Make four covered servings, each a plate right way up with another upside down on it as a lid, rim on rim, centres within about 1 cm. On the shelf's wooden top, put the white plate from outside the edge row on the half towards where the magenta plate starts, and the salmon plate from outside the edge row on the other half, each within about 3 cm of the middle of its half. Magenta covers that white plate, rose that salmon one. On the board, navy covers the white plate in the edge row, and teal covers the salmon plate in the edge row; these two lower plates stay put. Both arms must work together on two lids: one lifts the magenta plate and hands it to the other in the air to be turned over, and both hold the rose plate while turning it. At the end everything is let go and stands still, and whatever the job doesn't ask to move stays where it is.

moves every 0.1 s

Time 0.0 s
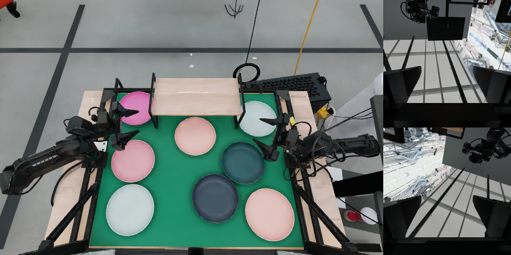C566 R559669330409482538459521411080 L452663337597482515485505599080

R502486500500500503500
R505472500499500505500
R505464500500500505500
R504464500501500503500
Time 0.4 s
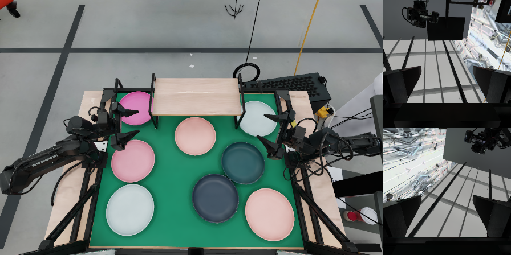C566 R561658330410477537458518411080 L452663337597482515485505599080

R492486498503500491487
R480507497506500479487
R473523495508499470483
R471528495508499467490
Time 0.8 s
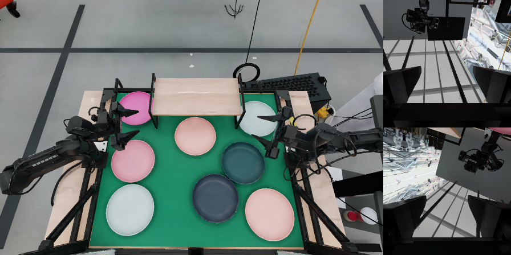C566 R554662328407502536467537413062 L452663337597482515485505599080

R471532494508498466486
R472533494508497466491
R471536493508496465486
R471539493508496465491
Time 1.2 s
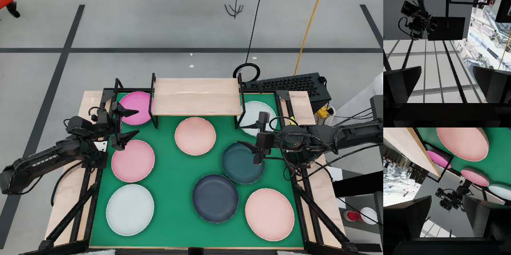C566 R543677326417543534495555417046 L452663337597482515485505599080

R470543493508496464489
R471542494508495465493
R469545493507494465500
R469548493506493465500
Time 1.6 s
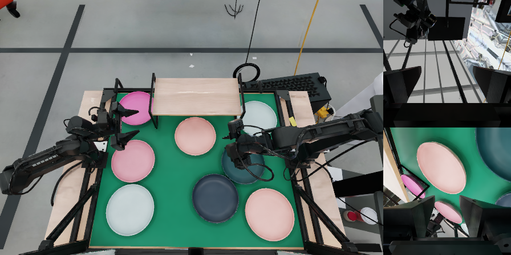C566 R532694324444575535529557423037 L452663337597482515485505599080

R470549494506493468500
R471551496506492470500
R479541499504493479500
R488531501503494487500
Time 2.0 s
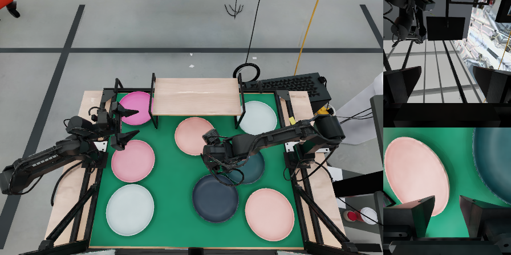C566 R523712323470589535555546431037 L452663337597482515485505599080

R495515501501497495500
R498505500
hold
hold
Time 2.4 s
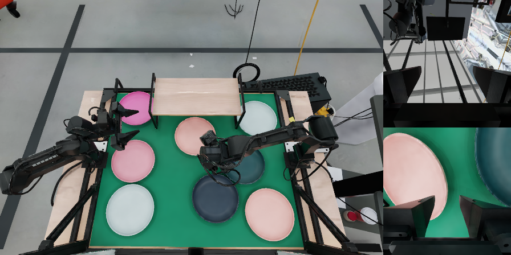C566 R523715323472589535558545432037 L452663337597482515485505599080

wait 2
R497511504
R493521509
R493524509
R494521508
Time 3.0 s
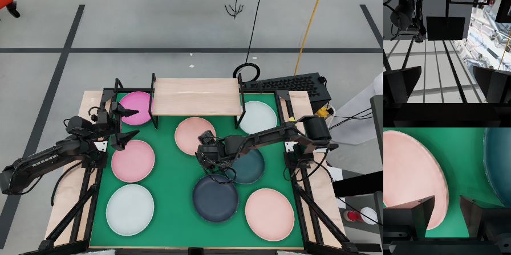C566 R520722326472589535557545432037 L452663337597482515485505599080

R497512504501500500463
R499505502501499500463
R500500501500500500476
R500500500500500500495
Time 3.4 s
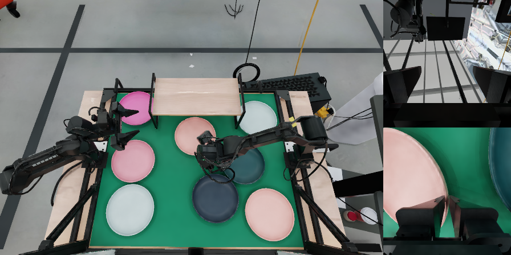C566 R520724326472589536558545432006 L452663337597482515485505599080

R500501500500500499495
R500501500500500499495
hold
hold
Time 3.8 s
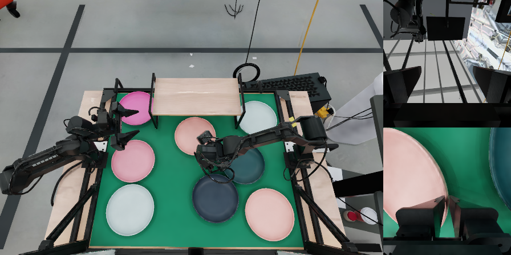C566 R520724326472589536558545432006 L452663337597482515485505599080

hold
R500493497
R501486494
R500478485
R500475477
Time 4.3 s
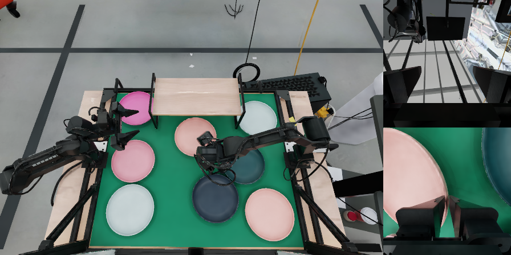C566 R520718323473590535558544432006 L452663337597482515485505599080

R500473470502494500495
R501473467505489498495
R502471479511480495495
R504469492516473492495
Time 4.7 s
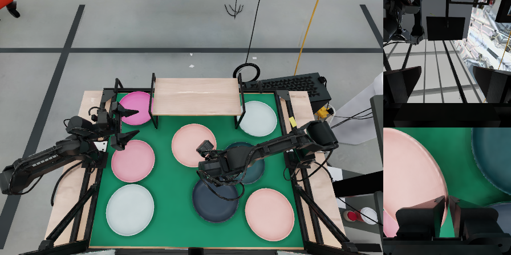C566 R520708313470588538572547449006 L452663337597482515485505599080

R506459513519477492495
R508450525519483494495
R511450540510500500495
R513455548503514504495
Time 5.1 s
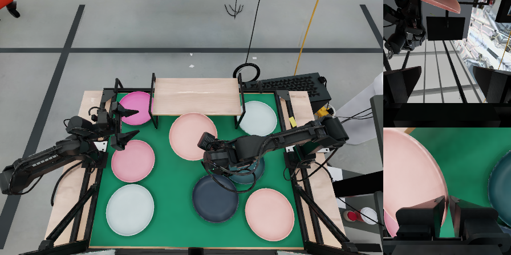C566 R523690324469582549582549470006 L452663337597482515485505599080

R514465554496526508495
R514471555492531509495
R515478555489533508495
R516483554488533508495
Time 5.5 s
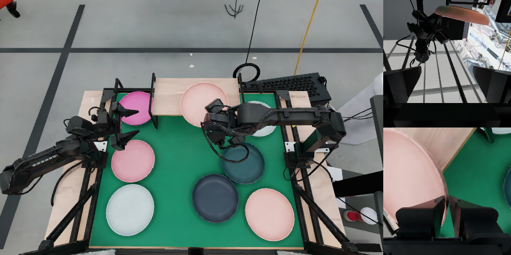C566 R529679346482584551555552434006 L452663337597482515485505599080

R515489550489532508495
R515493548490531507495
R511499534493523506495
R507504523495516505495
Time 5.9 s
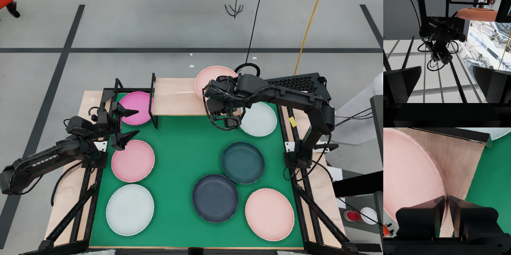C566 R535677362493589546520546414006 L452663337597482515485505599080

R502505509497507503495
R500501503499503501495
hold
hold
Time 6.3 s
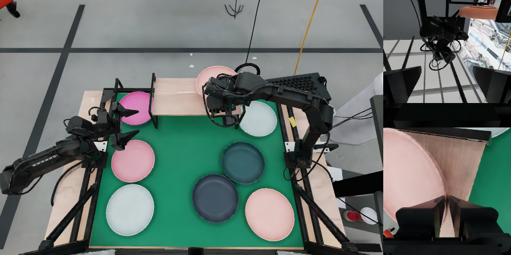C566 R535678363494589544516545412006 L452663337597482515485505599080

hold
hold
R500507500
R501514500
R501516500501501500495
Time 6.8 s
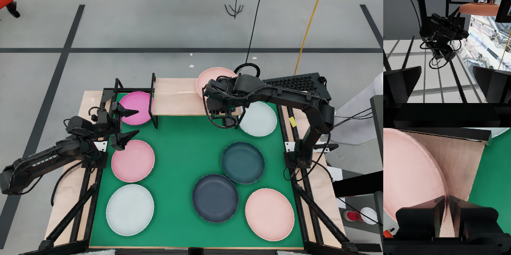C566 R535682363494589545516545412006 L452663337597482515485505599080

R500514499
R500512500
R500511500
R500507500500500500523
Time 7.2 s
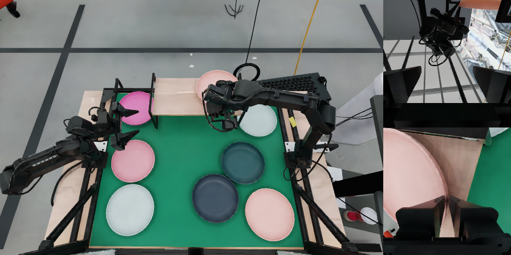C566 R535686363495589545516546412006 L452663337597482515485505599080

R500503500500500500523
R500501500500500500518
hold
hold
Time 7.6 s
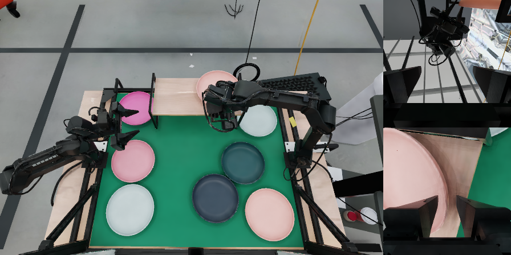C566 R535687363494589545515546412027 L452663337597482515485505599080

hold
R502488494
R503476488
R513479476500496499500
R524488467500493497500
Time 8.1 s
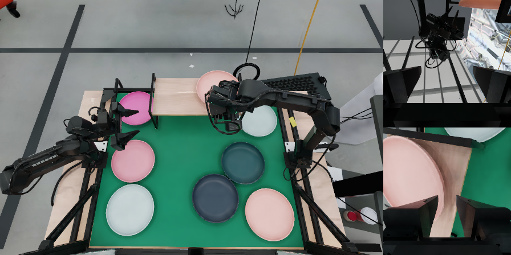C566 R539680357494589545518546413027 L452663337597482515485505599080

R537511463500490494500
R544527462499489492500
R551539470498493493500
R553540478499497497500
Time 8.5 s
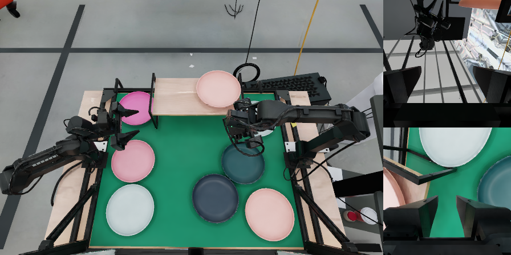C566 R557689343496590544532542415027 L452663337597482515485505599080

R555541486499503501505
R555542490499506503505
R554542496500508504500
R551543498500509505500
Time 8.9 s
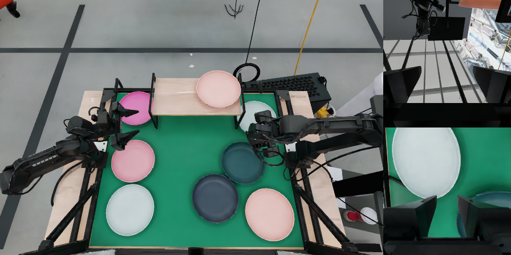C566 R579705339496590544523544413031 L452663337597482515485505599080

R536536501500507505500
R522528503501505504500
R509514502
R503505501
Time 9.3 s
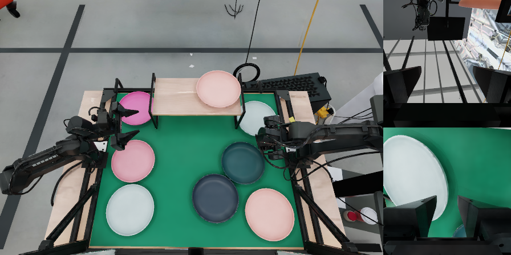C566 R587714340494589545516545412031 L452663337597482515485505599080

hold
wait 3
R499510505
R498520510
R498523511
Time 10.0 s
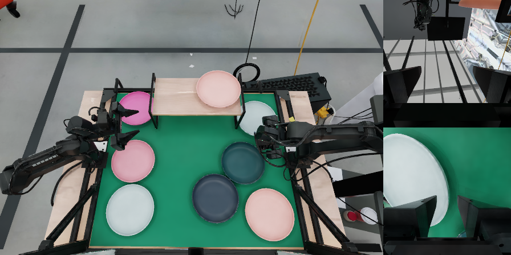C566 R587719342494589545516546412031 L452663337597482515485505599080

R498520510
R499512505500500500468
R500505502500500500468
R500501500500499500480
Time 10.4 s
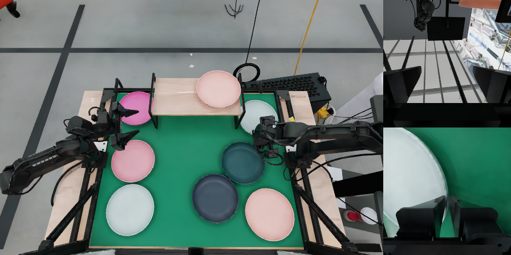C566 R587723344494589545516545412005 L452663337597482515485505599080

hold
hold
hold
hold
R501490500 L500486500502500498500
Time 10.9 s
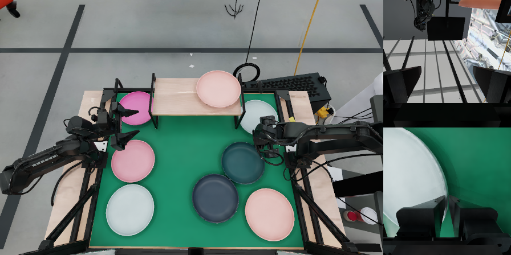C566 R586723344493589545516546412005 L452663337597481515485505599080

R501479500 L500472500503500496500
R499466502500509506496 L498464501502499495500
R501459504500517511496 L497464502501499495500
R497454508500526518496 L494487511490496501487
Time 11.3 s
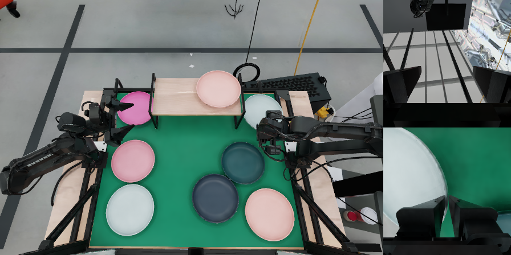C566 R586710345492588546498546411005 L450649338595474516484504599078

R497454509501530520496 L491508518480493505487
R491448510501528520496 L488527524471490509483
R486442511500525519496 L486532524468488510490
R476440512500512509496 L484535523468486509487
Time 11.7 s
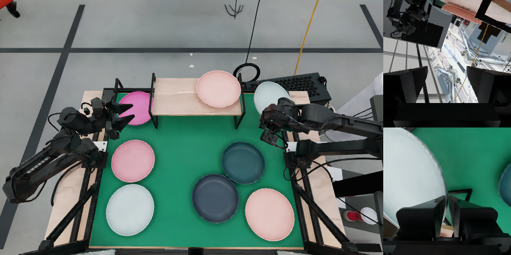C566 R581689349489585551456542421005 L446661348593498536468539586058

R468442511501501499496 L483536521468486508492
R460453509500487487496 L482535519468485508489
R457462507498479481496 L481534517469484508492
R455475507496472478496 L480534514469483507489
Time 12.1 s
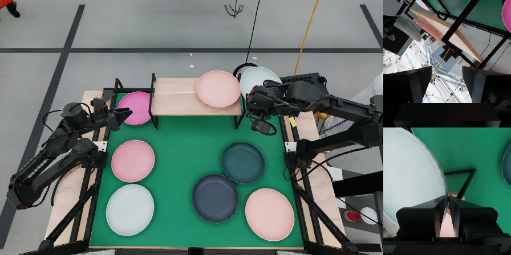C566 R565671353494588548479546414005 L438675356583525550447565554044

R453483507495469479496 L478534514469481507493
R448490508496466484496 L477533512470481507495
R444493509497464489496 L476533511471480507500
R441496510498463494496 L476531508472479506500
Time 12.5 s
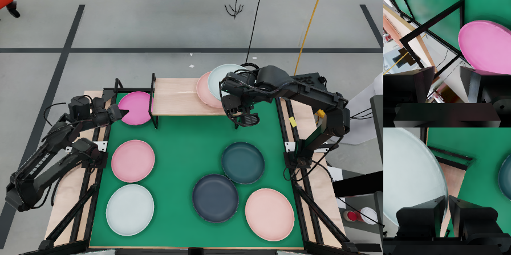C566 R544668357492592538530539413005 L429689361565554553432573508038

R439498511499462497496 L476530506472478506500
R439501511501461500496 L475528506473477506500
R438503511503461503496 L475527505475477506500
R439509512504463504496 L476527504477477505500
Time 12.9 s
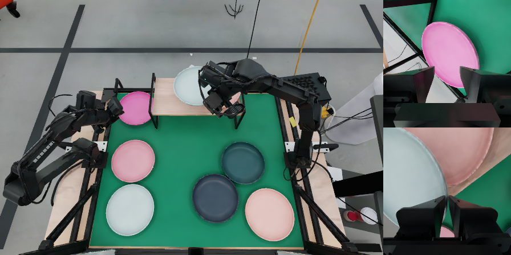C566 R519670362473592529570539440005 L418702363543577546432562461038

R440514511504466505496 L477529502477477505500
R456517508502477505496 L483525501482481503500
R472519506500487504496 L489521501488486502500
R488511504500496502496 L495511501495493501500
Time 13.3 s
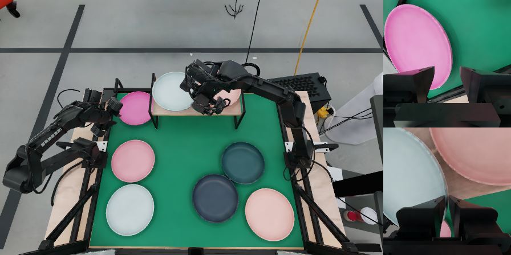C566 R504678366460590520581544462005 L412712363530589535442546433038

R496504502 L498504501
hold
hold
hold
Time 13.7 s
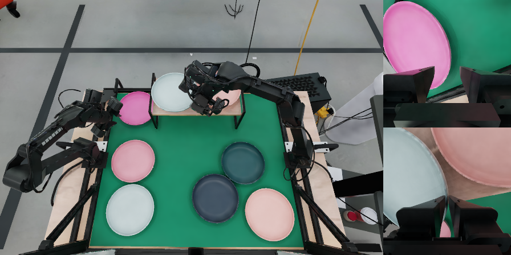C566 R503678365460590520581544463005 L411713363529589535443545432038

hold
R499506500501499500496 L504510504
R499515500502498498496 L507521508
R499518499502498498496 L508523508
R499515499 L507519507
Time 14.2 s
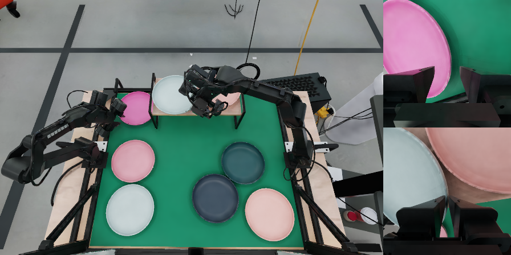C566 R503683365461590521583544465005 L414720366529589535442545432038

R499513500 L504511505500500500462
R499511500 L501504503500500500462
R500508500500500499524 L500500501500500500475
R501504500500500499524 L501500500500500500495
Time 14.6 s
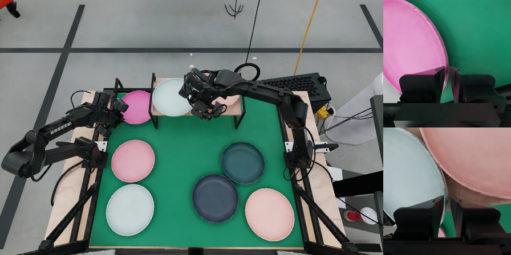C566 R503687365461590521583544465017 L414722367529589535442545432005

R501502500500500499518
R500502499
hold
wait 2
L500489500
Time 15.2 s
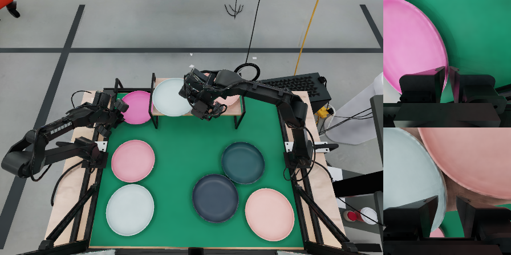C566 R503687365462590521583543465027 L415721367529589535442545432005

L499479500
L493462501501495501496
L486451502502490502496
L485439500506489501496
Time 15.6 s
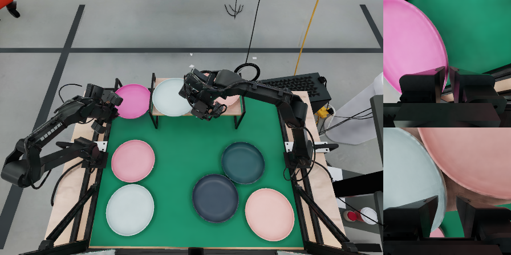C566 R503687365462590521583543465027 L411706367524589539448546428005

L488434498510489500496
L503436487512497494496
L515441477513504489496
R505489498 L528459471511520491496
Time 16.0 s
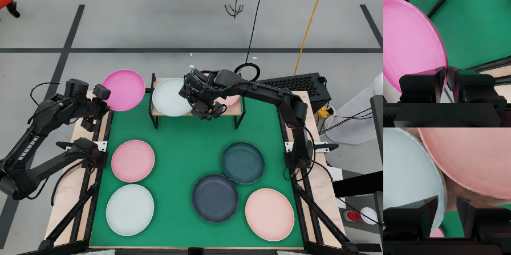C566 R504687365462590521583543465027 L413681361532579552453561437005

R509479495 L534474470510531496496
R513473484 L534485471510536500496
R514474474 L533489471509537502496
R514484457499500499500 L532492472509537503496
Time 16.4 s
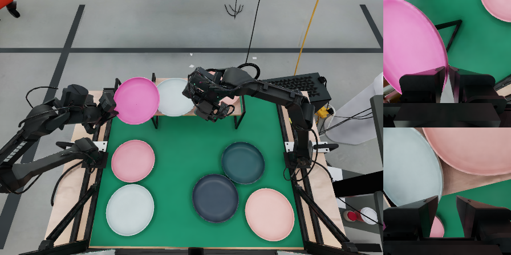C566 R508677358462590521583543465027 L427675350555573541431567474005

R513493444498500498500 L532493471509537503496
R512500438 L536498470507537505496
R512501438499499499500 L540502468504537507496
R512502438499498500505 L548511466497531510496
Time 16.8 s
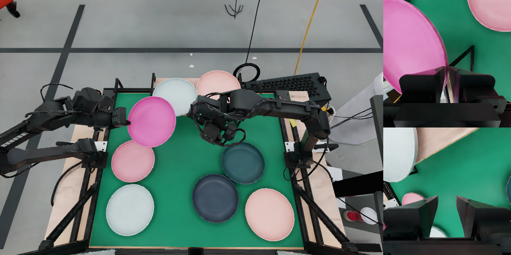C566 R513676333463591520585541466028 L443674338564575515424562517005

R511502438499497501505 L553519466491525513496
R510505440499497502500 L554524468489515514496
R509506444498497503500 L552527472489509515496
R505509459498497502500 L540520478492504511496
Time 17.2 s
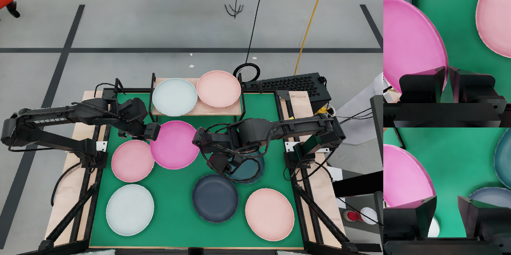C566 R516677310460590517585543469031 L465685326548587492416548525005

R500511473499498502500 L528515485495501507496
R499507489 L514506492498500503496
R500502497 L505502497
hold
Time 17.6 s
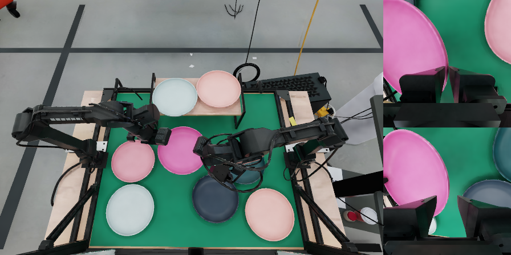C566 R516680306459590516584545470031 L470688323544589488414545523005

hold
hold
hold
R497508501
R495516504500500498500
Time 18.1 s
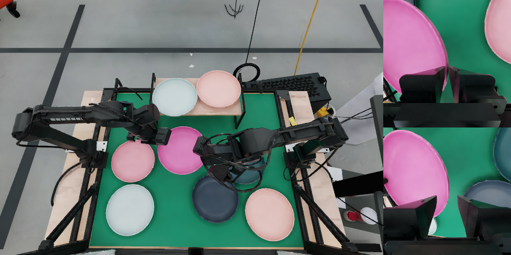C566 R516681306459590517584544470031 L470688323544589489414545524005

R494519504
R494517504
R494515503
R495514502
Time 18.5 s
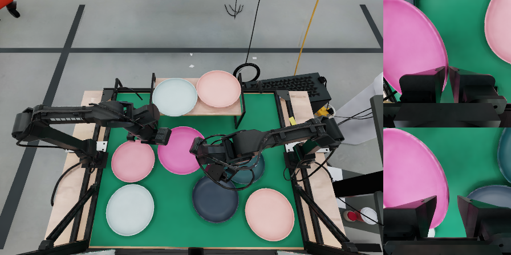C566 R513688308460590517585543470031 L470688323544589489414545524005

R497508501500500500468
R498503501500500500468
R499501500500500500480
R500501499500500500495
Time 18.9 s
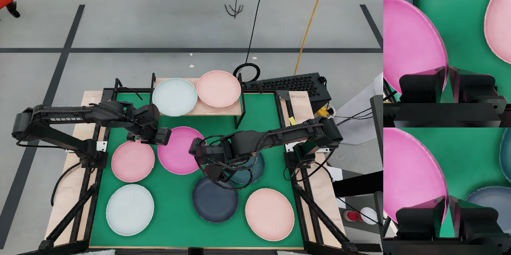C566 R513689308460590516585543470006 L470688323543589489414545524005

R500500500500500500495
R500500500500500500495
L500500500500500500526
L499501500500500500526
L500501500499500500520
hold
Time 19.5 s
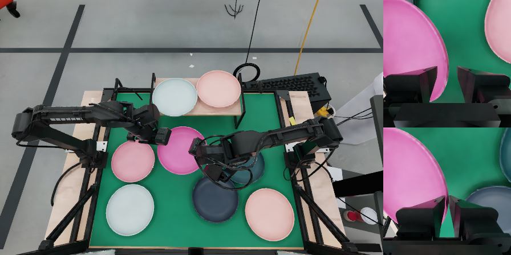C566 R513689308460590516585543470006 L470688323544589488414545523029

L494489502
L489478502
R502493504499507504495 L477480507502507501500
R504485508498513509495 L468488511504513502500
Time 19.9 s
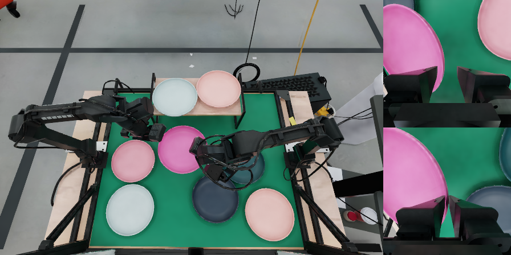C566 R513688308458589518582546466006 L464682325542590488415544529029

R505477513495521515495 L459508515505522504500
R504472517493525519495 L454524517505527506500
R501471520490527521495 L452535517502528506500
R498471521489527522495 L453536516500526505500
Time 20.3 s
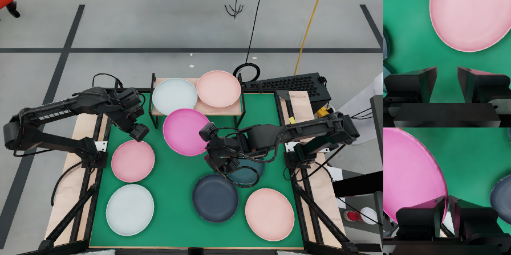C566 R514677315444578528551559437005 L446691332529593479428536559029

R495472523487526523495 L454537515498524503500
R493473524486525523495 L455537514497523501500
R490473526485524524495 L457538511495519499500
R489473526484523524495 L459538509494517497500
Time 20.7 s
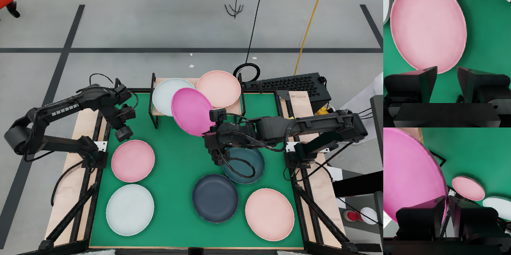C566 R510667324432563537506555417005 L428706336520592467448538576029

R487472526483522525495 L471532504495511497500
R487473527483521525495 L483525500497506497500
R486473528483520525495 L494513499
R486472528482519526495 L498504499
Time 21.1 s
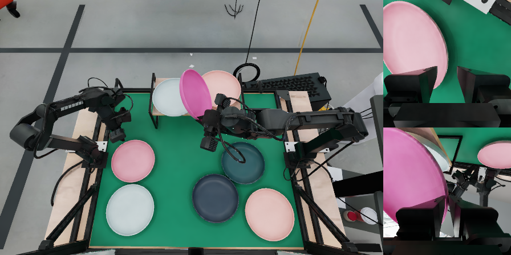C566 R504656335425548546464530411005 L422714337520591463456542579029

R486473529482517527495
R486474529482516527495
R486475528481514528495
R486475527481513528495
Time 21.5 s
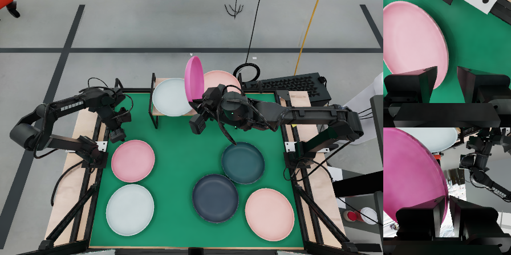C566 R497646347422531554440490420005 L422714337520590463455543579029

R486477526480512529495
R487479526479511529495
R488481525479509529495
R488481524479507529495
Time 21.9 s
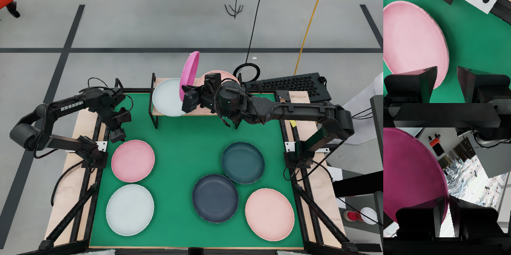C566 R491638357422516561442445440005 L422714337520590463455543579029

R489484522479506529495
R490488521478504530495
R490491521478503530495
R490492520478502530495
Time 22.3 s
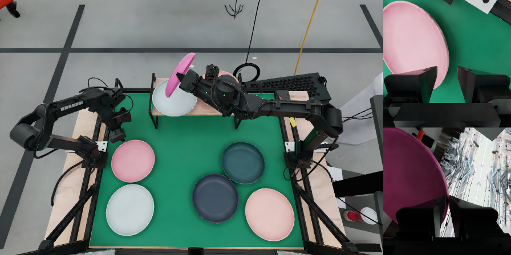C566 R486634366424502565468412465005 L422714337520590463455543579029

R491496519479500528495
R491499517479499528495
R493504514484499521495
R495507509489499515495
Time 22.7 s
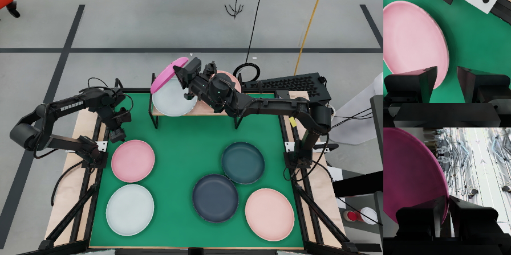C566 R483634373425493566500401490005 L422714337520590463455543579029

R497506504495499507495
R499502501498500503495
hold
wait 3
R500509500
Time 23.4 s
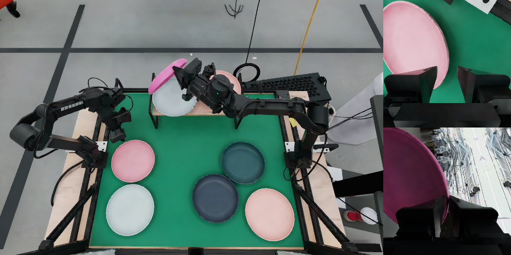C566 R483635373426492566504400493005 L422714337520590463455543579029

R500518500
R499524500500501500495
R498523500
R499518500
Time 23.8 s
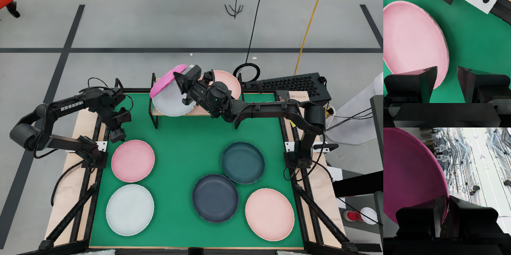C566 R483643373426492567505400492005 L422714337520590463455543579029

R499516500
R500510500500501500514
R500507500499501500508
R504507496495499493518
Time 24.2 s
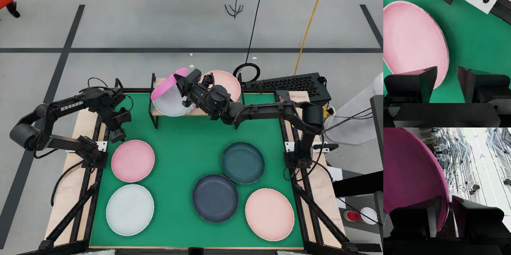C566 R483646373427492568504400493016 L422714337520590463455543579029

R509507491491497487511
R510510490487498484517
R508514492485499483511
R507512493485499483514
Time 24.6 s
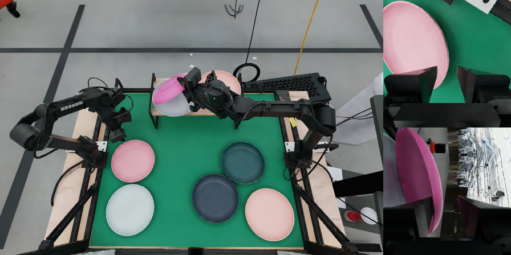C566 R487651369427521565482402511035 L422714337520590463455543579029

R506513494485499483509
R504513496485500483512
R503513497484500483508
R504516497484500482513
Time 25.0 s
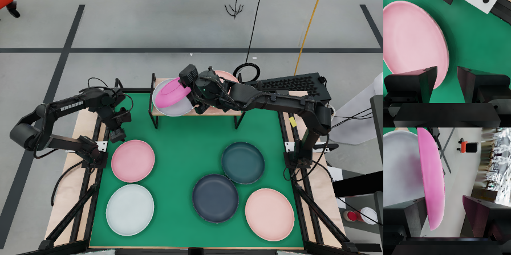C566 R489656368436550558460414531050 L422714337520590463455543579029

R504518496485499482509
R504521495486499484517
R505524495487500486512
R507526494492500490517
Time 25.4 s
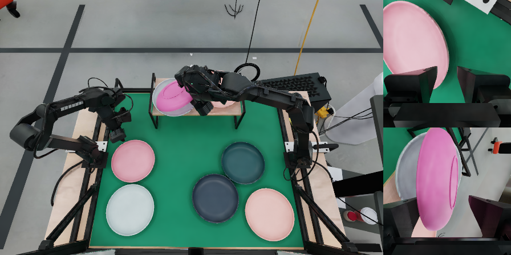C566 R492664366449572546444431546069 L422714337520590463455543579029

R508527492496500495511
R509525492498500498508
R508522491
R507518493
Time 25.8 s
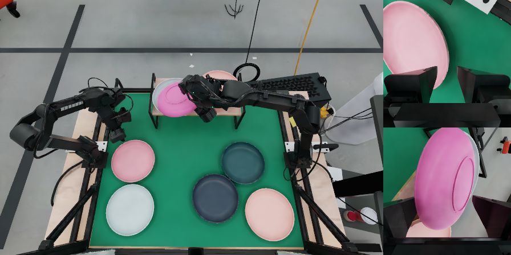C566 R495673362451575544442434548079 L422714337520590463455543579029

R505517494
R504516496
R504514497
R503508498
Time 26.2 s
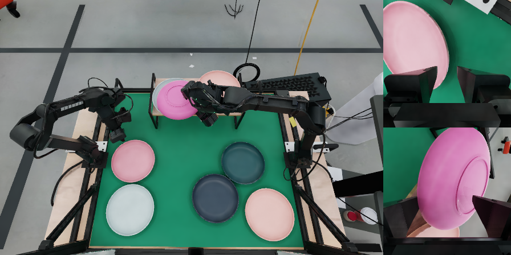C566 R497678361451575544442434548079 L422714337520590463455543579029

R501504499
hold
hold
hold
R502500498 L503511496
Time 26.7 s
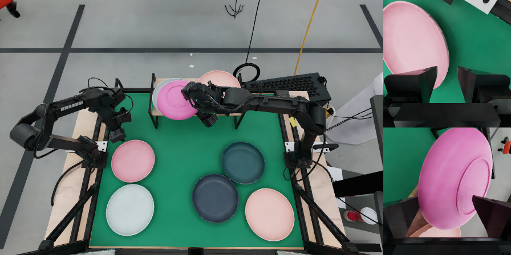C566 R497679361451575544442434548079 L422715336520590462455543579029

R504500496 L505521492
R500500501 L506523491
R494499506 L505519492
R491498508 L503511495500500500471
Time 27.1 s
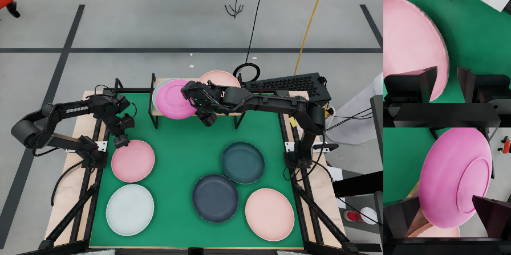C566 R496678362451575544442434548079 L424722333520590463455543579024

R492499507 L502505498500500500471
R494500505 L501500501500500500483
R497500503
hold
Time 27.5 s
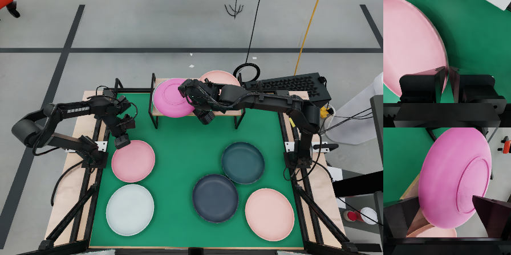C566 R494678363451575544442434548079 L425723333520590463455543579005

hold
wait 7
R505498495 L500491500
R510495490 L500482499
R520497483497500496484 L507469499501498500496
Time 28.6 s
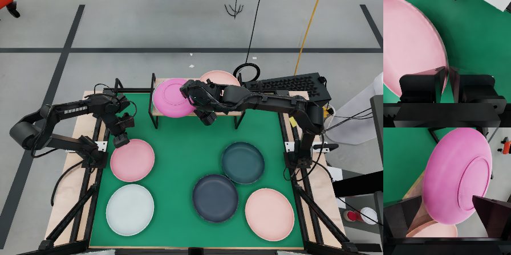C566 R497677361451575544442434548076 L425718333520591463455542579005

R526498477493500492484 L513461498501495500496
R527504477491500489473 L529457495504493498496
R523506479491499490482 L541457493507493496496
R514514487491500490474 L549460491506490496496
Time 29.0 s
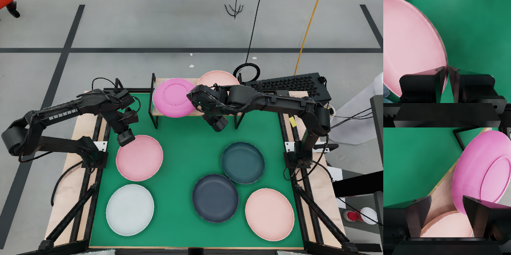C566 R506678352462586534433449554045 L438702331526592470449539577005

R508519493491500490482 L550462491504485496496
R499522501493500492480 L552467490499479499496
R493523506496500495489 L554469490496475501496
R488513510499500498494 L553472490494473501496
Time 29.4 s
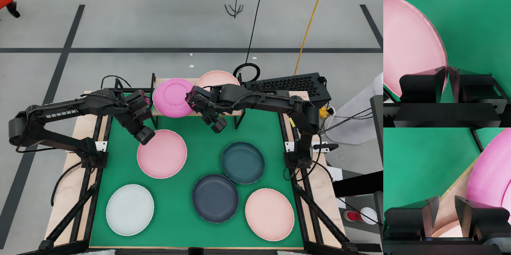C566 R506686353471592527430460559023 L458688328535591478430540558005

R487504510 L551473491494473500496
R489498510 L539480493495479499496
R491500509 L527485495496484499496
R495501505 L513493498498492500496
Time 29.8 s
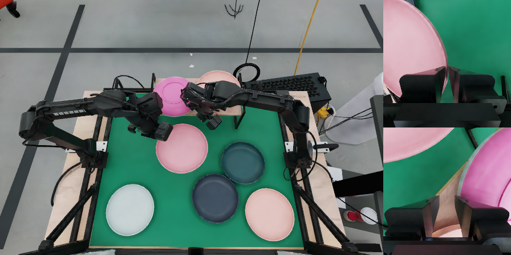C566 R502687356471592527429460559022 L472682325540590483417544535005

R498500501 L505497500500497500496
R508490494
R515480488
R522477475499488498500
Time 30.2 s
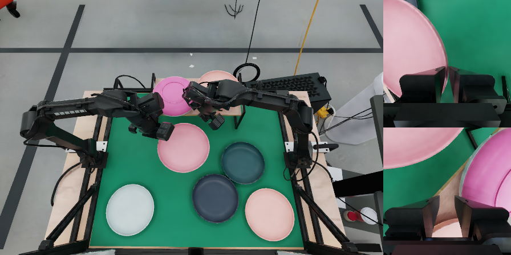C566 R505682353470592526428460557022 L473681325540590484417543534005

R526480465499477495500
R523485462499468495507
R518488464499465496507
R515489468500464499508
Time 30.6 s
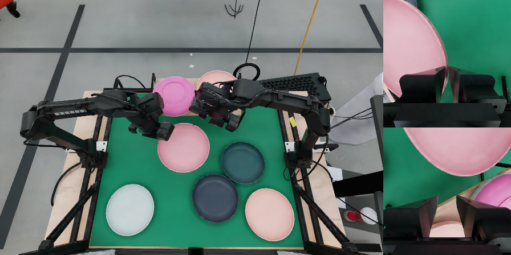C566 R514675338467594510409465523029 L473681325540590484417544534005

R514490468500463501500
R512492469500465502500
R511493470501466503500
R507498476501474503500
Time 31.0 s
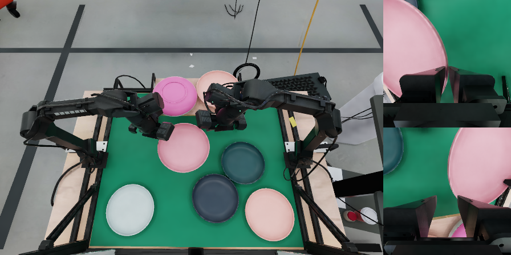C566 R518671326463592492410462479031 L473681325540590484417544534005

R504502482500482503500
R501503492500492501500
R501501498
hold
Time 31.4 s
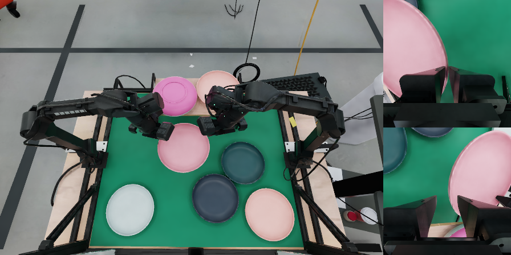C566 R519672323462592487414460469031 L473681325540590484417544534005

hold
hold
R496507499499500499500
R491513498499500498500
R491518498
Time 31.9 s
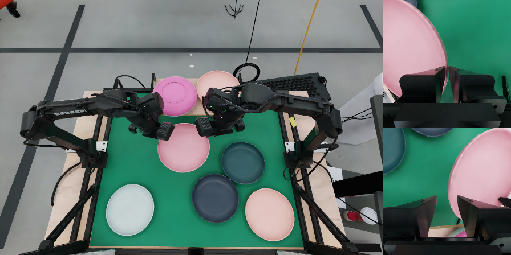C566 R517675322464592486413461469031 L473681325540590484417544534005

R491517498500500498500
R493515498
R494513498
R497508499500500500468
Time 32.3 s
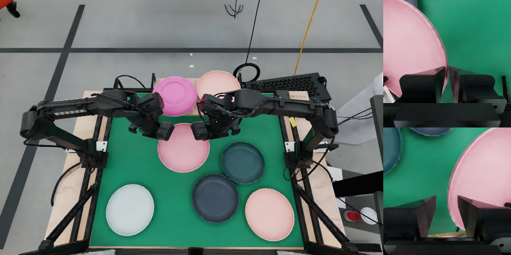C566 R514680321465593486413462469026 L473681325540590484417544534005

R498503499500500500468
R499500500500500500480
R500501500500500500495
R500500500500500500495
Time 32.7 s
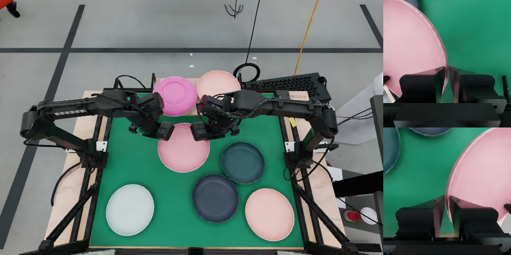C566 R514681321464592486413462469006 L473681325541590484417544534005

R501501500500500500495
hold
hold
hold
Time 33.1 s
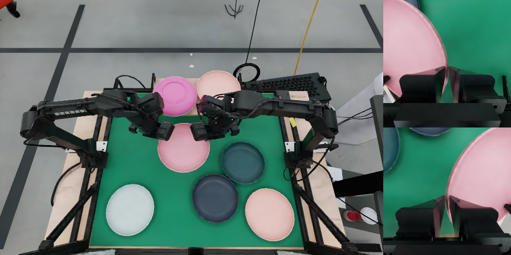C566 R514681321464592486413462469006 L473681325540590484417544534005

hold
R504489509507500499495 L502489508507500500496
R508479517515501499495 L506479516515500499496
R510469524523501500495 L509468525523499499496
R513466526526501499495 L510464527526499500496
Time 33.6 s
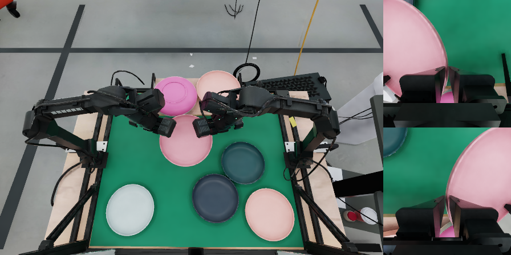C566 R517672328465593507413470461006 L476672332541591504417536543005

R514463527527500499495 L511461528527499499496
R514462527527500499495 L511461527527499499496
R513463526528501500495 L510461526527499499496
R513463525528501499495 L510461526528499499496
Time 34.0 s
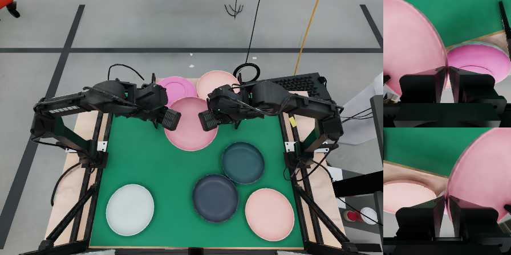C566 R521657339466585541413488452006 L480656343542583537417519553005

R514464524527500499495 L510462525528499499496
R514463524527500499495 L510463524527498499496
R514465522527501498495 L510463524527498499496
R513464522527501498495 L510463524527499499496
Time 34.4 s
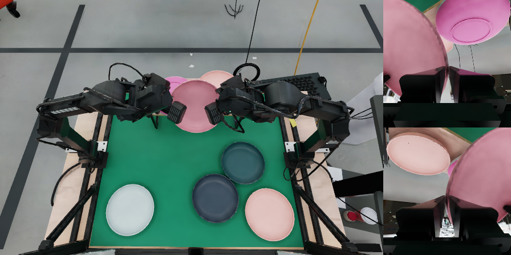C566 R526643348467564569414508450006 L485641352543563565417499556005

R513465521527501498495 L511464523527499498496
R513466521527501498495 L510464522528499498496
R513468519527501498495 L510467521527499499496
R512469518526501499495 L509468520526499498496
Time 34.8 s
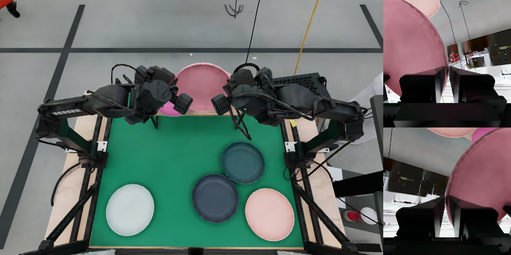C566 R531630357468535588414529457006 L490627360544534583417480552005

R511473515523501499495 L508472517523499498496
R510476513521501498495 L507476515521499499496
R508480511518501498495 L506478513519499499496
R508482510517501499495 L506481513518499499496
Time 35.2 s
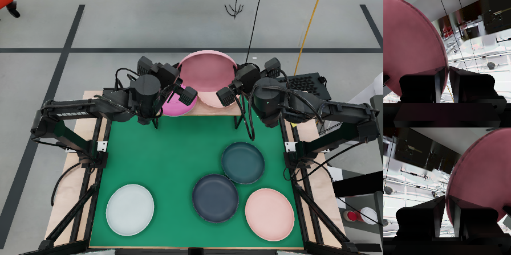C566 R534620363468510594415541467006 L493617365544508590416468544005

R508483510517500499495 L506482512517499499496
R507484510517500498495 L506481512517500499496
R508481511519501498495 L507481513518500499496
R509481511520501499495 L508480513520499498496
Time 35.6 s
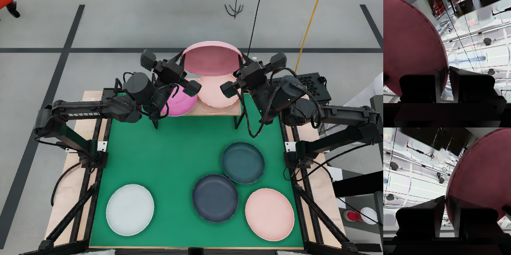C566 R537612368468487594416549478006 L496610370544485589416459535005

R510480513523501498495 L508478515523499498496
R511477514526500498495 L509476516526499498496
R511477514528501498495 L509475518527499498496
R511478514528501498495 L511475517527499498496
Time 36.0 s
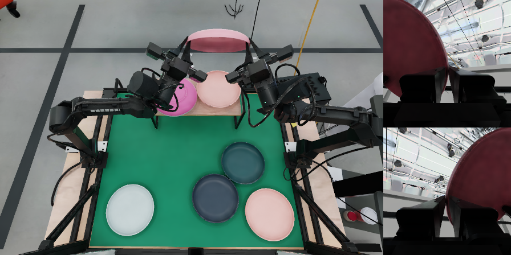C566 R542603374467456584417556497006 L500601376543455578414452519005

R509483512523501498495 L509480514522500499497
R507487509518500498495 L506484511518500499496
R502494504510500498495 L502491506509500499496
R500498501503500499495 L500496501503500499497
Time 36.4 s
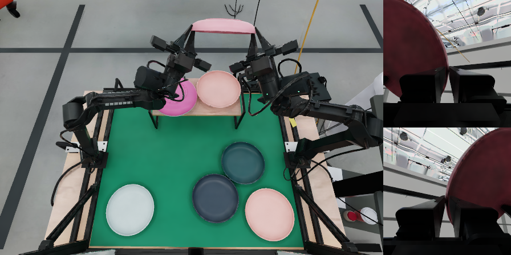C566 R544598378466441573418557508006 L503596379542440568414450509005

R498501499
hold
hold
hold
L500500500500500500526
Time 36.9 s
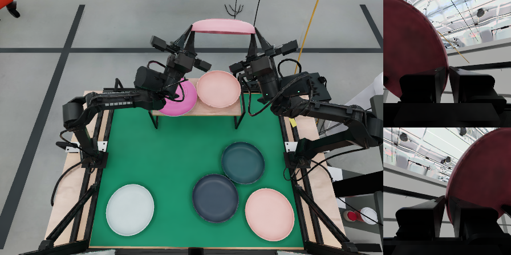C566 R544598378466441573418557508006 L503596379542440568414450509007

L500501500500500500526
L500501500500500500521
L501502501
L496510493
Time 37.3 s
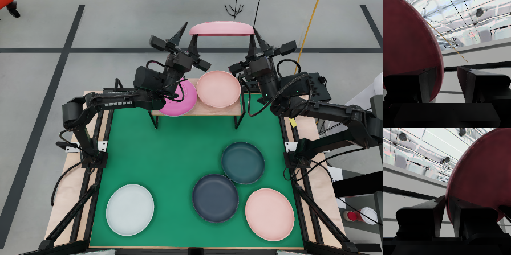C566 R544599378466442574419558508005 L502596379541439568413451509030

L491518484
R496509502498504494495 L491528474497505503500
R491519505496508487495 L493534470494509504500
R485532507493512477495 L500543464488519506500
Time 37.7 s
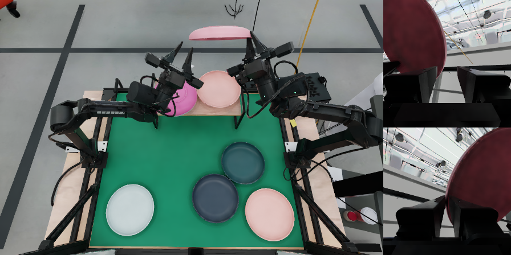C566 R542604379464448578427567511005 L498607369550445567416449520030

R481540509492515471495 L504549459483525508500
R481543509493516468495 L507550459479528508500
R482543509494516467495 L509550460477527509500
R484542508495515467495 L508547462474525508500
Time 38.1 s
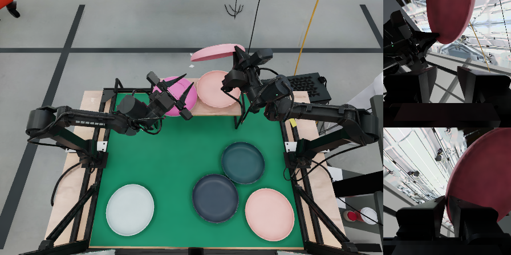C566 R535621382464472589466593516005 L501626353577470556437453562030

R484541507495513467495 L507548462473524509500
R488534505497509476495 L506546462472521509500
R493526503499506484495 L506546463470519510500
R496515501499503492495 L505546463469516512500
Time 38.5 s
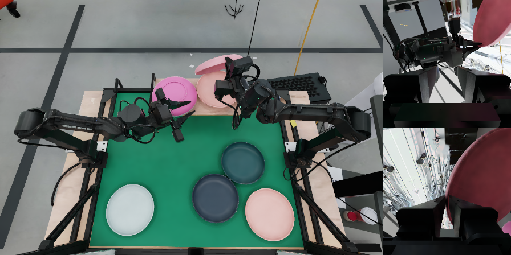C566 R532634384468486594498599515005 L503644338592500538463479590030

R499505501500501497495 L503545464468514513500
L502545464468511515500
L502545464468509516500
L501543464469505518500
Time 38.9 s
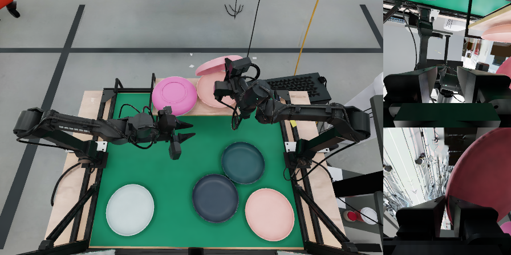C566 R531635384468486594499599515005 L504662324593532518477515596030

L500544464469503520500
L499543464470500521500
L498542465470498522500
L498542465472495524500
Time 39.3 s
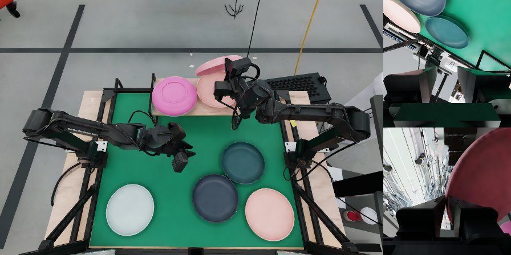C566 R531635384468486594499599515005 L504679310579561499467545583030

L497542466474494525500
L497544466476491526500
L498545466477489526500
L500546466480488526500
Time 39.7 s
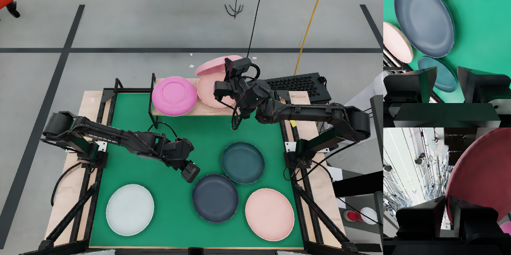C566 R531635384468486594500599515005 L503698297555582485439552560030

L502548467483487525500
L503539476489491518500
L504529484494494511500
L503515494498498504500
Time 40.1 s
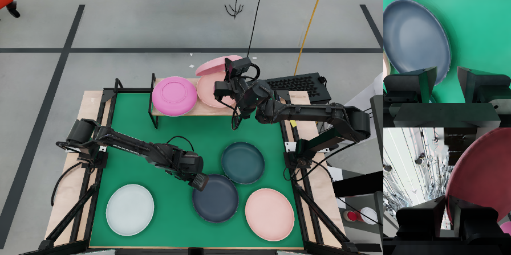C566 R531635384468486594500599515005 L504712289538590478423544546030

L501506498
hold
hold
hold
L499502500
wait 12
R500509499502500500495
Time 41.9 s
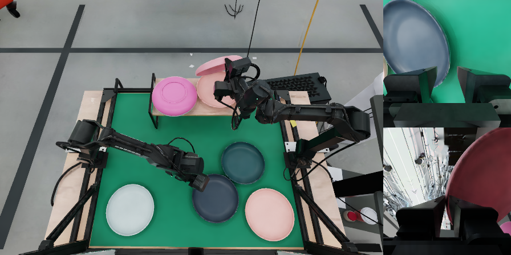C566 R532635384468486594499599515005 L504713288538590478422544545030

R499518498505499500495
R500522498505499500495
R500521499504499499495
R500517499
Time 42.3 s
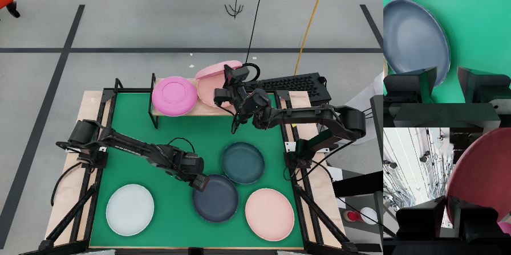C566 R532643383467480592499598521005 L504713288538590478422544545030

R499517501
R499509500500500500514
R500504500500500500508
R502504495493501499516
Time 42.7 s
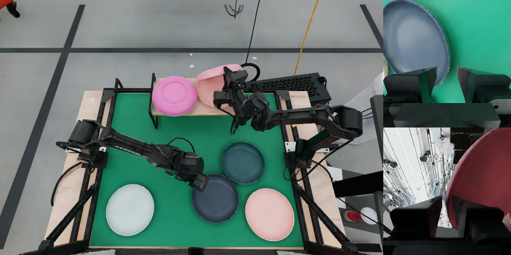C566 R532645383466481592500598520015 L504713288538590478422544545030

R503506491487501498509
R504506490484501497514
R504509491483501496509
R504508492484501495513
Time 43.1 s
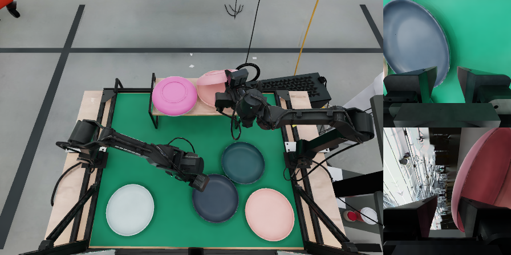C566 R533649379468503595505600499031 L504713288538590478422544545030

R503509493484500495509
R502509495483499494510
R501509496482499494505
R501510497480500494507
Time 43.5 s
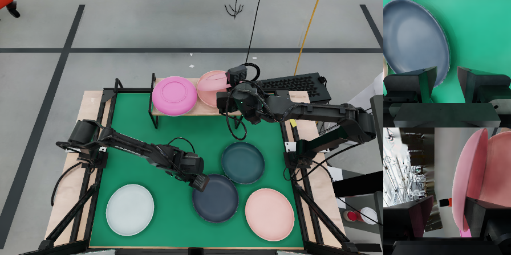C566 R534653376469528591513596475043 L504713288538590478422544545030

R501510498480500493505
R501510499479499493508
R500511498479499493505
R500514497479500493512
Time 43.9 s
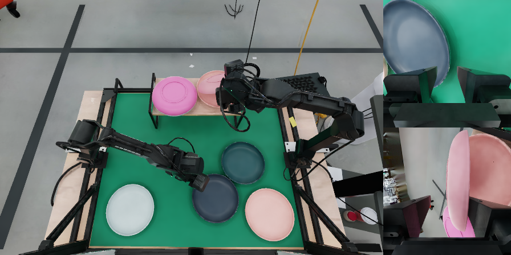C566 R535657375474556578521583448052 L504713288538590478422544545030

R501518496480500493510
R501521494483499494517
R502524492486499495512
R503524491491500497514
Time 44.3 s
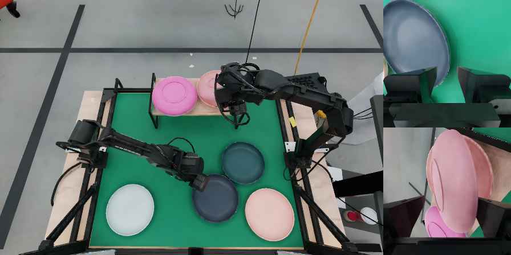C566 R536666372479574564527567431071 L504713288538590478422544545030

R503524489495500498508
R503522490498500499506
R503520490
R503517491
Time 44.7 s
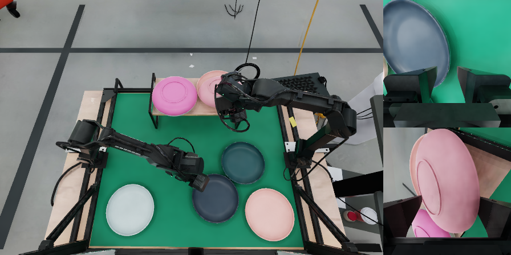C566 R537674368480576561528565429079 L504713288538590478422544545030

R502515493
R501513495
R502513496
R502508498
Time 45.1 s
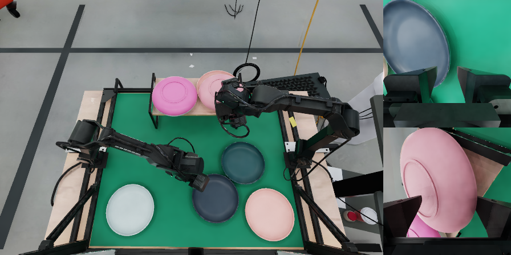C566 R538679366480576561528565429079 L504713288538590478422544545030

R501503499
hold
hold
hold
R501500497 L504510497
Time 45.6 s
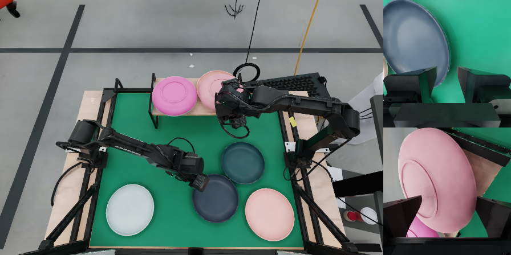C566 R538679366480576562528565429079 L504714288538590478422544545030

R503501494 L509520494
R500500501 L510523494
R497500509 L509519495
R496498513 L506509496500500500470
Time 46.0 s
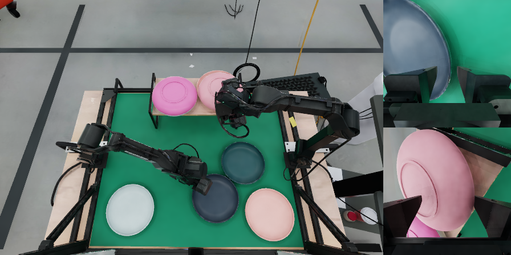C566 R538679367480576562527565429079 L507722286538590478422544545024

R496499512 L502504499500500500470
R497499508 L501500500500500500482
R498499504
hold
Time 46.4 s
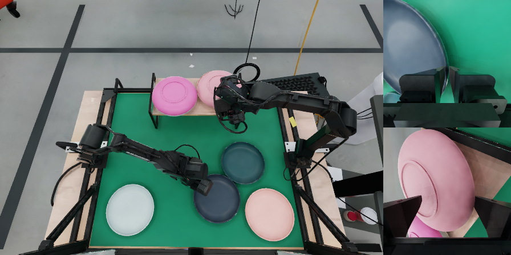C566 R537679370480576562527565429079 L508722286538590478422544545005

hold
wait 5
R502498494 L500490501
R504496487 L499479500
R509495474496500499484 L492466498501509496496
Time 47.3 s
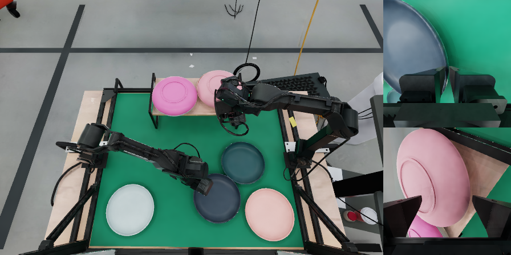C566 R538678366479576561528564429076 L507717286538590477423544546005

R514495465492500497484 L484459496502518492496
R513500466490500497474 L477462494504528488496
R511506471490500497482 L474469493505533485496
R506514483490500497473 L473476492505534483496
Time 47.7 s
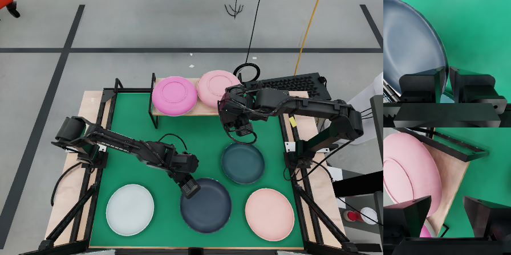C566 R542678354483584551530554421045 L499703283542585467454551573005

R503520491490500496482 L472478491505534481496
R499523502493500497481 L473479491506532479496
R497524509496500498490 L473480491506531478496
R495514514498500499494 L474481490506530477496
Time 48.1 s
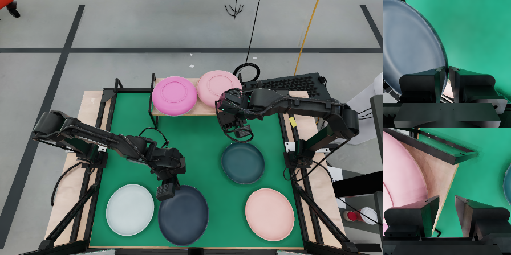C566 R542686355486589543531545416023 L489693278546575453506551586005

R495505516 L474482490507529476496
R495499514 L474482489507528475496
R496500512 L475481488507528474496
R497500506 L475482488507527473496
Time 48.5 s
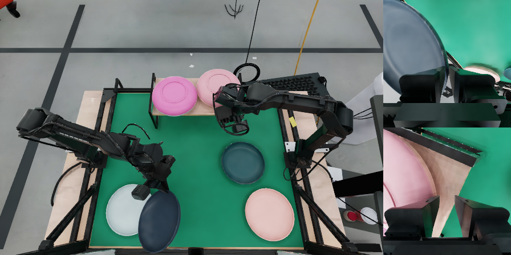C566 R541687360486590542531544416023 L479685273549563440554532578005

R499500502 L475483489507526472496
R504490492 L475484489506524471496
R508480483 L476483489506523470496
R516485467501499499500 L476484488507523469496
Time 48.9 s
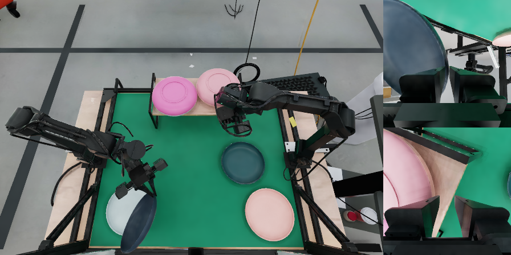C566 R542682355486589543532545416023 L469677268550549428583498556005

R525497456502497496500 L475484489507522469496
R530512450503494495504 L475485489507521468496
R533521449503492495500 L476485489506520468496
R534527450503489496506 L476486490506519467496
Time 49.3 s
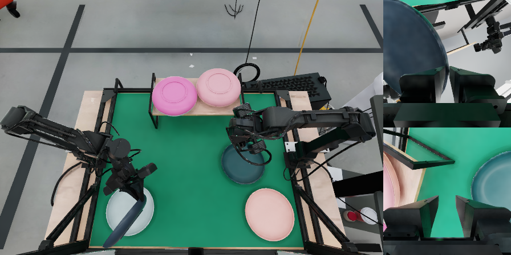C566 R554686335488588545542546422026 L458671263545535418585455528005

R534528451503487497500 L476487490506518466496
R534529451502484499505 L477488490506517466496
R534529452501483500500 L477489491505516466496
R534530453499480501500 L477491491505515465496
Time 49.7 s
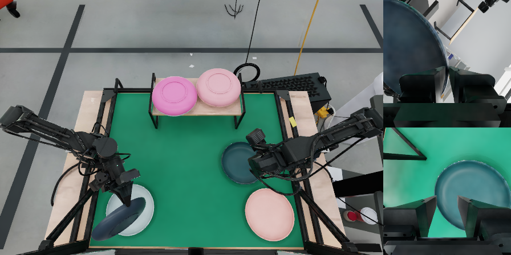C566 R568697316479587544559547435031 L448666259538521410558419506005

R535531453497478502500 L478493492505515465496
R533532456495477503500 L478495492505514465496
R531533458494477502500 L479498493504513466496
R520529471495484502500 L484503494502509474496
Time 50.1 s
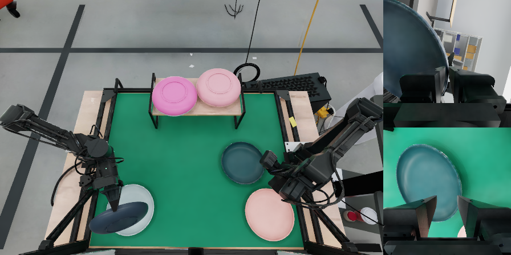C566 R580709300464588530575546453031 L439665256528511405516401493005

R511525482496489501500 L489506496501506481497
R504513494498496500500 L494504498501503490497
R502504498 L497502499501501496497
hold
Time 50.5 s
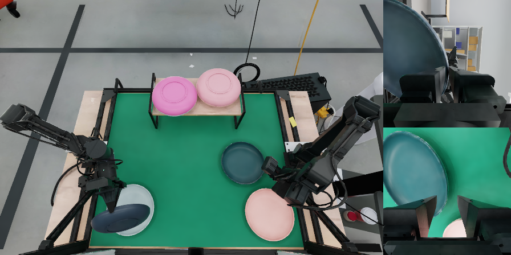C566 R581714297462589525578545456031 L437667256526509404502400491005

hold
hold
hold
R495510502
R491521505
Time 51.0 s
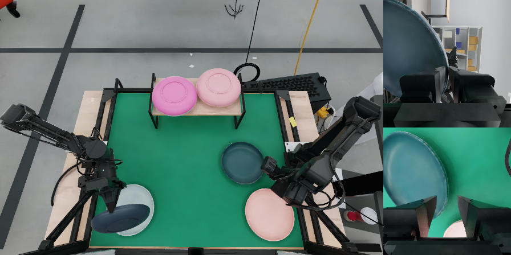C566 R580716297462589525577545456031 L437667256526509404503400491004

R490523506
R491520505
R495512503500500501468
R499505502500500501468
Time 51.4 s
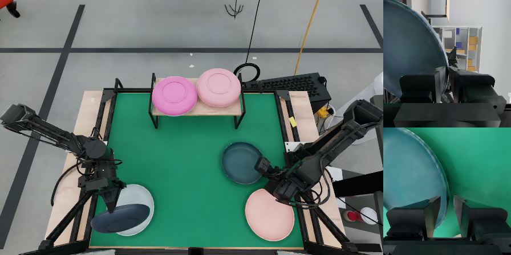C566 R577723299461589524577545456013 L437667256526509404503400491004

R500501501500499500481
R500500500500500500495
R500500500500500500495
R500500500500500500495
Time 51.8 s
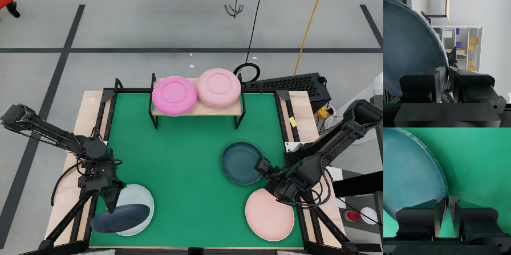C566 R578723299462589524578545456006 L437667256526509404503400491004

hold
hold
hold
R500489500 L500506501497502499497
R500478501 L501512501494504497497
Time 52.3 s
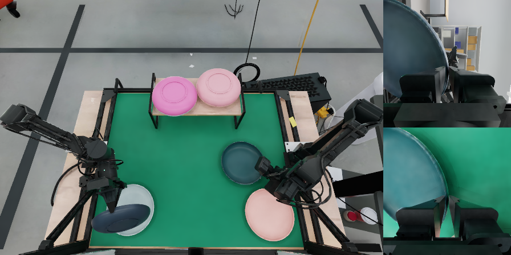C566 R577721299461589524577545456006 L437669256524507403502400494004

R499467494490503503495 L500515500493505497497
R497461487481505506495 L499514500494504497497
R494462479471507509495 L500514500496503498497
R494466476466508510495 L500514500497502498497
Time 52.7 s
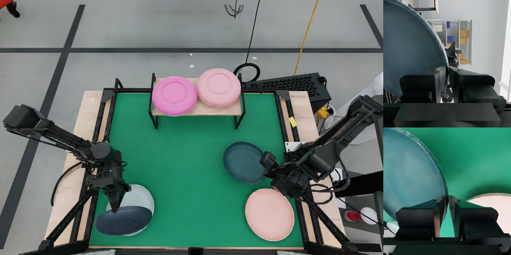C566 R576707293454589502569537438006 L437674256519498402497400501004

R494469474463507510495 L500514500
R495468473463505510495 L500514500
R496468472463503509495 L500509500500501500514
R497465471463501508495 L500503500500500500509
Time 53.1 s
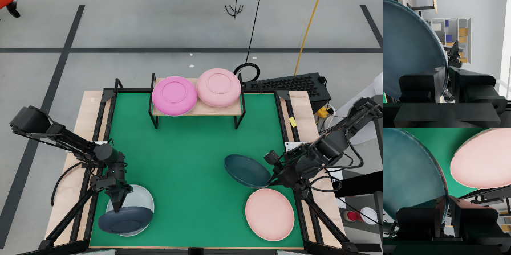C566 R573695281441573464560509421006 L437678256518497402496400503010

R498464471462498506495 L499501502503498502513
R500463470462496505495 L499502505507496504505
R502464472462494500495 L499503507509495505511
R504464473463493496495 L499503507510495505508
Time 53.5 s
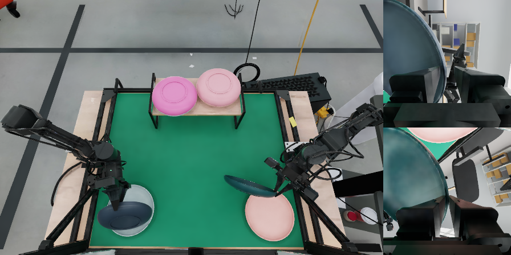C566 R572680268441542431563470428006 L436679258523507403502400493023

R506471476465492488495 L498502507511497504511
R507476477468491482495 L499504508513498503507
R507482481472490476495 L498506509515500503511
R508485482474489473495 L498506509517500504508
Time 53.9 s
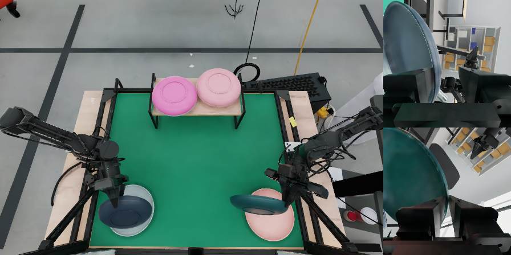C566 R575670259456519412555428457005 L436681261524526407507404475036

R507489485478488470495 L497511511519500505511
R508492486481487469495 L496515512521500505507
R509495488485486468495 L497518514522500504511
R509498489487486468495 L497519514522500505508
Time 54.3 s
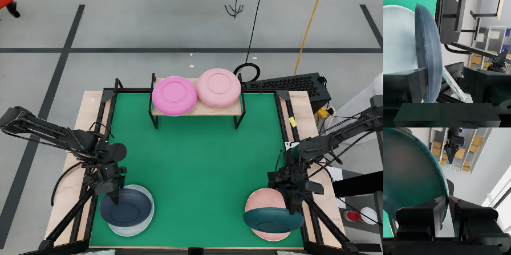C566 R578667254477510403521403485005 L434688267522554419514416448049

R506503492492489475495 L497524514520500505513
R504507494495491483495 L496528514518500505509
R502505497498495492495 L496530514515500504516
R501502499499498497495 L497529514513500503511
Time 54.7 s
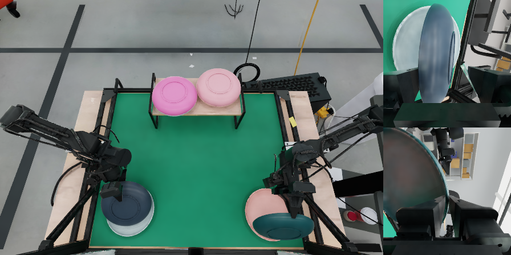C566 R579668252489506401501400493005 L433698272518573434519431430067

L497527513509500502514
L497525512505500501509
L498522512502500500507
L498520511
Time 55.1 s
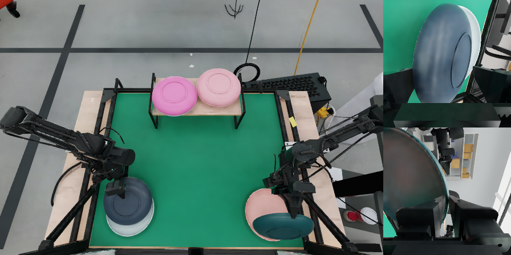C566 R579668252489506401501400494005 L432708277517577439520436425079

L498517509
L498515507
L498513506
L499513505
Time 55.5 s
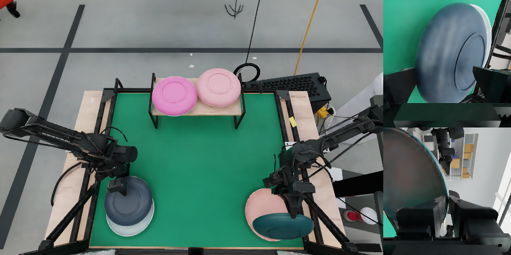C566 R579668252489506401501400493005 L431714280517577439519436425079

L499508503
L500503500
hold
hold
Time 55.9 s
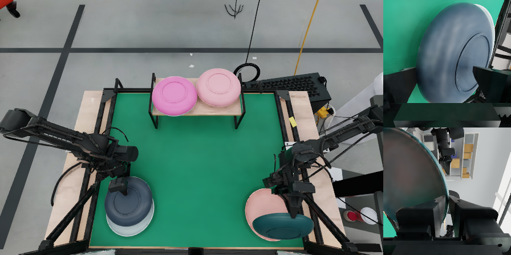C566 R579668252489506401501400494005 L431715281517577439519436425079

hold
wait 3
R500510501498500500495
R500519502496499500495
R501523502496499500495
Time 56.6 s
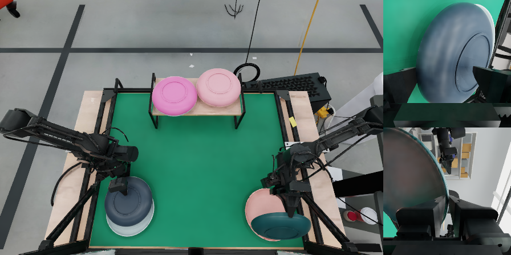C566 R579673252489503401500400497005 L431715281517577439519436425079

R501521501497499500495
R500519501
R500517500
R500510500500499500514
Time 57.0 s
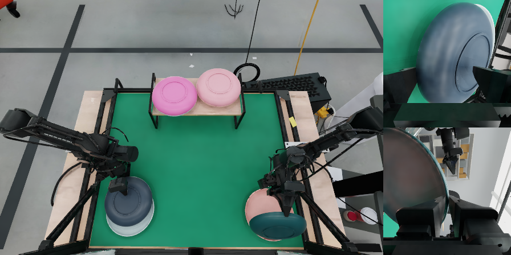C566 R579679253489501401501400499006 L431715281517577439519436425079

R501504500500500500508
R501502503504500499512
R501502506508500499505
R500502508510501500510
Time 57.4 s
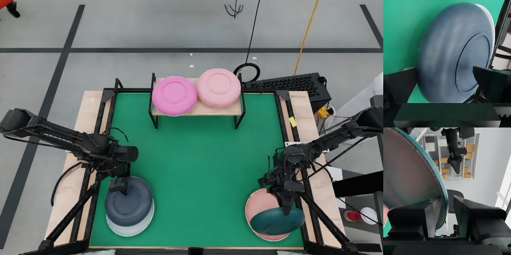C566 R579680254489508401499400492019 L431715281517577439519436425079

R501502508509501500507
R502503507510501500509
R502503507511500499506
R501505507514500499510
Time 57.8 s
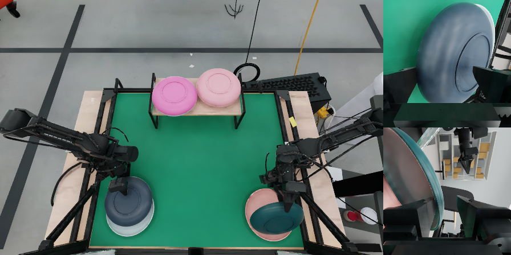C566 R580682257489522403498403478030 L431715281517577439519436425079

R501506508515500499507
R501510510518501499512
R501513511520501498508
R501516512522500498512
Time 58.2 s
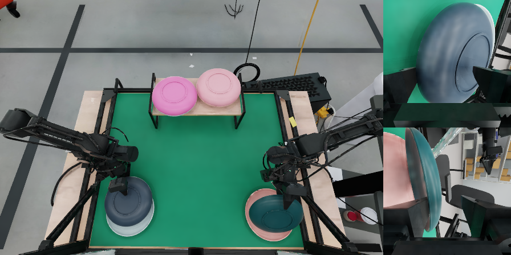C566 R581686261490546412496411454044 L431715281517577439519436425079

R501518513522500498508
R501522514521501498514
R501526514521500498510
R501529513518500498516
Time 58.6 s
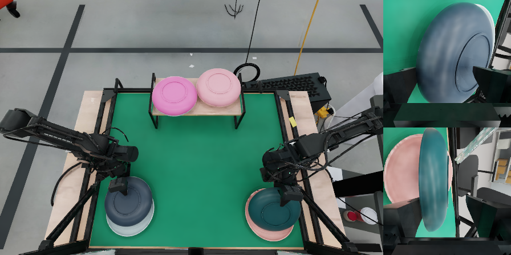C566 R581696267492570429494429430060 L431715281517577439519436425079

R501530513515500499511
R501529513509500499515
R501526512506500499510
R501522512502500500507
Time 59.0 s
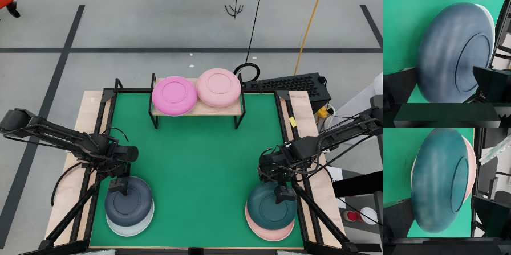C566 R582706272493578438493438422077 L431715281517577439519436425079

R502521512
R501518510
R501516507
R501514506
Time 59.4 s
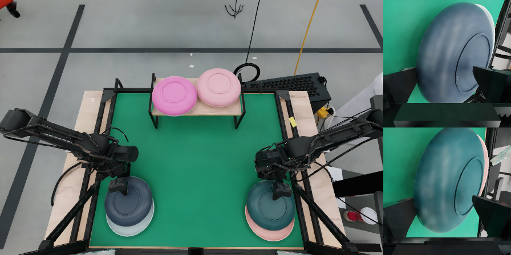C566 R582713276493578438493438422078 L431715281517577439519436425079

R501513505
R501508503
R501503501
hold
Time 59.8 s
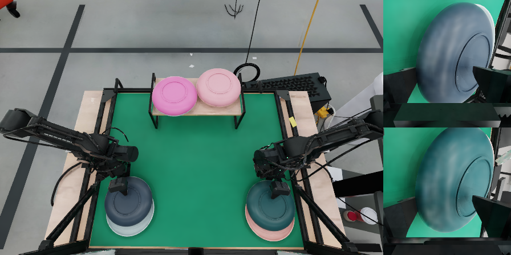C566 R583716277493578438493438422078 L431715281517577439519436425079

hold
R502500505 L499501505
R503500511501500499500 L497502510
R500499502 L499502501
R497499489 L503500489
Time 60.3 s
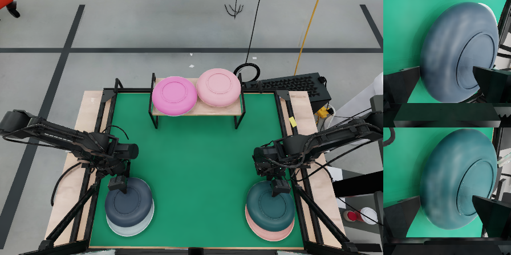C566 R583715278494579439493438422078 L430716281516577439519436425079

R496499483 L505499484
R496499484 L505499486
R497499490 L504499490
R498499495 L502500495
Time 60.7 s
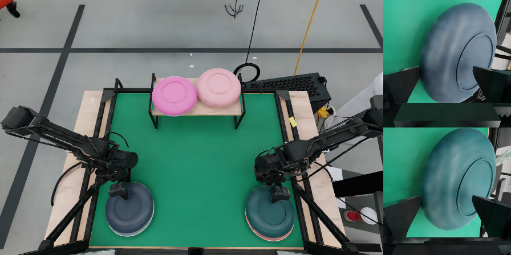C566 R582715273494579439492439421079 L432716277517577438519436425080

R499499498
hold
hold
hold
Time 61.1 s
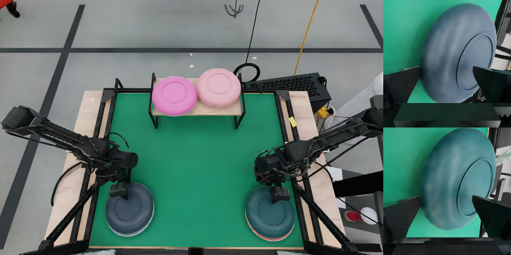C566 R582715273494579439493439421079 L432716276517577439519436425080

hold
R501498508 L498497507
R502495515 L496495514
R504494527504500500484 L493493526504500501484
R507494537509500499484 L489493535508500502484
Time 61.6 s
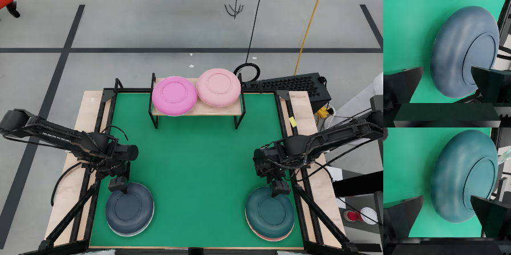C566 R583713280494581441492441420069 L430714284516579441520439423070

R505499536511500499474 L491498534510500502473
R504506531511500499482 L492506529510500503482
R501514519510500499474 L496514518510500502474
R501519510510500499482 L498519510510500502483
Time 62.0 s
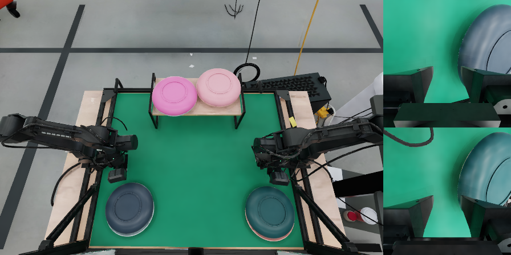C566 R584716291495588453492453412037 L427717294513587453522451415038

R501523498507500499481 L500523499508500502481
R499524491505501499489 L502524492505500502489
R498514485502500500494 L503514486502500501494
R498504483 L503504484
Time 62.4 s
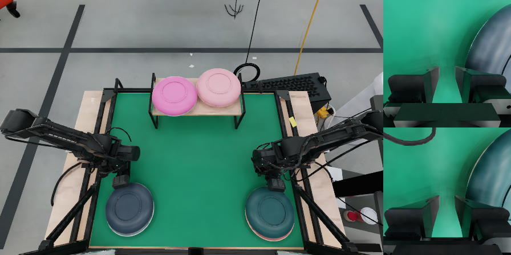C566 R584723287496591459492459409023 L428724290512590458522457413023

R499500486 L503500487
R499500491 L503500491
R499500496 L502500496
hold
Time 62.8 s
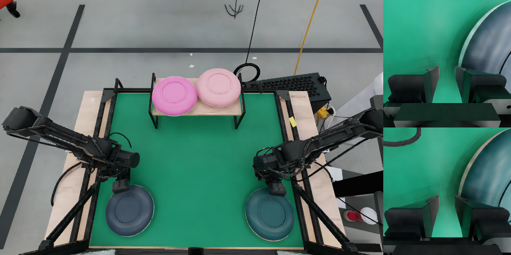C566 R584724284496591459492459409023 L429724287512590458522457413023

R501492508 L498492507
R502484516 L496484514
R502480518500500500507 L496478513500500500507
R504481518500500499507 L497477509500500500507
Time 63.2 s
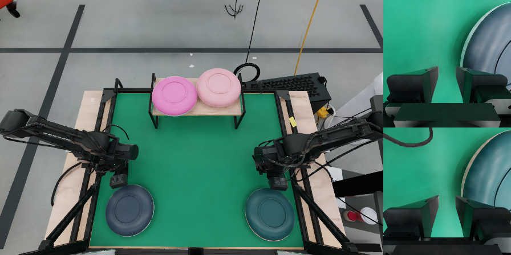C566 R584718289496591459491459409026 L428718292511590459523457413027

R502482516500500500516 L499477504500500499516
R503483516500500500512 L499477501500500500512
R502485514500500500516 L500478500500501500516
R502486513500500500511 L500480500500500500510
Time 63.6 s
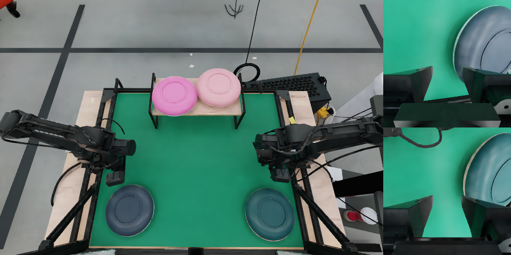C566 R585711295496591459491459409046 L428709292511590459523457413046

R501492507500499500506 L500489500500500499506
R500496502 L500497500
hold
hold
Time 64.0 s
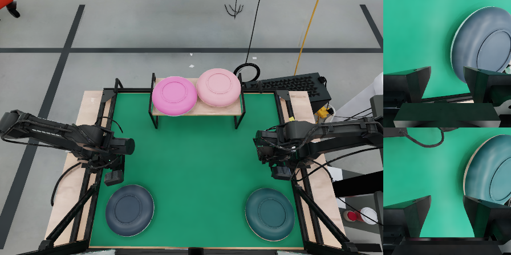C566 R585709296496591459492458409049 L428707292512590459523457413049

hold
hold
hold
hold
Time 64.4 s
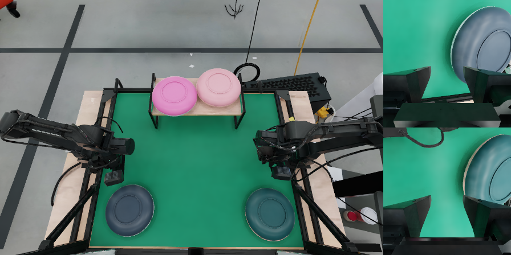C566 R585709296496591459492458409049 L427707292512590459523457413049

hold
hold
hold
hold
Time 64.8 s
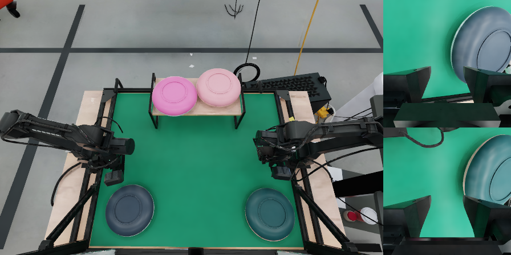C566 R585709296496591459492458409049 L427707292512590459523457413049

hold
hold
hold
hold
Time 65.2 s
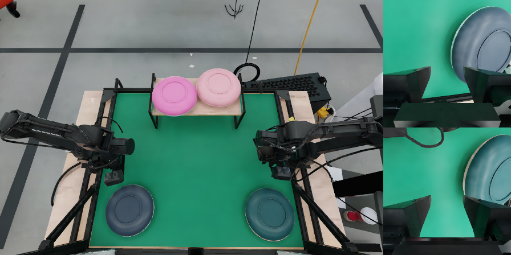C566 R585709296496591459492458409049 L427707292512590459523457413049

done
